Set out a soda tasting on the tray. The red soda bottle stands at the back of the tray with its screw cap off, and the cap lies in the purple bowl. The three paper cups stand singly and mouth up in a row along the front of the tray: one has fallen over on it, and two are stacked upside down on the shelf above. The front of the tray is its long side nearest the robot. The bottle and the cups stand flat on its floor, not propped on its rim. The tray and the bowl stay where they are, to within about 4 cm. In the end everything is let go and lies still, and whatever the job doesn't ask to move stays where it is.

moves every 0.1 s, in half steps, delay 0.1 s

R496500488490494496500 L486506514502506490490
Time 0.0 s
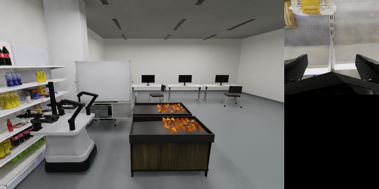C512 R083674841400509496503496400084 L084672693400505499499472404084

R492500474480488490500 L472512528504514480490
R486500460470482486500 L456518546506522472494
R484492452464480484500 L448512560510526472500
R488478464472486494500 L460488546510518486500
R488468466472488496500 L460484550514518490500
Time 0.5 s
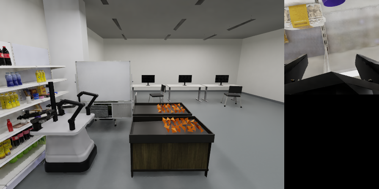C512 R082679835403520486510482402084 L079681699404527510483474405074

R486460462472488498500 L458494558516518488500
R484458462472488498500 L460496558516518490500
R484450460470488500500 L462498562516516490500
R482446460470490500500 L462502568516516490500
R482446458470490500500 L461508572516516488500
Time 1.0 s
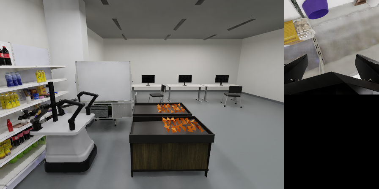C512 R081681828407527475515465408084 L074688709412540524468484407074

R482446458470490500500 L461510574516512490500
R482448456468490500500 L463514576516510492500
R480448456468490500500 L465516578516506492500
R482446468476494504500 L468498554514502500500
R482444468476494504500 L470498556512500502500
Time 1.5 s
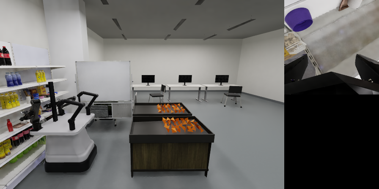C512 R080682821412530464516447417084 L071698723421552534458495410074

R480446462474494502500 L470506564510498502500
R480448456470492498500 L471516576510496498500
R480446466476494502500 L472500556510494502500
R480446464474494502500 L476500560510492506500
R480446458472492500500 L480508568508490506500
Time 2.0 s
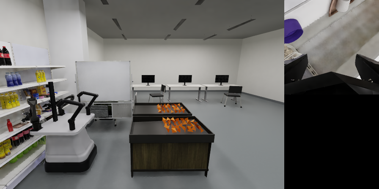C512 R079681815415532457513435425084 L069706733425556534458498409074

R480446452470490500500 L481512574508490506500
R478444442464488498500 L483512576510488508500
R476444434460486496500 L489512576510486510500
R478442446468488500500 L490496560512488510500
R480442442468486498500 L490482538512492508500
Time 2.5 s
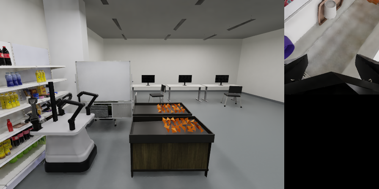C512 R077681807421532448508421440084 L068715744423557528464496407074

R480444442468488498500 L488470524514496508500
R480446450472490500500 L490468520512498506500
R480446454472492500500 L490468522514498506500
R480446456474492502500 L490468522512500506500
R482446458474492502500 L492472518512500506500
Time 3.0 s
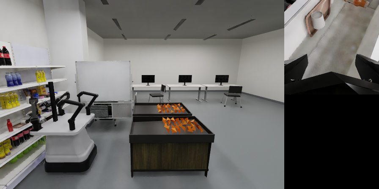C512 R076680799427530439502411454084 L067715746421556526466497406074

R484446462478492504500 L494478512508500504500
R484446470482494508500 L498486508
R484448472484494508500 L498492504
R484446470484494508500
R484446468482492506500
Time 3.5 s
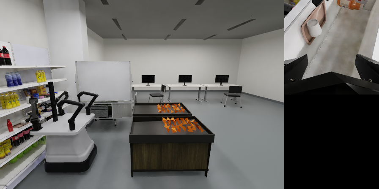C512 R075681795430530435496408461084 L066712748420553529466500406074

R484446468480492506500
R484448474484494510500
R484448482488498512500
R482448488490500514500
R482448490492500514500
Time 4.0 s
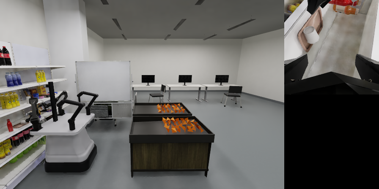C512 R076681791434529431494406466084 L066712748420553529466500406074

R480448490492500514500
R482448490492500514500
R486458492494500512500
R494474496496500508500
R496484498
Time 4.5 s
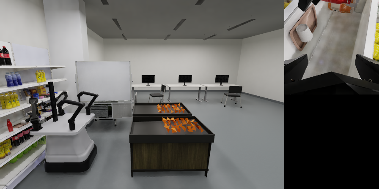C512 R074676790433525430498405468084 L066712748420553529466500406074

R498490500
R500492500
R500496500
hold
hold
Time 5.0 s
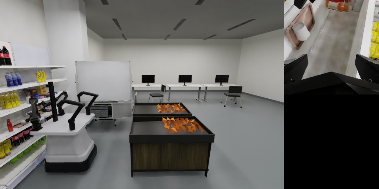C512 R073675790432523430500405469084 L066712748420553529466500406074

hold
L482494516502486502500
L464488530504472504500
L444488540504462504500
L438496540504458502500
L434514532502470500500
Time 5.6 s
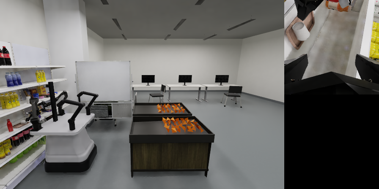C512 R073675790432523430500405469084 L059709753415550518480502402074

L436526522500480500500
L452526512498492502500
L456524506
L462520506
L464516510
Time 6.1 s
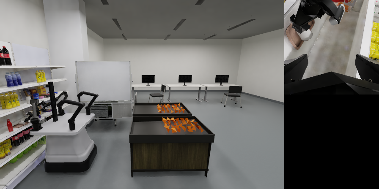C512 R073675790432523430500405469084 L049714756414550507493501400074

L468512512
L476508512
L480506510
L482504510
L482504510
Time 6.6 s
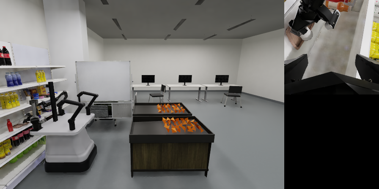C512 R073675790432523430500405469084 L044718757413550507492500400074

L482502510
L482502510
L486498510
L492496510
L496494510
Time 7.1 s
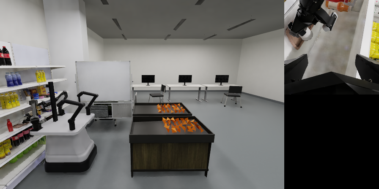C512 R073675790432523430500405469084 L041720757414550507492500400074

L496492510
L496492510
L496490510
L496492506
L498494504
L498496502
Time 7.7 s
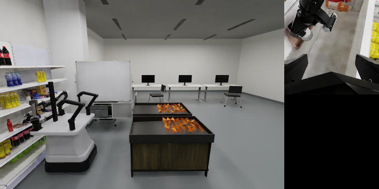C512 R073675790432523430500405469084 L041720758414550508491501400074

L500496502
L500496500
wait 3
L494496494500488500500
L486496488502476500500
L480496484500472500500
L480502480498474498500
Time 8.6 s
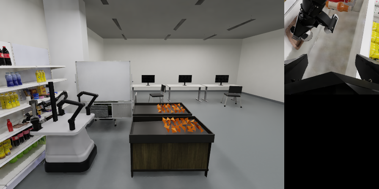C512 R073675790432523430500405469084 L039718757413549503498504400074

L484506482496480498500
L488508484496484500500
L488508486496488500500
L486508488496490500500
L484508490494492500500
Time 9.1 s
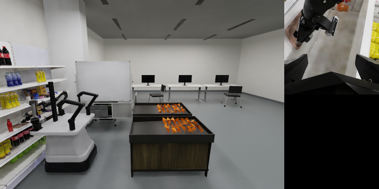C512 R073675790432523430500405469084 L036718756413549494510505401074

L486508490494494500500
L492508490494496500500
L498506492
L500506494
L500506494
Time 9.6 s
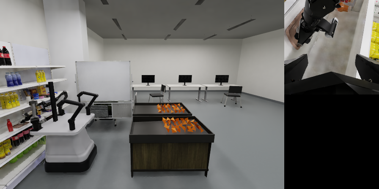C512 R073675790432523430500405469084 L034718755414549491513504401074

L500506494
L500504496
hold
hold
hold
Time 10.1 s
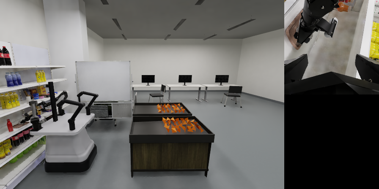C512 R073675790432523430500405469084 L034719755414549490513502401074

hold
L500500500500500500495
L500500500500500500495
L500500500500500500492
L500500500500500500492
L500500500500500500492
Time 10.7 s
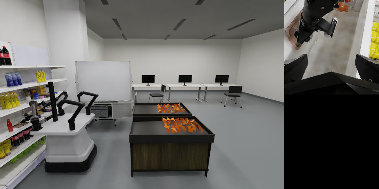C512 R073675790432523430500405469084 L034719755414549490513502401065

L500500500500500500492
L500500500500500500492
L500500500500500500492
L500500500500500500492
L500500500500500500492
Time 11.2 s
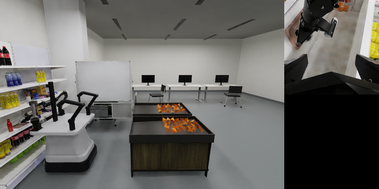C512 R073675790432523430500405469084 L034719755414549490513502401052

L500500500500500500495
L500500500500500500495
L512472500500502500506
L524446502500504502500
L524442500
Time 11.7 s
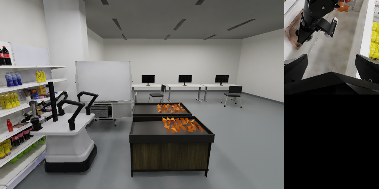C512 R073675790432523430500405469084 L034717754414549489513502401052

L542442506498518508500
L560446510496532512500
L550462512496528512500
L550466518498532514500
L554466520498538518500
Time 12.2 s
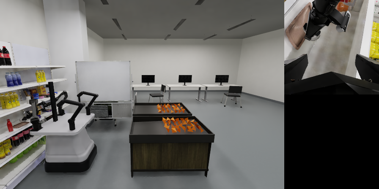C512 R073675790432523430500405469084 L042707754410544499501500400052

L560464520496546518500
L558462520496548516500
L554460520496550514500
L552460518498550512500
L550462518498550512500
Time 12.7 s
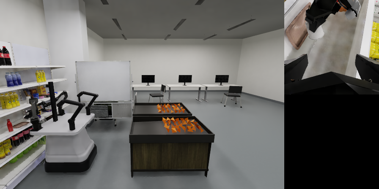C512 R073675790432523430500405469084 L053700757410536526471496404052

L548464514496548510500
L550464512496546510500
L550464514496546508500
R510498490500494500500 L550464514496546510500
R520496478500488500500 L550464514496546510500
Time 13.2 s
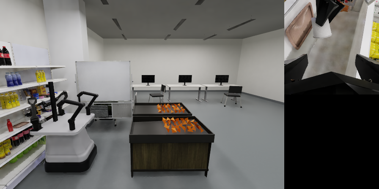C512 R073675790432523430500405469084 L063690760421529554441491420052

R530494466500482502500 L552464514494546512500
R534494462500480502500 L548468514494542510500
R526494470500484502500 L534480510494530506500
R522494474498486502500 L528486506496524504500
R518494478498488500500 L522490502496520502500
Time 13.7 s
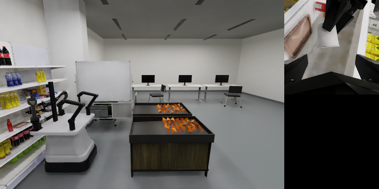C512 R078674784440522423503405470084 L072681763439525575421481442052

R518496480500488500500 L518490502496516502500
R514496482500490500500 L516494502496514500500
R510498486500492500500 L506498500498508498500
R510498488500494500500 L502498498498506496500
R510498488500494500500 L500496500498504496500
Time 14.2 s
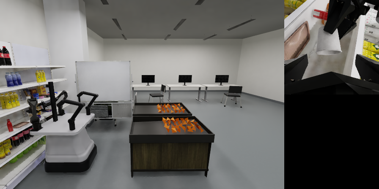C512 R081673781445522420506405470084 L077678764448525582415475454052

R512498486500494500500 L502494500498506498500
R510498486500494500500 L500492500498506498500
R506498490 L496496500
R502498496 L492500500500498494500
L486504498502494492500
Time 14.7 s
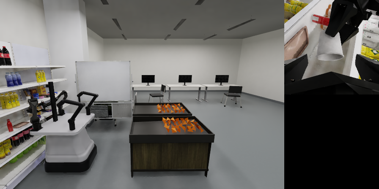C512 R083673778448521417507405471084 L080676764454525585412471462052

L484504496502492492500
L482504496504492492500
L482504498504492492500
L484506498504492492500
L490506500502494494500
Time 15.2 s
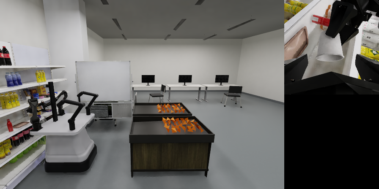C512 R083673778448521417508405471084 L079676764454525585412472461052

L494506500500496496500
L496504500
hold
hold
hold
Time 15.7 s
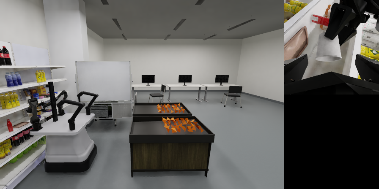C512 R083673778448521417507405471084 L077677764452526584413474458052

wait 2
R486506480
R474510464
R474508464
R476504466498500504500
R480502468
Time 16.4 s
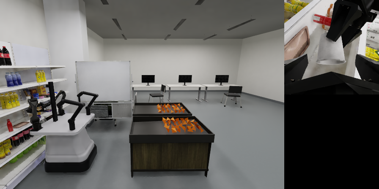C512 R080675774448523418506405469084 L077677763452526584413474458052

R482500470498500506500
R486496474496500506500
R490494480496500506500
R492494482496498504500
R492492482496498504500
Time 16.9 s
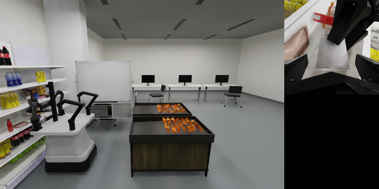C512 R076677769447524419506405468084 L077677763452526584413474458052

R494492482496498506500
R494492482496498506500
R496490486496498506500
R498486490496498506500
R502486494496498506500
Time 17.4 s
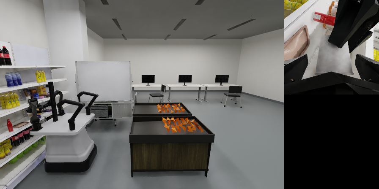C512 R074679766446524419506405468084 L077677763452526584413474458052

R502486496496496506500
R504486496496496506500
R504486496496496506500
R504488496496496504500
R504490498
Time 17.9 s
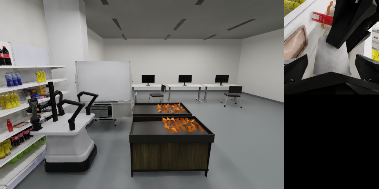C512 R074678766446522419507405469084 L077677763452526584413474458052

R502494500
hold
R498496502
R498496502
R498496502
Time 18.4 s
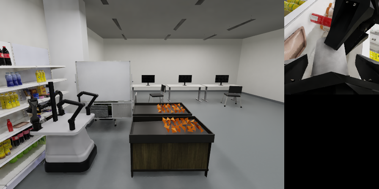C512 R075677765448522418508405470084 L077677763452526584413474458052

hold
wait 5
R500500500500500500495
R500500500500500500495
R500500500500500500492
R500500500500500500492
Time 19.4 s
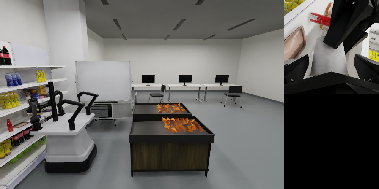C512 R075677766447521418508405470079 L077677764452526584413474458052

R500500500500500500492
R500500500500500500492
R500500500500500500492
R502500500500500500492
R502500498500500500492
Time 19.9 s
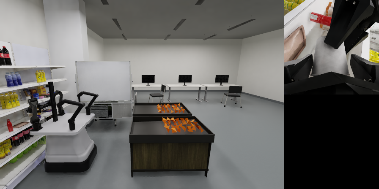C512 R074677766447522418508405470065 L077676764452526584413474458052

R502498498500500500492
R502498498500500502492
R502498498500500502495
R502498498500500502495
R502498500500500500506 L502502498500500498526
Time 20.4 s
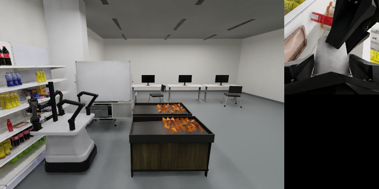C512 R074677766447522418508405469061 L077676764452526584413474458052

L502502498500500498526
L502502498500500498515
hold
R498504500
R498504500
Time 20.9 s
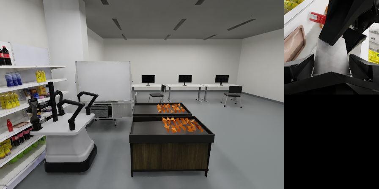C512 R075677766447521418509405470061 L078677764452526584413474458077

hold
R498504500 L514492474
R498504500 L528486448
R500504500 L524488454
R500506502 L512500444498490496500
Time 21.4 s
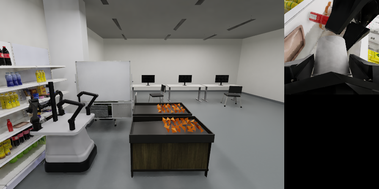C512 R074676766447521418509405470061 L080675759452526584413474458077

R500506502 L498510432500478492500
R500504502 L492516430500474490500
R494518500510500506500 L477526428500468488500
R488532498520498514500 L467530426502464486500
R488528498518498514500 L470526444502470488500
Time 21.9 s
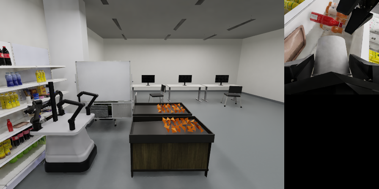C512 R074678766447522418510406468061 L080676747442527577418477447077

R484532498522498518500 L466528440502468488500
R478536498528500522500 L460528434502464488500
R480528500522500520500 L466524444502468490500
R480530500526500522500 L466524440502466490500
R478534500530498522500 L462528430502462488500
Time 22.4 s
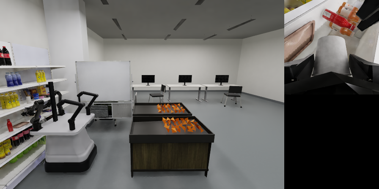C512 R071685765445529422521414454061 L075681735429530564430483431077

R482528498524498520500 L468524442500470490500
R480530498526498520500 L468528436500468488500
R478534498530498522500 L466532430502464486500
R482524498524498518500 L472530442502470488500
R480526500526496520500 L472534436504468488500
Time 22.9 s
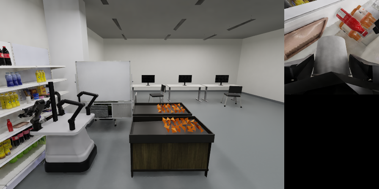C512 R067691765442536427532427439061 L069683724419532548445486417077

R478530498530496520500 L469538428504464486500
R480526498526496518500 L474532440504470488500
R478526500526496518500 L474530438506470490500
R476526500528496518500 L472536432508468490500
R478522500526496516500 L476530442506474494500
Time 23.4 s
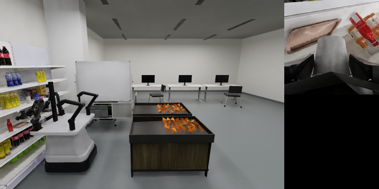C512 R063697765440542432541443429061 L064689711413538531464493407077

R474524500530496518500 L476530438508472496500
R470526500532494520500 L474530430508470498500
R476518500526494516500 L480524444506474500500
R472518500530492516500 L484520448504476502500
R464518500534492516500 L486520448502478504500
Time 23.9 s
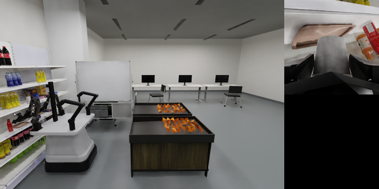C512 R058703765438548438549463421061 L060695699410540515483499401077

R452522500540490518500 L488514460502484504500
R444524502542490518500 L492506478500492504500
R442522500540490516500 L496500494
R446518496534492514500
R454512496526492510500
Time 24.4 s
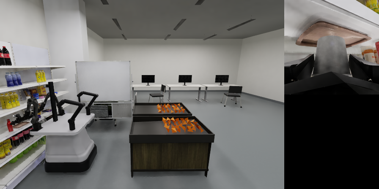C512 R048709763437557447558490419061 L058697693408539508492500400077

R468504500516496506500
R476498496510498504500
R480494494
R480492492
R482490492
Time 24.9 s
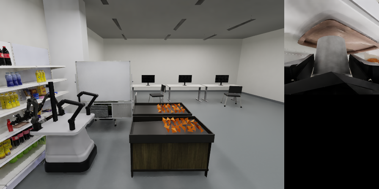C512 R042712762436560452560500420061 L058697693408538508491500400077

R484490492
R484488494
R484488494
R486486498
R490484500
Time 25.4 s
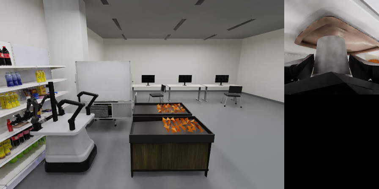C512 R039714759436560452560500420061 L058697693408538508491499400077

R494482504
R498482504
R498480504
R498480502
R498482502
R498482500
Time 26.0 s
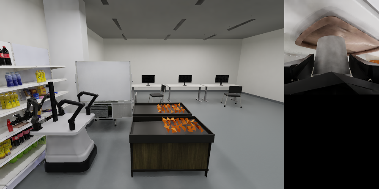C512 R038714759436561452560500420061 L058697693408538508491499400077

R498486500
R500492500
hold
hold
hold
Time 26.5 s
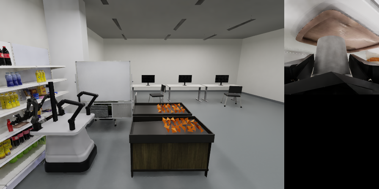C512 R038712759436560452560500420061 L058697693408538508491499400077

hold
R500520502 L478520502
R500536502 L460536504
R498536504 L458530504
R500536504 L454516504
R500530504 L454510506
R500526504 L456508506
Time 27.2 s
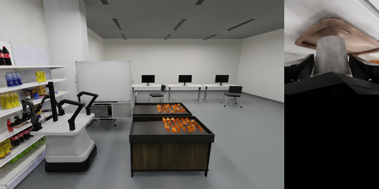C512 R038716759436560451561501421061 L053705694409541507492500400077

R500524504 L460502506500502506500
R500520504 L464492506500502508500
R500518504 L468488506500502510500
R502516504 L470486506500502510500
R502516504 L472484506500502510500
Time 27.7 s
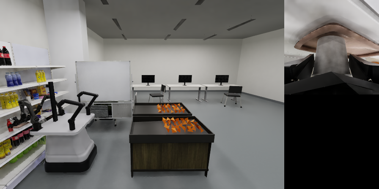C512 R038718760436559451561501421061 L048710694410544507493501400077

R502516504500500498500 L470480506500504512500
R502516504 L470480508500504512500
R500514504 L474480508500504512500
R502514504 L480476508500504512500
R502514504 L484472508500502512500
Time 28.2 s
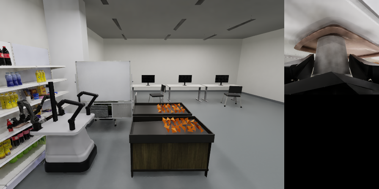C512 R038718760436559451562502422061 L045712694411544507493501400077

R502514502 L484470508500502512500
R500510502 L484470506500502512500
R500504502 L486470504500502512500
L488472504500502512500
L492476504500502510500
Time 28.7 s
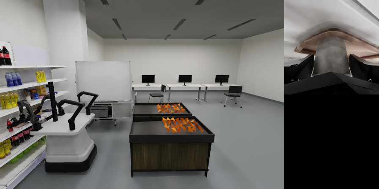C512 R038720760436560451561501421061 L044711694410543507492500400077

L492480504500502510500
L494484504500502508500
L494486504500502508500
L494486504500502506500
L494486502500502508500
L496488502500502506500
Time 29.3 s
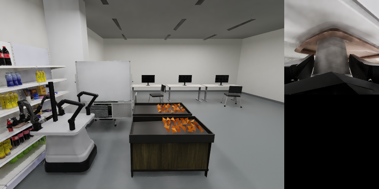C512 R038720760436560451561501421061 L043709694409542507492500400077

L496490502
L496490498
L496490498
L496490498
L496490498
L496490498
L496490500
L496490500
L496490500
L496490500
L496490500
L496490500
R500502500500500500514 L496490500500500506460
R500502500500500500512 L496490500500500506460
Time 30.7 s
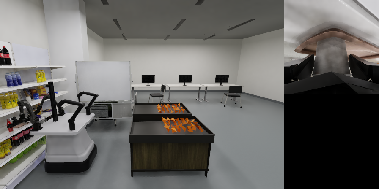C512 R038720760436560451561501421063 L043709695409542508491500400070

R500500498500500500507 L496490500500500506460
R500494496 L496490500502500506460
R500494496 L496488502500500506460
R498494496 L496488502500500506460
R520482512 L502478502500500504490
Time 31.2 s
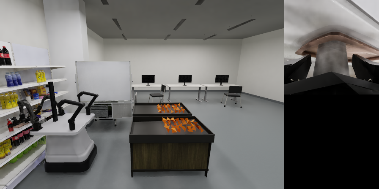C512 R038721761437561452561501421072 L043709695409541508491500400048

R542470530 L510466502500500500490
R546468532 L512466502
R552462530490504494500 L520472514500504496490
R560460526484508486500 L530492526500506488490
R562462524480510480500 L534504530498508484490
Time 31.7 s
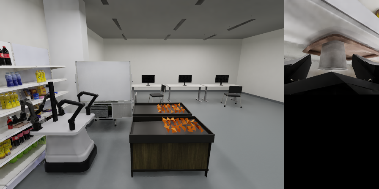C512 R045716767437561452560498420072 L044700696406534509490499401048

R568466522478512474500 L540518544498512484490
R574472521476512466500 L542526554496514486490
R576474517476516462500 L544532564494518486490
R574476515476518460500 L542528564492518490490
R568476514478520458500 L536520564490520494490
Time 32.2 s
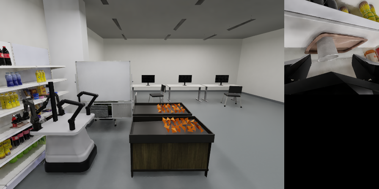C512 R058706771442562447548474416072 L051699707409535520478497403048

R564478514480522458500 L532510564488520500490
R560478514484524458500 L528502566488522504490
R556478514486524458500 L524494568488522508490
R552478514488528458500 L522488570490524512490
R548476512488530456500 L519484572490524514490
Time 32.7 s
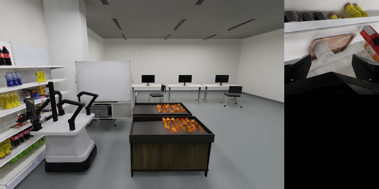C512 R069697774449567446525451416072 L058702721414539532461489409048

R540472510490532458500 L517480572492524514490
R536468508492534460500 L515478572492524514490
R530468510494536462500 L513478574492522514490
R528468512496534462500 L513478576492522514490
R524468514498536462500 L513482576492522512490
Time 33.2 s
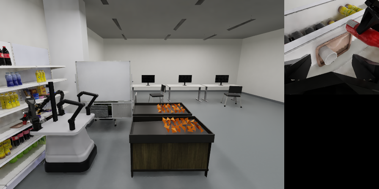C512 R077688776455573449491439421072 L063701736419537546445479419048

R524468514500536462500 L515486574492520508490
R524468512502538462500 L517492576490520506490
R522470512504538462500 L521500574488520502490
R520470514506538462500 L523510572486520500490
R516474514508534464500 L522520566482518496490
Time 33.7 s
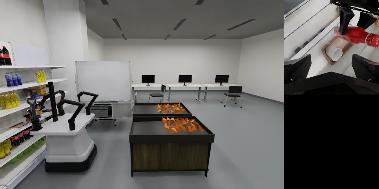C512 R080676777459581457454441433072 L067695753424529559435468431048

R514488512508524472500 L518530548482512490490
R514498508510522474500 L516532540482510488490
R510504508512520476500 L516534534484508488490
R510504506514520476500 L516534534484508488490
R508510506514516478500 L516534530484508488490
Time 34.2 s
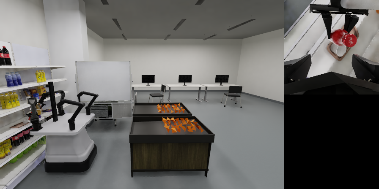C512 R081668779462584461438446443072 L069694762428529563431462438048

R508516506514512480500 L514532524486506486490
R508518504514510480500 L512532520486506486490
R506520504516510482500 L512532520486504486490
R506520504516510482500 L512532520486504486490
R506520506516510482500 L514530520486506486490
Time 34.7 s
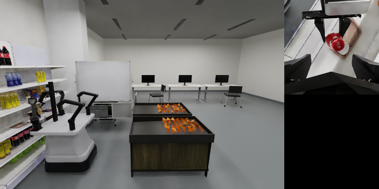C512 R082665778466587465429452449072 L070695767430530565429459442048

R506522506514506484500 L512530514488504486490
R506526506514504486500 L512530510488504486490
R508528506514500488500 L510530506490502486490
R506530506514500490500 L510530504490502486490
R506530506514500490500 L510528504490502486490
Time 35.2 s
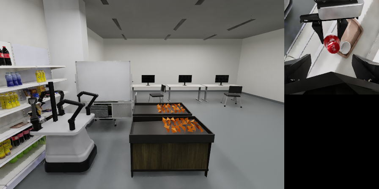C512 R082664778467588466426453451072 L070695768431531565429458444048

R506530504514500490500 L508526504492502486490
R504524504512500492500 L508526502492502488490
R504514504508500494500 L508522500492500488490
R502506502 L506518500494500490490
L504512500496500494490
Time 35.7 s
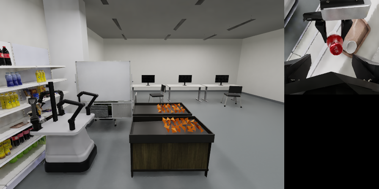C512 R082667779471591471424460449072 L071698768432536564427460445048

L502504498
hold
hold
R494512486500500500476
R488522476500500502476
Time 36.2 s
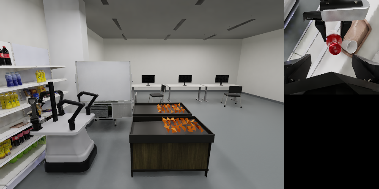C512 R082668779471592472424460448067 L071699768433538564426460446048

R488522474498502502487
R486522476
R486522482
R486524488
R488522490
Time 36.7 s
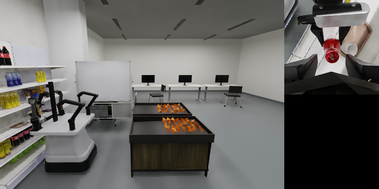C512 R081672775472592472423461450049 L071699768433538564426460446048

R490516494
R490516496
R492516496
R490518498
R492516498
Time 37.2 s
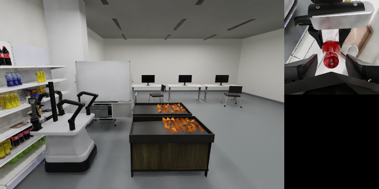C512 R080675773472592472423461450049 L071699768433538564426460446048

R492510500
R494506502
R496502502
R496502502
R496502504
R496502504
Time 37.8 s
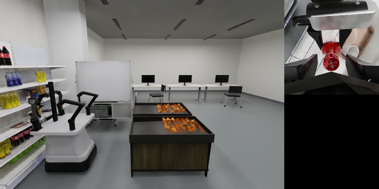C512 R079677773472592472423461449049 L071699768433538564426460446048

R496500502
hold
hold
hold
hold
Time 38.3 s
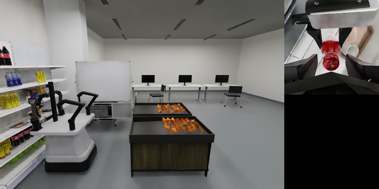C512 R079677773471591472424460449049 L071699768433538564426460446048

hold
R500498502500500500460
R500498502500500500460
R500498500500500500466
R500498500500498500474
R500498500500500500474
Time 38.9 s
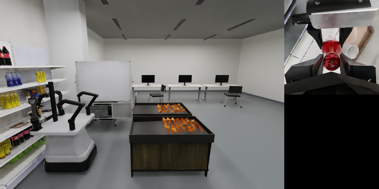C512 R079677773471591472424460449027 L071699768433538564426461445048

R500498500500498500474
R502498498514458514490
R502498500528416528490
R500498500538384540490
R500500500544372544490
R500500498544370544490
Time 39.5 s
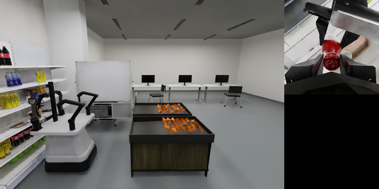C512 R079677773471591472458461418027 L071699768433537564426461445048

R500500498544370544490
R498500498544370544490
R500500498542370544490
R500500496542372542490
R500500496542372542490
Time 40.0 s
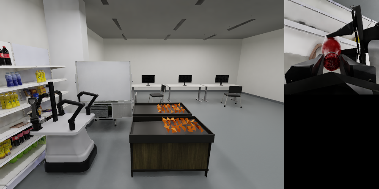C512 R079677773470591472551490414027 L071699768432538563426461445048

R500502494542372542490
R500502494542372542490 L500496504
R500502494542374540490 L500496504
R500502494542374540490 L500496504
R502502494542374540490 L500496504
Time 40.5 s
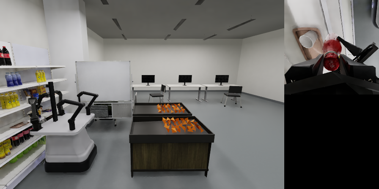C512 R079677774470591473595529490027 L071699767433538563426461445048

R502502494542372540490 L500494504
R504500494528414526490 L500496504
R506496496514456512490 L500496504
R508490498502488500490 L498496504
R508486500 L498496502
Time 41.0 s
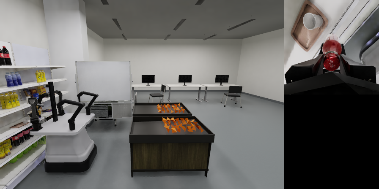C512 R079676774470591473573541555027 L072699768433538563426460445048

R510478502
R512474502
R512480498 L498502496
R510488496 L500504496
R508496496 L500504496
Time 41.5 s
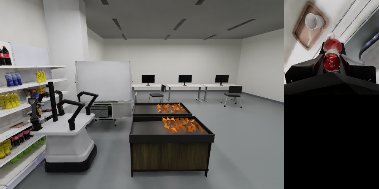C512 R079673775469591472572541556027 L071698769433537564426460446048

R506498496 L500504496
R506498496 L500504496
R506500496 L500504496
R504502498 L500502498
hold
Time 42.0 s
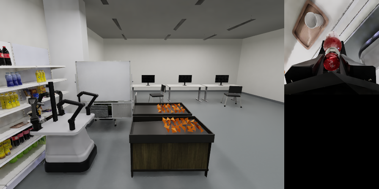C512 R080672774470591472573541555027 L071698769433537564426460446048

hold
hold
hold
R502490524496506500490
R504478548494510500490
R498494558486522498490
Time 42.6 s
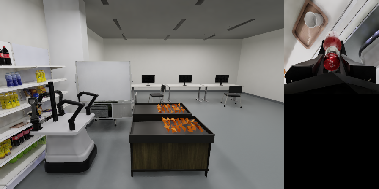C512 R080671776470591471573541554027 L071699768433537564426460446048

R492518554480532496490
R482544542474538496490
R474554530470540500490
R470560526468542502490 L492496484512496494490
R468564526468542502490 L486494468522490490490
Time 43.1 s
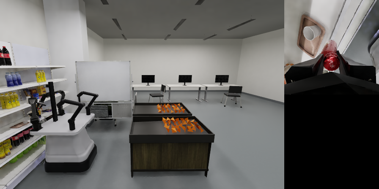C512 R079676786465587466583546531027 L071699768433538564426461445048

R468568528468542502490 L480494452530484484490
R466568530468542504490 L476494444534482482490
R468568532468544504490 L470496442536482480490
R468566534468544504490 L468498442536482480490
R470560538468544504490 L462500444536482480490
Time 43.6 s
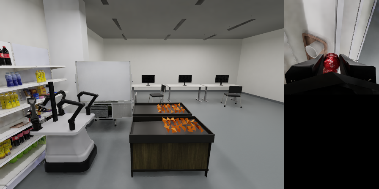C512 R075691794454581463587548498027 L066698758429534561431482430048

R470558542468544506490 L456506444534482480490
R470552542470542504490 L442512450528484482490
R472548542472542502490 L432514456524488486490
R476532530480532502490 L442508472518492492490
R474528530480532500490 L434500484510500502490
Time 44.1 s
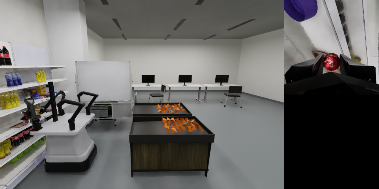C512 R071702802443574464582546466027 L056701746425533557441506419048

R472528532480534500490 L426496493504504510490
R476524528482530500490 L434496496500506512490
R470520528482530498490 L430498498498504510490
R464518530482532498490 L424502501494504510490
R466516526484528498490 L434504502494504508490
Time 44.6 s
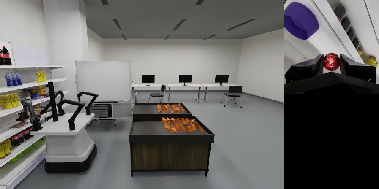C512 R067707808438572469574539445027 L042701745425530559440505420048

R458512524484528498490 L434508514492500502490
R450510526484532496490 L432510526490496498490
R452504520486526498490 L442508524492496498490
R440500520484530498490 L452504534492492494490
R430500526482534494490 L458504542494490492490
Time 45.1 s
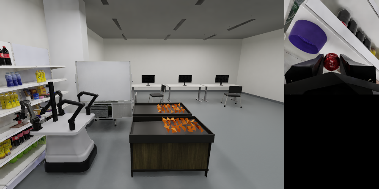C512 R061711814437574476562529428027 L029704749425533557439500421048

R442498518486526496490 L468500534496490494490
R446498518488524496490 L480494518498494498490
R452500518492520496490 L490492504
R450498520492522496490 L494488500
R460498516492518498490 L494486500
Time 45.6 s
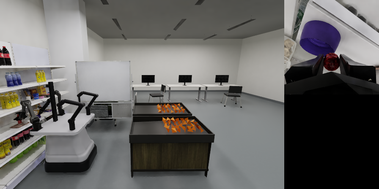C512 R050711818438576482550521416027 L025706753425539554442500419048

R466496514492516498490 L494486500
R468496514494512498490 L494486502
R470494512496510500490 L496488502
R472494510496508500490 L498490502
R474494510496508502490 L500492500
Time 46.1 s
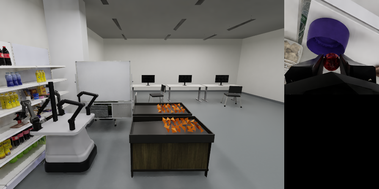C512 R045711820440578485542515410027 L024705753424538553443499418048

R476492510496508502490 L500494500
R476492510496508502490 L500494500
R478492508498506502490
R484494504
R488494502
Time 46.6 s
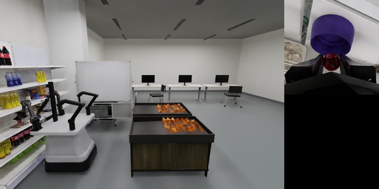C512 R042711822441580487537513408027 L024704753424537553443499418048

R490494502
R490492502500500506490
R490492502500500506490
R490492502500500506490
R490492500498500506490
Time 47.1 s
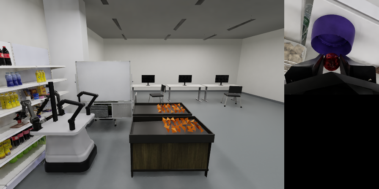C512 R042712822441580487538513408027 L024704753424537553443499418048

R492494500
R496496500
hold
hold
hold
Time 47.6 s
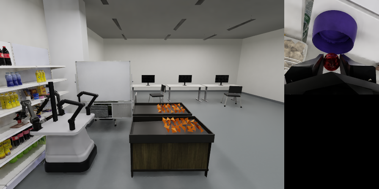C512 R041711822439578487537513408027 L024704753424537553443499418048

hold
hold
hold
hold
hold
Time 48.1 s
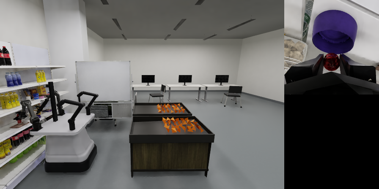C512 R041711822439578486537513408027 L024704753424537553443499418048

hold
hold
hold
R498516500 L500512500
R496528500 L500520500
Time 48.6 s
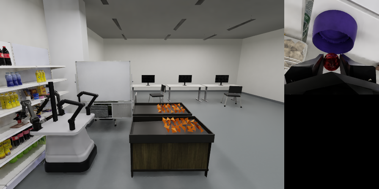C512 R040711822439578486537513408027 L024704753424537553443499418048

R494536500 L500524500
R494530502 L500524500
R494524502 L500522500
R496518502 L500518498500498498490
R498518500 L500518498
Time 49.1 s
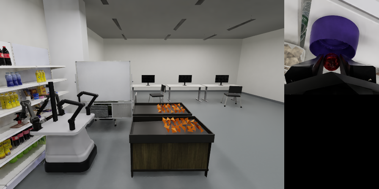C512 R039716822439578486538513408027 L024707753424538553442499418048

R498518500 L500518500
R498514502 L500516500
R498512502 L500514502
R498512502 L500512502
R500510500 L500512502
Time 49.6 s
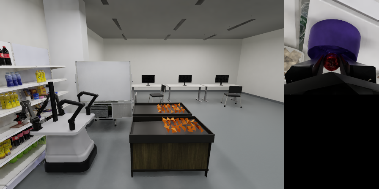C512 R039719822439578486537513408027 L024709753424538552443500418048

R500506500 L500512502
L502512502
L502510502
L502512502
L502512500
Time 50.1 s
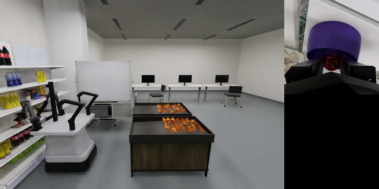C512 R039720822439578486537513408027 L024708753424537553443500418048

L502510500
L502510500
L502510500
L502508500
L502508500
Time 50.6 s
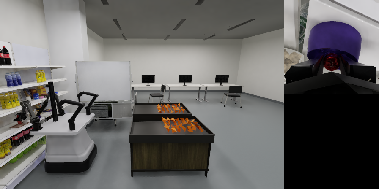C512 R039720822439578486537513408027 L024708753423536553443500418048

L502508498
L502508498
L502508498
L502506498
L502506498
L502506498
L502506498
L502506498
L502506498
L502506500
L502506500
L502504498
L502504500
L502504500
R500500500502500500514 L502504500500500498515
R500500500502500500509 L502504498500500498515
R500500502502500500507 L502504500500500498513
L500494500
L498488502
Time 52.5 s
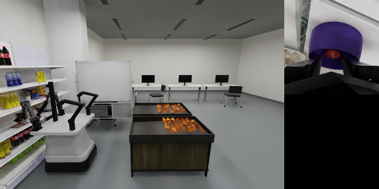C512 R039720823439578487536513408036 L024711753424539552443500418062

L498488502
R516476500 L524486484
R532452502498500500500 L548484468
R534452502 L548484466
R550464500492504498500 L554482470
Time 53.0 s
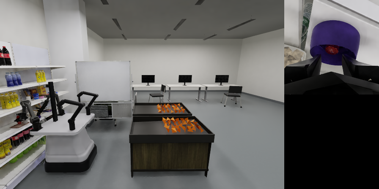C512 R041716823438578487537514408036 L030710751425540553443501418062

R568478498490506496500 L562478474504500504500
R584484495488508494500 L574480473
R584490493486508496500 L578482483508498500500
R582494493484508498500 L580484493510498500500
R580498491482510498500 L584486501512498498500
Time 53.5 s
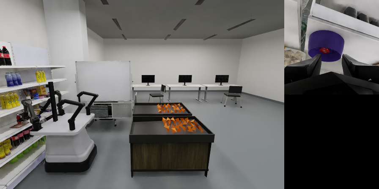C512 R055711822439577484534507406036 L044707746425539554442503418062

R550496494488508500500 L554490500508496500500
R530472490492500510500 L550480502508498500500
R518448488492496518500 L554468506508500502500
R518434486492494522500 L568462510508502502500
R526416484494490520540 L572440519510506504516
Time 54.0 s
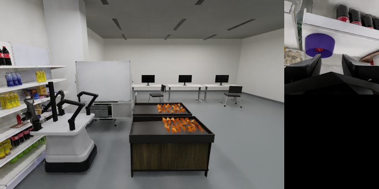C512 R064705820433571479532501405036 L058702748426535557442508419062

R534400484494488518540 L572420525510510504516
R534388482496486514528 L562404534508514504508
R528380480498484512509 L552402538504516502500
R520374480498484510500 L540400540500516502500
R518374482498482510500 L530394542498516502500
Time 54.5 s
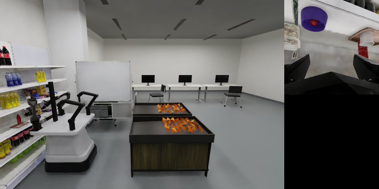C512 R070682817426560469540503408077 L072681754430525567434511426077

R512374480494480510500 L520390536494514502500
R506374476492480510500 L512388532490514502500
R490376470490476512500 L498390528486510502500
R476376466488476514500 L484392528482506502500
R454382464488472514500 L452412540478500498500
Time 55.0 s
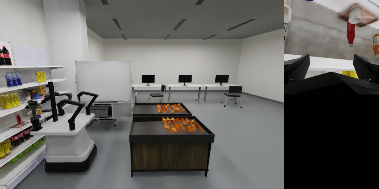C512 R072655812425550456553504415077 L075654761435523573427508432077

R436390462486468514500 L424430553476496496500
R428418467484470508500 L414472561478496494500
R434440472484472506500 L422508559482498496500
R446458476484476502500 L436526550486498496500
R456466478484480500500 L446526542492498496500
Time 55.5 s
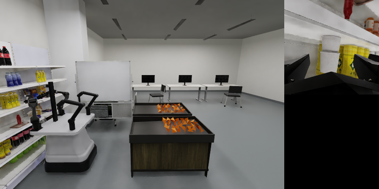C512 R061637808429540442566508425077 L064641770435530570427501432077

R470476480484484498500 L460518530494498496500
R476478482484486496500 L466514524
R480480482484486496500 L468514522
R480482482484486496500 L468514522
R484482482482486496500 L470516520
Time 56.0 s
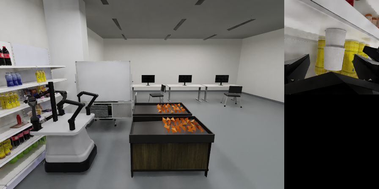C512 R055634808432537437570508429077 L059643776436533569427501432077

R484482482482486496500 L472512518
R486482482482486496500 L474510518
R486482482482486496500 L474508518
R490482482484486496500 L476506514
R496484482484488496500 L480502510
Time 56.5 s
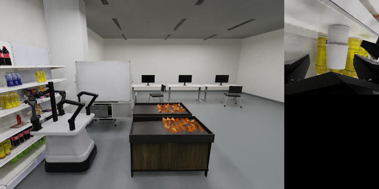C512 R051633808434535434573507432077 L056645778436535569427501432077

R500484482484490494500 L484500508
R502486482484490494500 L484500506
R504486482484490494500 L486500506
R504486484484490494500 L486500506
R504488486486492496500 L488500504
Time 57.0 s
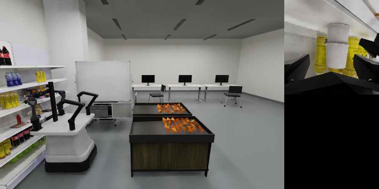C512 R051632807436535432574505433077 L055645779436535569427501432077

R502490490490496498500 L492500502
R502494494
R500496496
hold
hold
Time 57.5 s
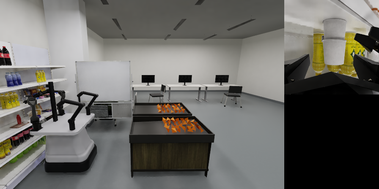C512 R051631806438532429576501434077 L054645780435534568427500431077

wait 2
R492498486 L490502512
R482496474 L478506524
R472494464 L466508534
R464494462 L462508538
R464494464 L464506536
R468494470504504502500 L470504532
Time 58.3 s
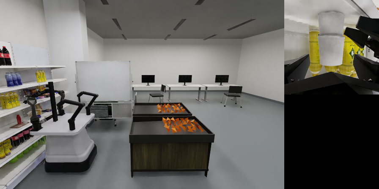C512 R047630799440531427577500436077 L048647785436535568427500431077

R474494478504504502500 L478500524
R478494484504506504500 L482498520
R482494490504506504500 L486494516
R484492492504506504500 L490494512
R484492494504506504500 L492492510
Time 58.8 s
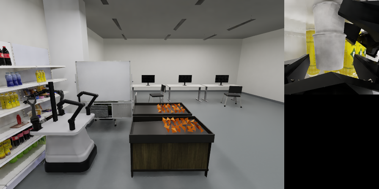C512 R043630793440532427577499437077 L043650791436535568427500431077

R486490496504506506500 L492490510
R486490496504506506500 L492490510
R488490498504506506500 L494488508
R490490502504506506500 L498488502
R494490508504506506500 L502488498
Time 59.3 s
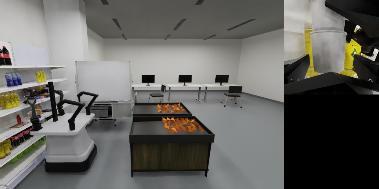C512 R041630790441533427577498437077 L041650793436535568427500431077

R494490510504506508500 L504488496
R496490510504506508500 L504488496
R496490510504506508500 L504488496
R498490508504504506500 L504488496
R502492506 L504490496
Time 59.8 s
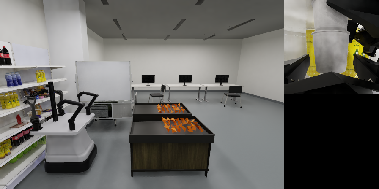C512 R040630790439533428576499435077 L041650794436535568427500431077

R504490504 L504490498
R504490502 L504492498
R502494500 L504494498
hold
hold
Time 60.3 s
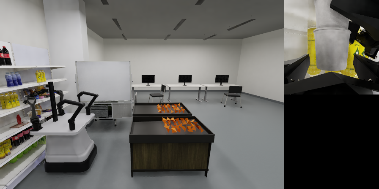C512 R040629791438532429576502435077 L041649793436534568427501431077

hold
hold
hold
hold
R500500500500500500495 L500502500500500502495
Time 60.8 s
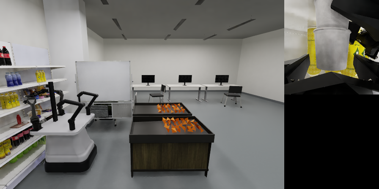C512 R040629791438532429576502435077 L041649793435534568427501431077

R500500500500500500495 L500502500502500502495
R500500500500500500492 L500502500502500500492
R500500500500500500492 L500500500502500500492
R500500500500500500492 L498496502502500502492
R500500500500500500492 L500498502502500502492
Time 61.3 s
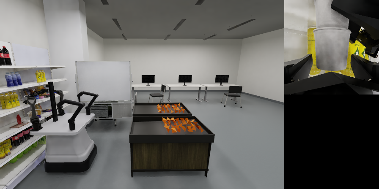C512 R040629791438532429576502435066 L041649793435534568427500431065

R500500500500500500492 L500498500502500500492
R500500500500500500492 L500500500500500500492
R500500500500500500492 L500500500500500500495
R500500500500500500492 L500500500500500500495
R500500500500500500492 L500500500500500500506
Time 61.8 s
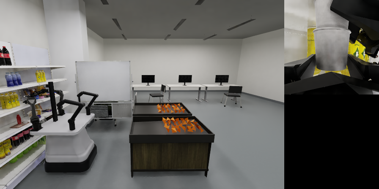C512 R040629791438532429576502435054 L041649793435534568427500431062

R500500500500500500495
R500500502500500500495
R500484500500500500506
R500470500
R502460500
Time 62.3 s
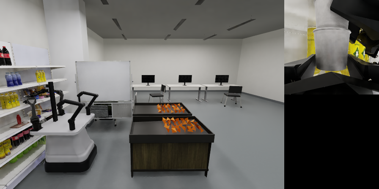C512 R040628791438532429576502435054 L041649793435533569427500431062

R502464498 L500506500
R512486510 L500506500498500498515
R520500524 L500506500498500498515
R540508542498500494500 L520498480498500498513
R554508554494502492500 L540490458
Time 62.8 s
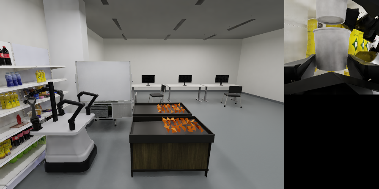C512 R042621793437531429576503435054 L041649793435533569427500431077

R550508546494500492500 L544486454
R544508524486502488500 L548476450508498498500
R540510508480506482500 L552476448514498498500
R538514502474508478500 L554480446518496496500
R534516496466510472500 L554472452530496494500
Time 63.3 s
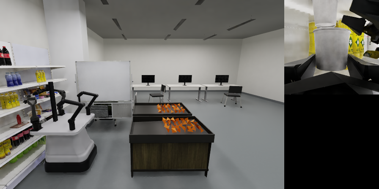C512 R053619800436530429574496433054 L051645782435532569428503431080

R530516490462514470500 L552468460542496492500
R524520484458516466500 L548470466548494490500
R520524480458516466500 L546474472550496490500
R516530476458516464500 L540486478548496488500
R512534476458516464500 L534494480548496482500
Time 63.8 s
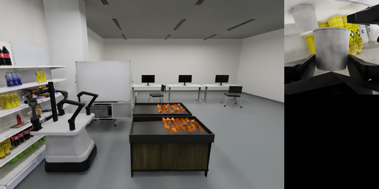C512 R062621797434523429564467430054 L062638773433515572432526431080

R506538476458516464500 L528502482546494478500
R504542478460516464500 L524508482544492476500
R500546476462516466500 L520514482542490474500
R500548476462516466500 L514518480542490472500
R498550476464516466500 L510524480538488472500
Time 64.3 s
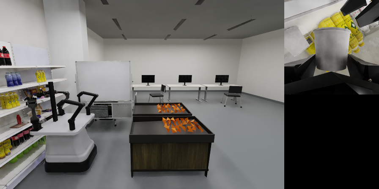C512 R066625791431517429547436439054 L069636767429502571443558442080

R498550476466514466500 L506528480536488472500
R498552474468514466500 L504532480534486470500
R498554474468514466500 L502536482534484470500
R498554474470516468500 L504538484530484470500
R498552474470516470500 L502540484528484468500
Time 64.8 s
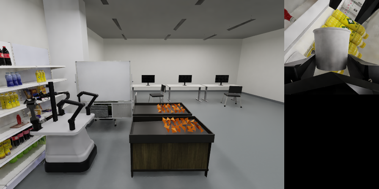C512 R069632786428513431525413458054 L071638760421497562463583457080

R498554472472516470500 L504542486526484468500
R496556470474514472500 L506546490526484470500
R496560466478514472500 L510548494524484472500
R498558464480512476500 L512546496522484472500
R496556464482514478500 L514542502516488476500
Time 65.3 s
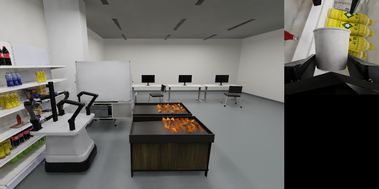C512 R070638781424511436499401484054 L072642753412501547489597478080

R494554466484514478500 L514538510510492482500
R494542474494510488500 L512530520500498492500
R494536476498508492500 L510520530494506498500
R494532476500508496500 L508516536488510504500
R494532476502506498500 L508514540486514506500
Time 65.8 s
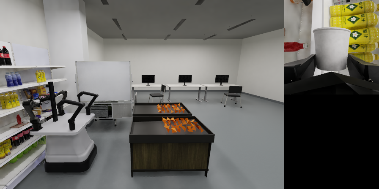C512 R070646777419516443478403505054 L073646748407507537504599491080

R496526478504504500500 L508512542486514506500
R496520478506502502500 L508512542486514506500
R496520478506502504500 L508510540488514506500
R494516476504502504500 L508506532492512504500
R494512476504500506500 L506502518496506504500
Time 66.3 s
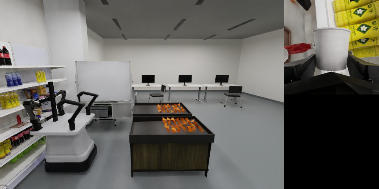C512 R070651776417520448469406514054 L073648752409507541501599486080

R496504478508496510500 L502500506
R498500480512494514500
R498496482514494516500 L498498496
R498496482514492516500 L498498496
R498496482514492516500 L498498496
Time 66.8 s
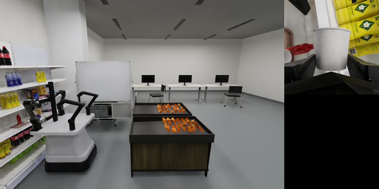C512 R069652775416521449466407517054 L074648753410507543500599485080

R500496482514492516500 L498498496
R500492482514492516500 L498498496
R500490488510494516500
R500488492508494512500
R502490496504496508500
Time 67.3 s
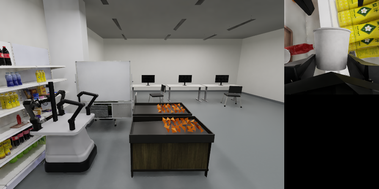C512 R069652773417520448471405511054 L074647753409506542500599485080

R500496498
hold
hold
hold
hold
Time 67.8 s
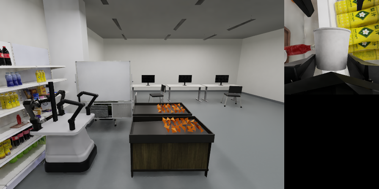C512 R069651773417518447473404510054 L074647753409506542500599485080

L494504522498502498500
L490506540
L490508542
L492508540
L492504536
L492500532500504500500
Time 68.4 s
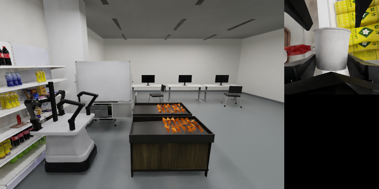C512 R069651773417519447472404510054 L072649760410508542502599484080

L492498526
L494496520
L496498518
L496496516
L496496516
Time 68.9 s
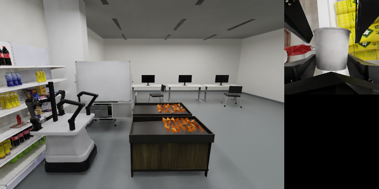C512 R069652773417519447472404510054 L071650765410509543502598483080

L496496516500504500500
L496494510
L498494504
L498492500
L500492498
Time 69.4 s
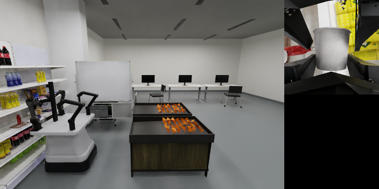C512 R069652773417519447472404510054 L071651768411510544502598482080

L500494498
L500492498
L500494498
L500494498
L500494498
L500494496
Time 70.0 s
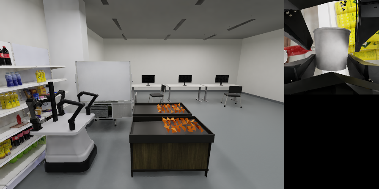C512 R069652773417519447472404510054 L070651768411510544502598482080

L500496498
hold
hold
hold
L500500500502500500495
L500500498500500500495
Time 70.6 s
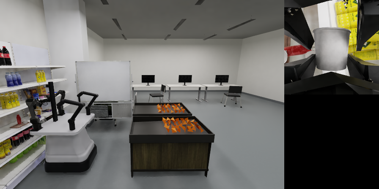C512 R069652773417519447472404510054 L070650768411509545501598483079

L500500498500500500492
L500500498500498500492
L500502500500500500492
L500502500500500500492
L500502498500498500492
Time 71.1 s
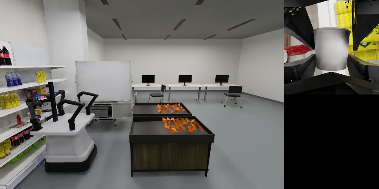C512 R069652773417519447472405510054 L070650768411509545501599483065

L500500500500498502492
L500498500500498502492
L498500498500498500495
L498500498500498500495
R500500500502500502525 L498498498500498502506
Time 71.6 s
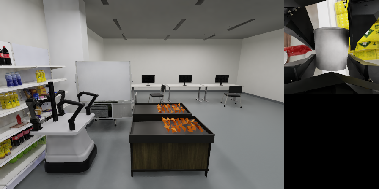C512 R069651773417519447472405510054 L070650768411509545501599483062

R500500500502500502525
R500500500500500500516
L502504504
L502504504
L502504504
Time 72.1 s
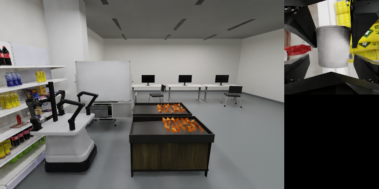C512 R069652773417519447472404510078 L070649767410508543501599483063

L502502504
R506502530500500500500 L502502504
R512504560502500500500 L502502504
R512504558
R508496552512496510500 L506518488492506504500
R504490546524492518500 L510536472484510508500
R504486540532490526500 L510560466474516514500
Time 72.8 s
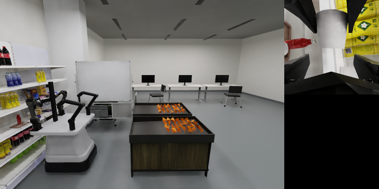C512 R071651782417518447475403506078 L071651767411508545499598481063

R502484530536488528500 L510572466470518520500
R502492516526490520500 L506552476478514516500
R502490512528490520500 L498548476476512516500
R502490514530488522500 L488552472470508518500
R500486516536488528500 L482566468462508520500
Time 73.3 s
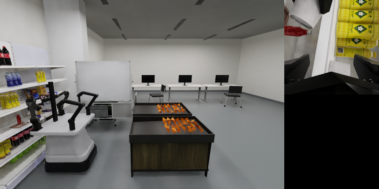C512 R071648788418515445491401486078 L073663762417508555485592463063

R500484514536486528500 L478572466458508520500
R500484512536486528500 L472566464460508520500
R500482512536486528500 L468560464460508520500
R500478510536488528500 L464556464462508518500
R498474510534488528500 L460556462462506516500
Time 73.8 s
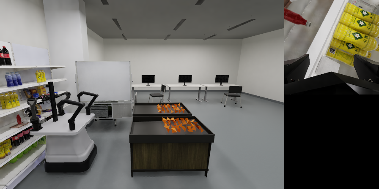C512 R071646791421514441513409461078 L070680758423519561470573439063

R492470512534490526500 L456556460462508516500
R488468514534494522500 L452554460462510516500
R484468514536494522500 L450552458464512514500
R482468514536496520500 L446548458464514512500
R480470514536498520500 L442540460466514514500
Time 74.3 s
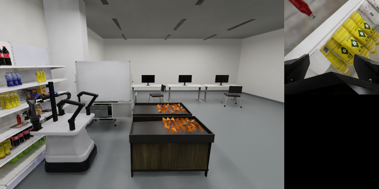C512 R070642793423518439532428439078 L064697752431535563456549425063

R478472514534498518500 L438538458466516514500
R472478514534500516500 L438532456466516512500
R470478514532500516500 L438528456466518512500
R466480514532502516500 L436516456466516514500
R464480514532502518500 L434510456464514516500
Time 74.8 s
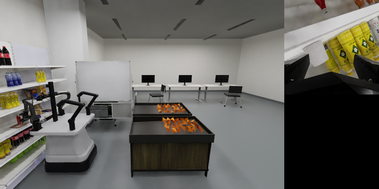C512 R067640796423527442544456422078 L055708746442550564438525425063

R462482514532504518500 L428504465466512516500
R462482514528504516500 L428502473470508514500
R468482510516504512500 L440498480482502510500
R474480506506504510500 L450494492494494506500
R476478502502504510500 L456490502502488504500
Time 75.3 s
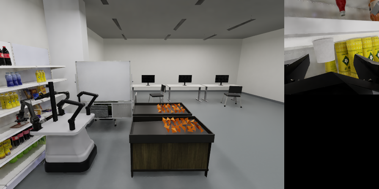C512 R062641799421534449549484414078 L046713742449561560425502434063

R478476500500504510500 L458486506506486504500
R478476500498504510500 L460482508508486504500
R482476498494504508500 L464480508508486504500
R484474496492504508500 L464478506510484504500
R484472494490504506500 L468476504510484504500
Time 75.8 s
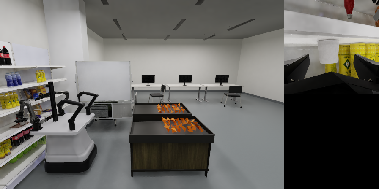C512 R059642801420536453549496413078 L042715743450563559423499436063

R480472494494502510500 L472474500510482504500
R478472492498502514500 L474472496510482504500
R480472492496502512500 L476470494512484504500
R484470490492502510500 L476470494512484504500
R490466488484502508500 L478470494512484504500
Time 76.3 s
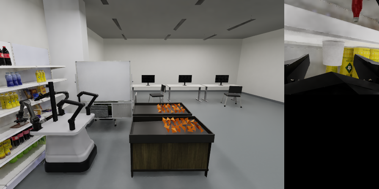C512 R057643802418538457548506413078 L041716744449563558424499435063

R492466486482500506500 L478472494510484504500
R492468486482500506500 L482474496510488504500
R492468486482500506500 L488480498506492504500
R494472490484500506500 L494488500504496502500
R496482494488500504500 L496492500
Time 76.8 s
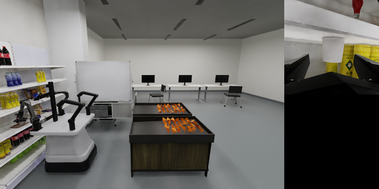C512 R056640801417535456548504413078 L038713744445561557428501430063

R498490496492500500500
R500496498
hold
hold
hold
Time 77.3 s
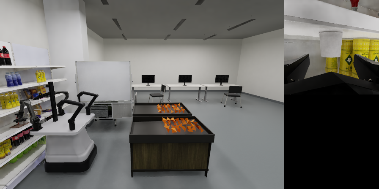C512 R056638800417532454549500413078 L038713744444560557429501430063

R474504488 L500516504
R454508476 L502528506500500498500
R454506478 L500530504
R458502480 L502530504
R462496482 L504524506500502496500
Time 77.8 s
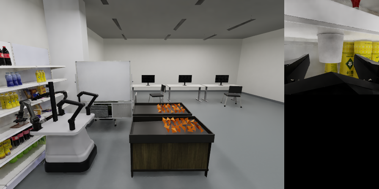C512 R050640796418534454549501413078 L037715744444560557429501430063

R464494484500502504500 L504522506
R470494488 L504520506
R478492490 L504518504
R484490492 L504514504
R486490492 L504514504
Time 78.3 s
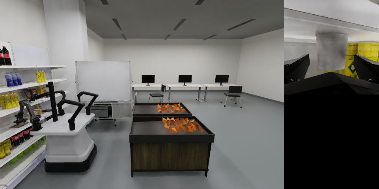C512 R043642793417534455548501412078 L038717744445560558429502430063

R488488492 L504512504498500496500
R488488494 L504514504
R488488494 L504514504
R494486496 L504516502
R500486498 L504516500
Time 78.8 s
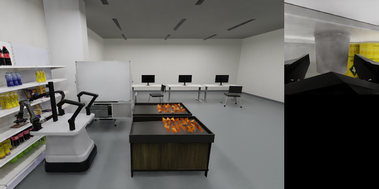C512 R039642791417534455548501412078 L037717745445560558429502430063

R504484500 L506516500
R504484502 L506516500
R504484502 L506516500
R504484502 L506512500
R504486502 L504508498
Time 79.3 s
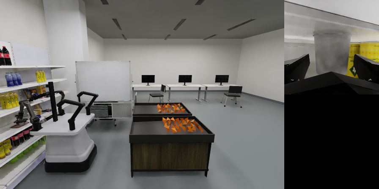C512 R039642791417534455548501412078 L038718745446561558428503430063

R504486502 L502504498
R504488502
R504490502
R502494502
hold
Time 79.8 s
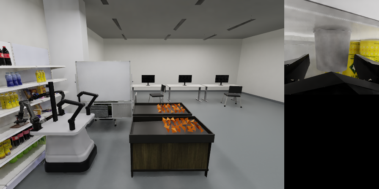C512 R039641791417533455548501412078 L038718745446561558429503430063

hold
hold
R500500500500500500495 L500502500500500500514
R500500500500500500495 L500502500500500500509
R500500500500500500492
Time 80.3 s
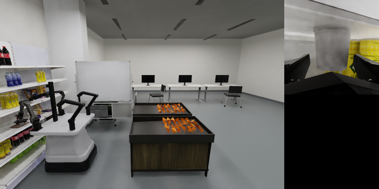C512 R039641791417532455548501412075 L038719745446561558429503430070

R500500500500500500492
R500500500500500500492
R500500500500500500492
R500502500500500500492
R500500500500500500492
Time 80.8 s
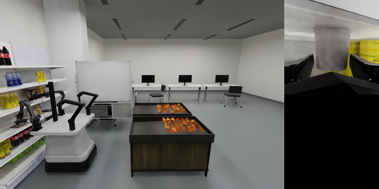C512 R039641791417532455548501412060 L038719745446561557429503430072

R500502500500500500492
R500500500500500500492
R500502500500500500492
R500502500500500500492
R500502500500500500495
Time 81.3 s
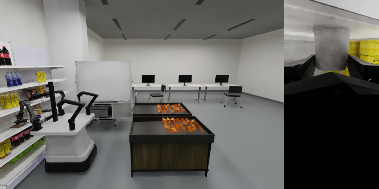C512 R039641791417532455548501412053 L038719745446561557429503430072

R500502500500500500506
R508484502496500498500 L520486480
R514464504492500496500 L538474460
R514464504492500494500 L538472462
R520468498482500488500 L544460466512494500500
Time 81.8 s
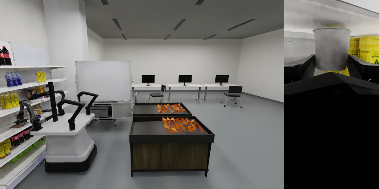C512 R040637791417531454548500412053 L042718742447562557429503430072

R524478494472500482500 L554452474522488498500
R520488494474500482500 L548460482520488496500
R522490492468498480500 L540462496526482494500
R526490490464498478500 L536464506532478494500
R532492486458498476500 L536460512540472492500
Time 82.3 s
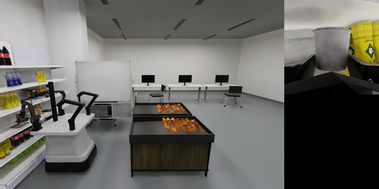C512 R045631790419528448547477415053 L052709738442556560436515424072

R534498482456498474500 L534456520542470494500
R536510478454498472500 L530448524542470496500
R536514476452498472500 L526444522542470498500
R536518474452500470500 L524438520544470498508
R536522476452502470500 L522434518544470500508
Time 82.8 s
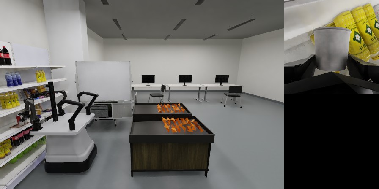C512 R051629787422522441542449425053 L058701742433544560452535420073

R536528476452502468500 L522428518544472500505
R534534476454502468500 L520426516544474500500
R534538474456502468500 L520424516546476500500
R532542474456502468500 L520426516546478500500
R532544474458502466500 L520424516548480500500
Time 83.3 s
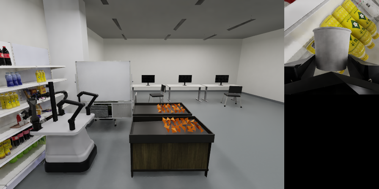C512 R058631783423514438529421445053 L063687746422528556467558425079

R532548474458502466500 L520424516548482498500
R530548472460502466500 L520424516548484498500
R530548470460502468500 L520422516546486496500
R528550470462502468500 L518420520546488496500
R526550470464504466500 L518418522544490494500
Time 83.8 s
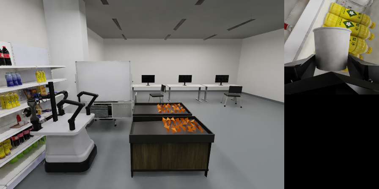C512 R065637779422508438508403477053 L068671748414513550482583448079

R520554470468506466500 L520422524542490492500
R516558470472506466500 L520424524538492492500
R510554474486502474500 L512446520524496496500
R510554474492502476500 L510450518518498498500
R510554470496500478500 L512452522514500498500
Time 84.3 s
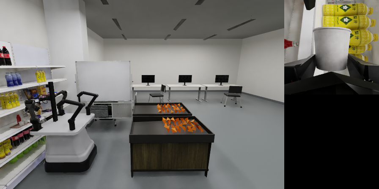C512 R067641777419507442491400501053 L071660750411508545494595471080

R510556470498500480500 L512452524512500500500
R510552470502498482500 L510458524508500502500
R510548472504498486500 L508464522504502504500
R510544472508496488500 L508468524502504504500
R510540470508494490500 L508470526500506506500
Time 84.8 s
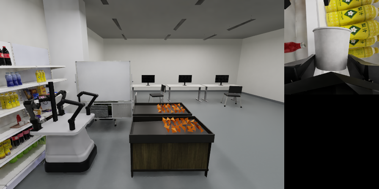C512 R068646777415512448479403512053 L072653750409509541502598483080

R510538470508492492500 L508472526498506506500
R512534468508492492500 L508472526498506506500
R512532466508492492500 L508470528498506506500
R512528468510490496500 L506476528496508510500
R510522468510488500500 L506480528494510512500
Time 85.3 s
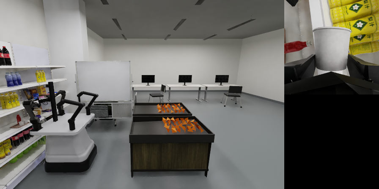C512 R068649777414517452473405516053 L073650750408511538507599489079

R510518468512486502500 L506484530492510512500
R512518468512484502500 L506486530492512512500
R512518466512484502500 L504486530490512512500
R512518466512484502500 L504486530490512514500
R512516470510486502500 L504488530490512512500
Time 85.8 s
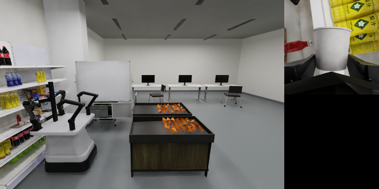C512 R068651776415518451472405514053 L073649750408510539506599489079

R510508478508490502500 L504492526492510510500
R506504490504494502500 L502496518494506508500
R502500496 L502498510496504504500
L500498502
hold
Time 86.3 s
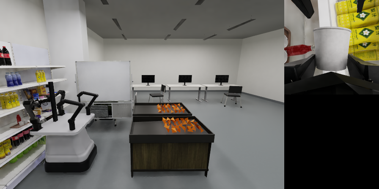C512 R069652772417518447473404509053 L074648754410508543501599485080

hold
L498498496
L498498496
L496500518500498500500
L494504538
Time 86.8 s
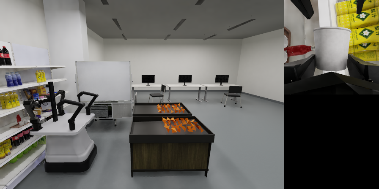C512 R069652772417518447473404509053 L074648754410508543501599484080

L494504540498496500500
L494504534
L496500528
L496500524502496502500
L498498520
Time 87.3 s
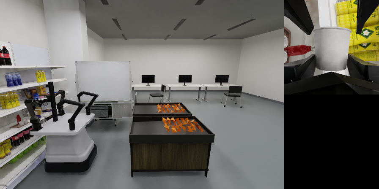C512 R069652772417518447473404509053 L072650762410509542502598482080

L498496514
L498496512502496502500
L498494512
L500494512
L500494510
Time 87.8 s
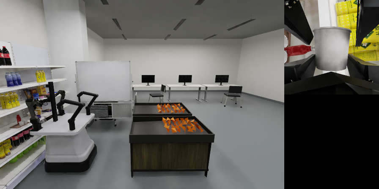C512 R069652772417518447473404509053 L072650766409509541501598481080

L500494502
L500494498
L502492494
L502492494504496502500
L502492494504496502500
L502492492
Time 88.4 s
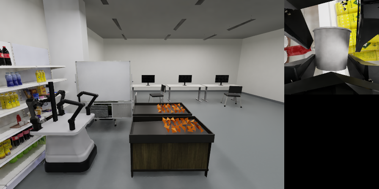C512 R069652773417518447473404509053 L071650767409509541501598480080

L500494494
L500496496
L500498496
hold
hold
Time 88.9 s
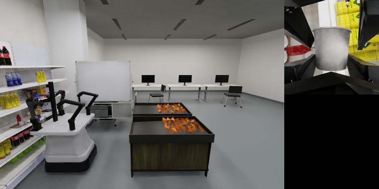C512 R069652773417518447473404509053 L071650767409508540500598481080

L500500498500500498495
L500498498500500500495
L500498500500500500492
L502498500500500500492
L500498500500500500492
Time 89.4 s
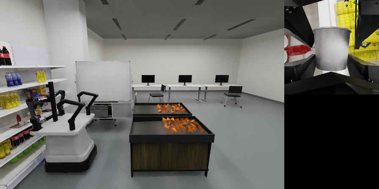C512 R069652773417518447473404509053 L071650767408508539501598482071

L500498500500500500492
L500498500500500500492
L500498500500500500492
L500498500500500500492
L500498500500500500495
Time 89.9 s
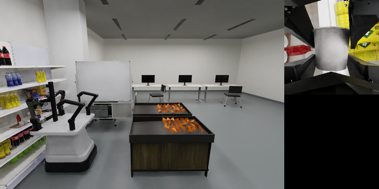C512 R069652773417518447473404510053 L072650767408509539501598482062

L500498500500500500495
R500502500500500500526 L500498500500500500506
R500502500500500500526
R500502500500500500516
hold
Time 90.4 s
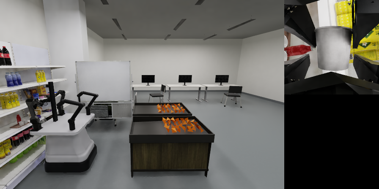C512 R069652773417518447473404510078 L072649767408508539501598482063

hold
hold
hold
R506504530
R510506558
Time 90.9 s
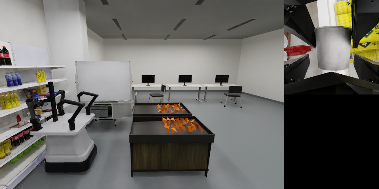C512 R069652773417518447472404510078 L072649767408508539501598482063

R510504552
R504504558502504500500 L502516488494504504500
R498506566504508500500 L504530474488508510500
R495510576504512498500 L506534466486510512500
R489510578502516498500 L506546466482514516500
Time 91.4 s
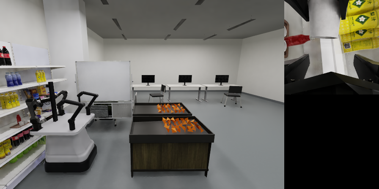C512 R070652786414517451474404512078 L072652764409508541498597478063

R483510578502522496500 L504558468478518518500
R484510562502518496500 L502556474478516518500
R482510558504520496500 L496558472474516518500
R482510558504520496500 L490560468468514520500
R486508538504514498500 L482568464460512518500
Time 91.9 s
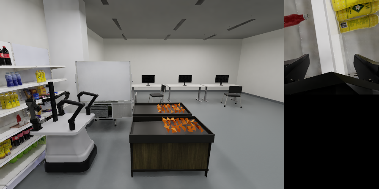C512 R066652801408517464476404516078 L073663758414505551484591463063

R494508518504506498500 L478572464456512518500
R498510500 L474570462456510516500
R500510496 L472570460456510514500
R500510496 L468568458458508510500
R500508494 L464568456458508510500
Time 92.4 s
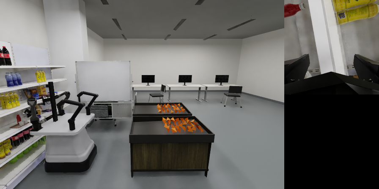C512 R065652805406517470477404517078 L069679751420515558469572438063

R502508492 L460566454458510508500
R502508492 L458564452460512508500
R502506492 L466538464474506506500
R502506494 L464536462476508506500
R500504496 L454536454474508506500
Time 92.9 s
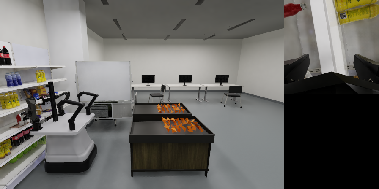C512 R065652805407518469476404516078 L065694744427531561459551424063

L456528458480504506500
L454528456478510506500
L448532448476512508500
L454522454482508506500
L454522452478510506500
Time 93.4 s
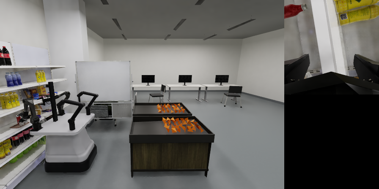C512 R065652805407518469476404516078 L058702736435542563447534422063

L450522444474512508500
L440522438468514510500
L436518440466514510500
L434512450468512510500
L436510460472508508500
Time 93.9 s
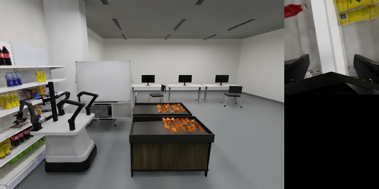C512 R065652805407518469476404516078 L050708728444553563431512428063

L442506470480502506500
L450502486492494502500
L458498498502488500500
L462496502506484500500
L466494506508486500500
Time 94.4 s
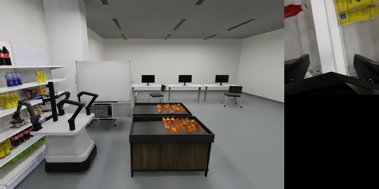C512 R065652805407518469476404516078 L043712725448561560424499435063

L466490506508484500500
L464488504510484502500
L464488504510482502500
L466488502510482502500
L470484500510482502500
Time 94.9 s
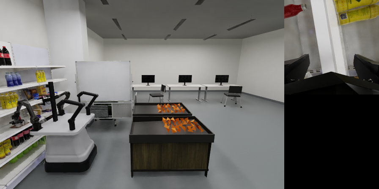C512 R065652805407518469476404516078 L041714727449562560423499436063

L474482496510482502500
L476482494510482502500
L476482492508482502500
L476482492508484502500
L480484494508486502500
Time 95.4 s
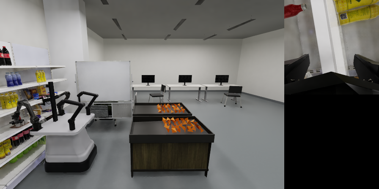C512 R065652805407518469476404516078 L040714728448561559425499434063

L484486496508488502500
L488488496506492500500
L494492498
L498494500
L500496500
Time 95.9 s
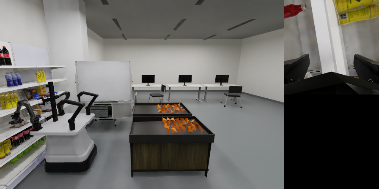C512 R065652805407518469476404516078 L037713727444560558429501430063

L500496500
L500496500
hold
hold
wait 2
L500508502502500502500
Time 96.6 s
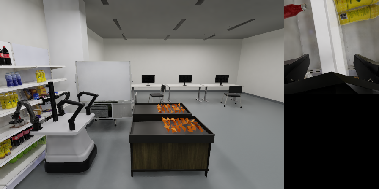C512 R065652805407518469476404516078 L037712727444560558429501430063

L500516504
L500522504
L502530502502498500500
L504526500
L506526502
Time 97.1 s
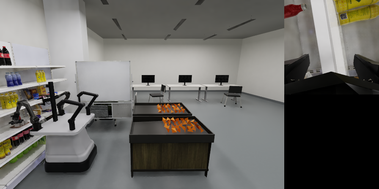C512 R065652805407518469476404516078 L036714727443558558428500430063

L506526504502500500500
L508526504
L508522504
L508520504
L508516504
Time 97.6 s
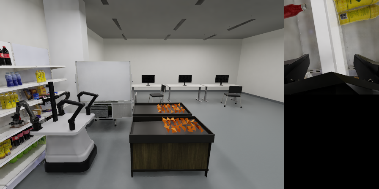C512 R065652805407518469476404516078 L036716727442557559428499430063

L508514504
L510512504
L510512504
L510512504
L508510504
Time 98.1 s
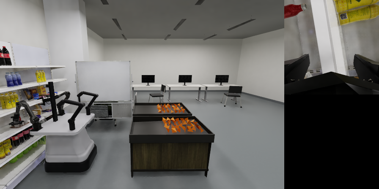C512 R065652805407518469476404516078 L036717727442557559428499430063

L506508504
L504504502
hold
hold
hold
L500500500500500500514
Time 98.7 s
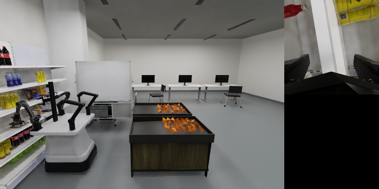C512 R065652805407518469476404516078 L037718728443557559428500430063

L500500500500500500509
hold
hold
hold
hold
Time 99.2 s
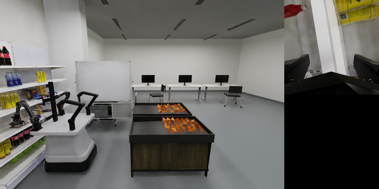C512 R065652805407518469476404516078 L037718728443557559428500430072

hold
L518488480
L538476460
L536474462
L542468460500494502500
L550468456502490502500
L558466454502488502500
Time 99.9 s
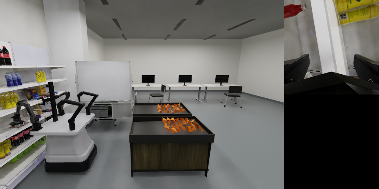C512 R065652805407518469476404516078 L044715722442557558430501429072

L564470454502482502500
L570472458500474500500
L564478464500474500500
L554484466500472500500
L546492466500474498500
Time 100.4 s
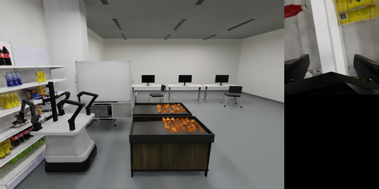C512 R065652805407518469476404516078 L058708715434556550440500420072

L540496470500476498500
L534500472500478496500
L522502478500484496500
L518504482500486496500
L516506484500488494500
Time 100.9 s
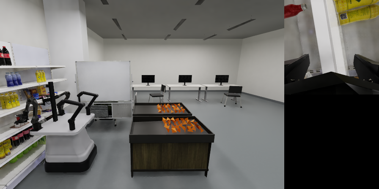C512 R065652805407518469476404516078 L065705711427555541450499413072

L516508484502488494500
L516508484502488494500
L518508484502488494500
L518508484502488494500
L514510486502490492500
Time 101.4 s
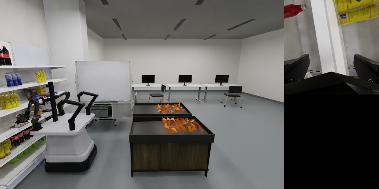C512 R065652805407518469476404516078 L068704709425554537455499411072

L508512490502492492500
L504514492502494492500
L504514494500496492500
L502514492500496494500
L502514492502496494500
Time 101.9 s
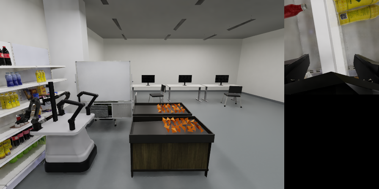C512 R065652805407518469476404516078 L069703708424555534458499409072

L502510494502498494500
L502508498
L500506500
L500504500
hold
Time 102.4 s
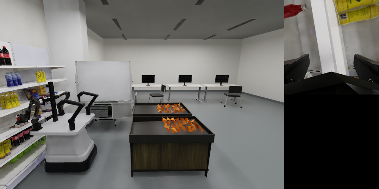C512 R065652805407518469476404516078 L069705707425556534460501409072

hold
hold
hold
hold
hold
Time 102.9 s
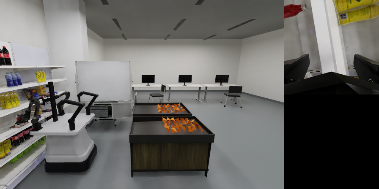C512 R065652805407518469476404516078 L070705707425557534459501409072

hold
hold
hold
hold
hold
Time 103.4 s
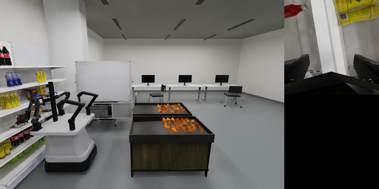C512 R065652805407518469476404516078 L069705707425557534459501409072

hold
hold
hold
hold
hold
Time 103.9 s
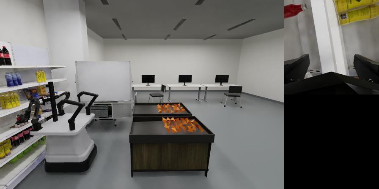C512 R065652805407518469476404516078 L069705707425557534459501409072

done
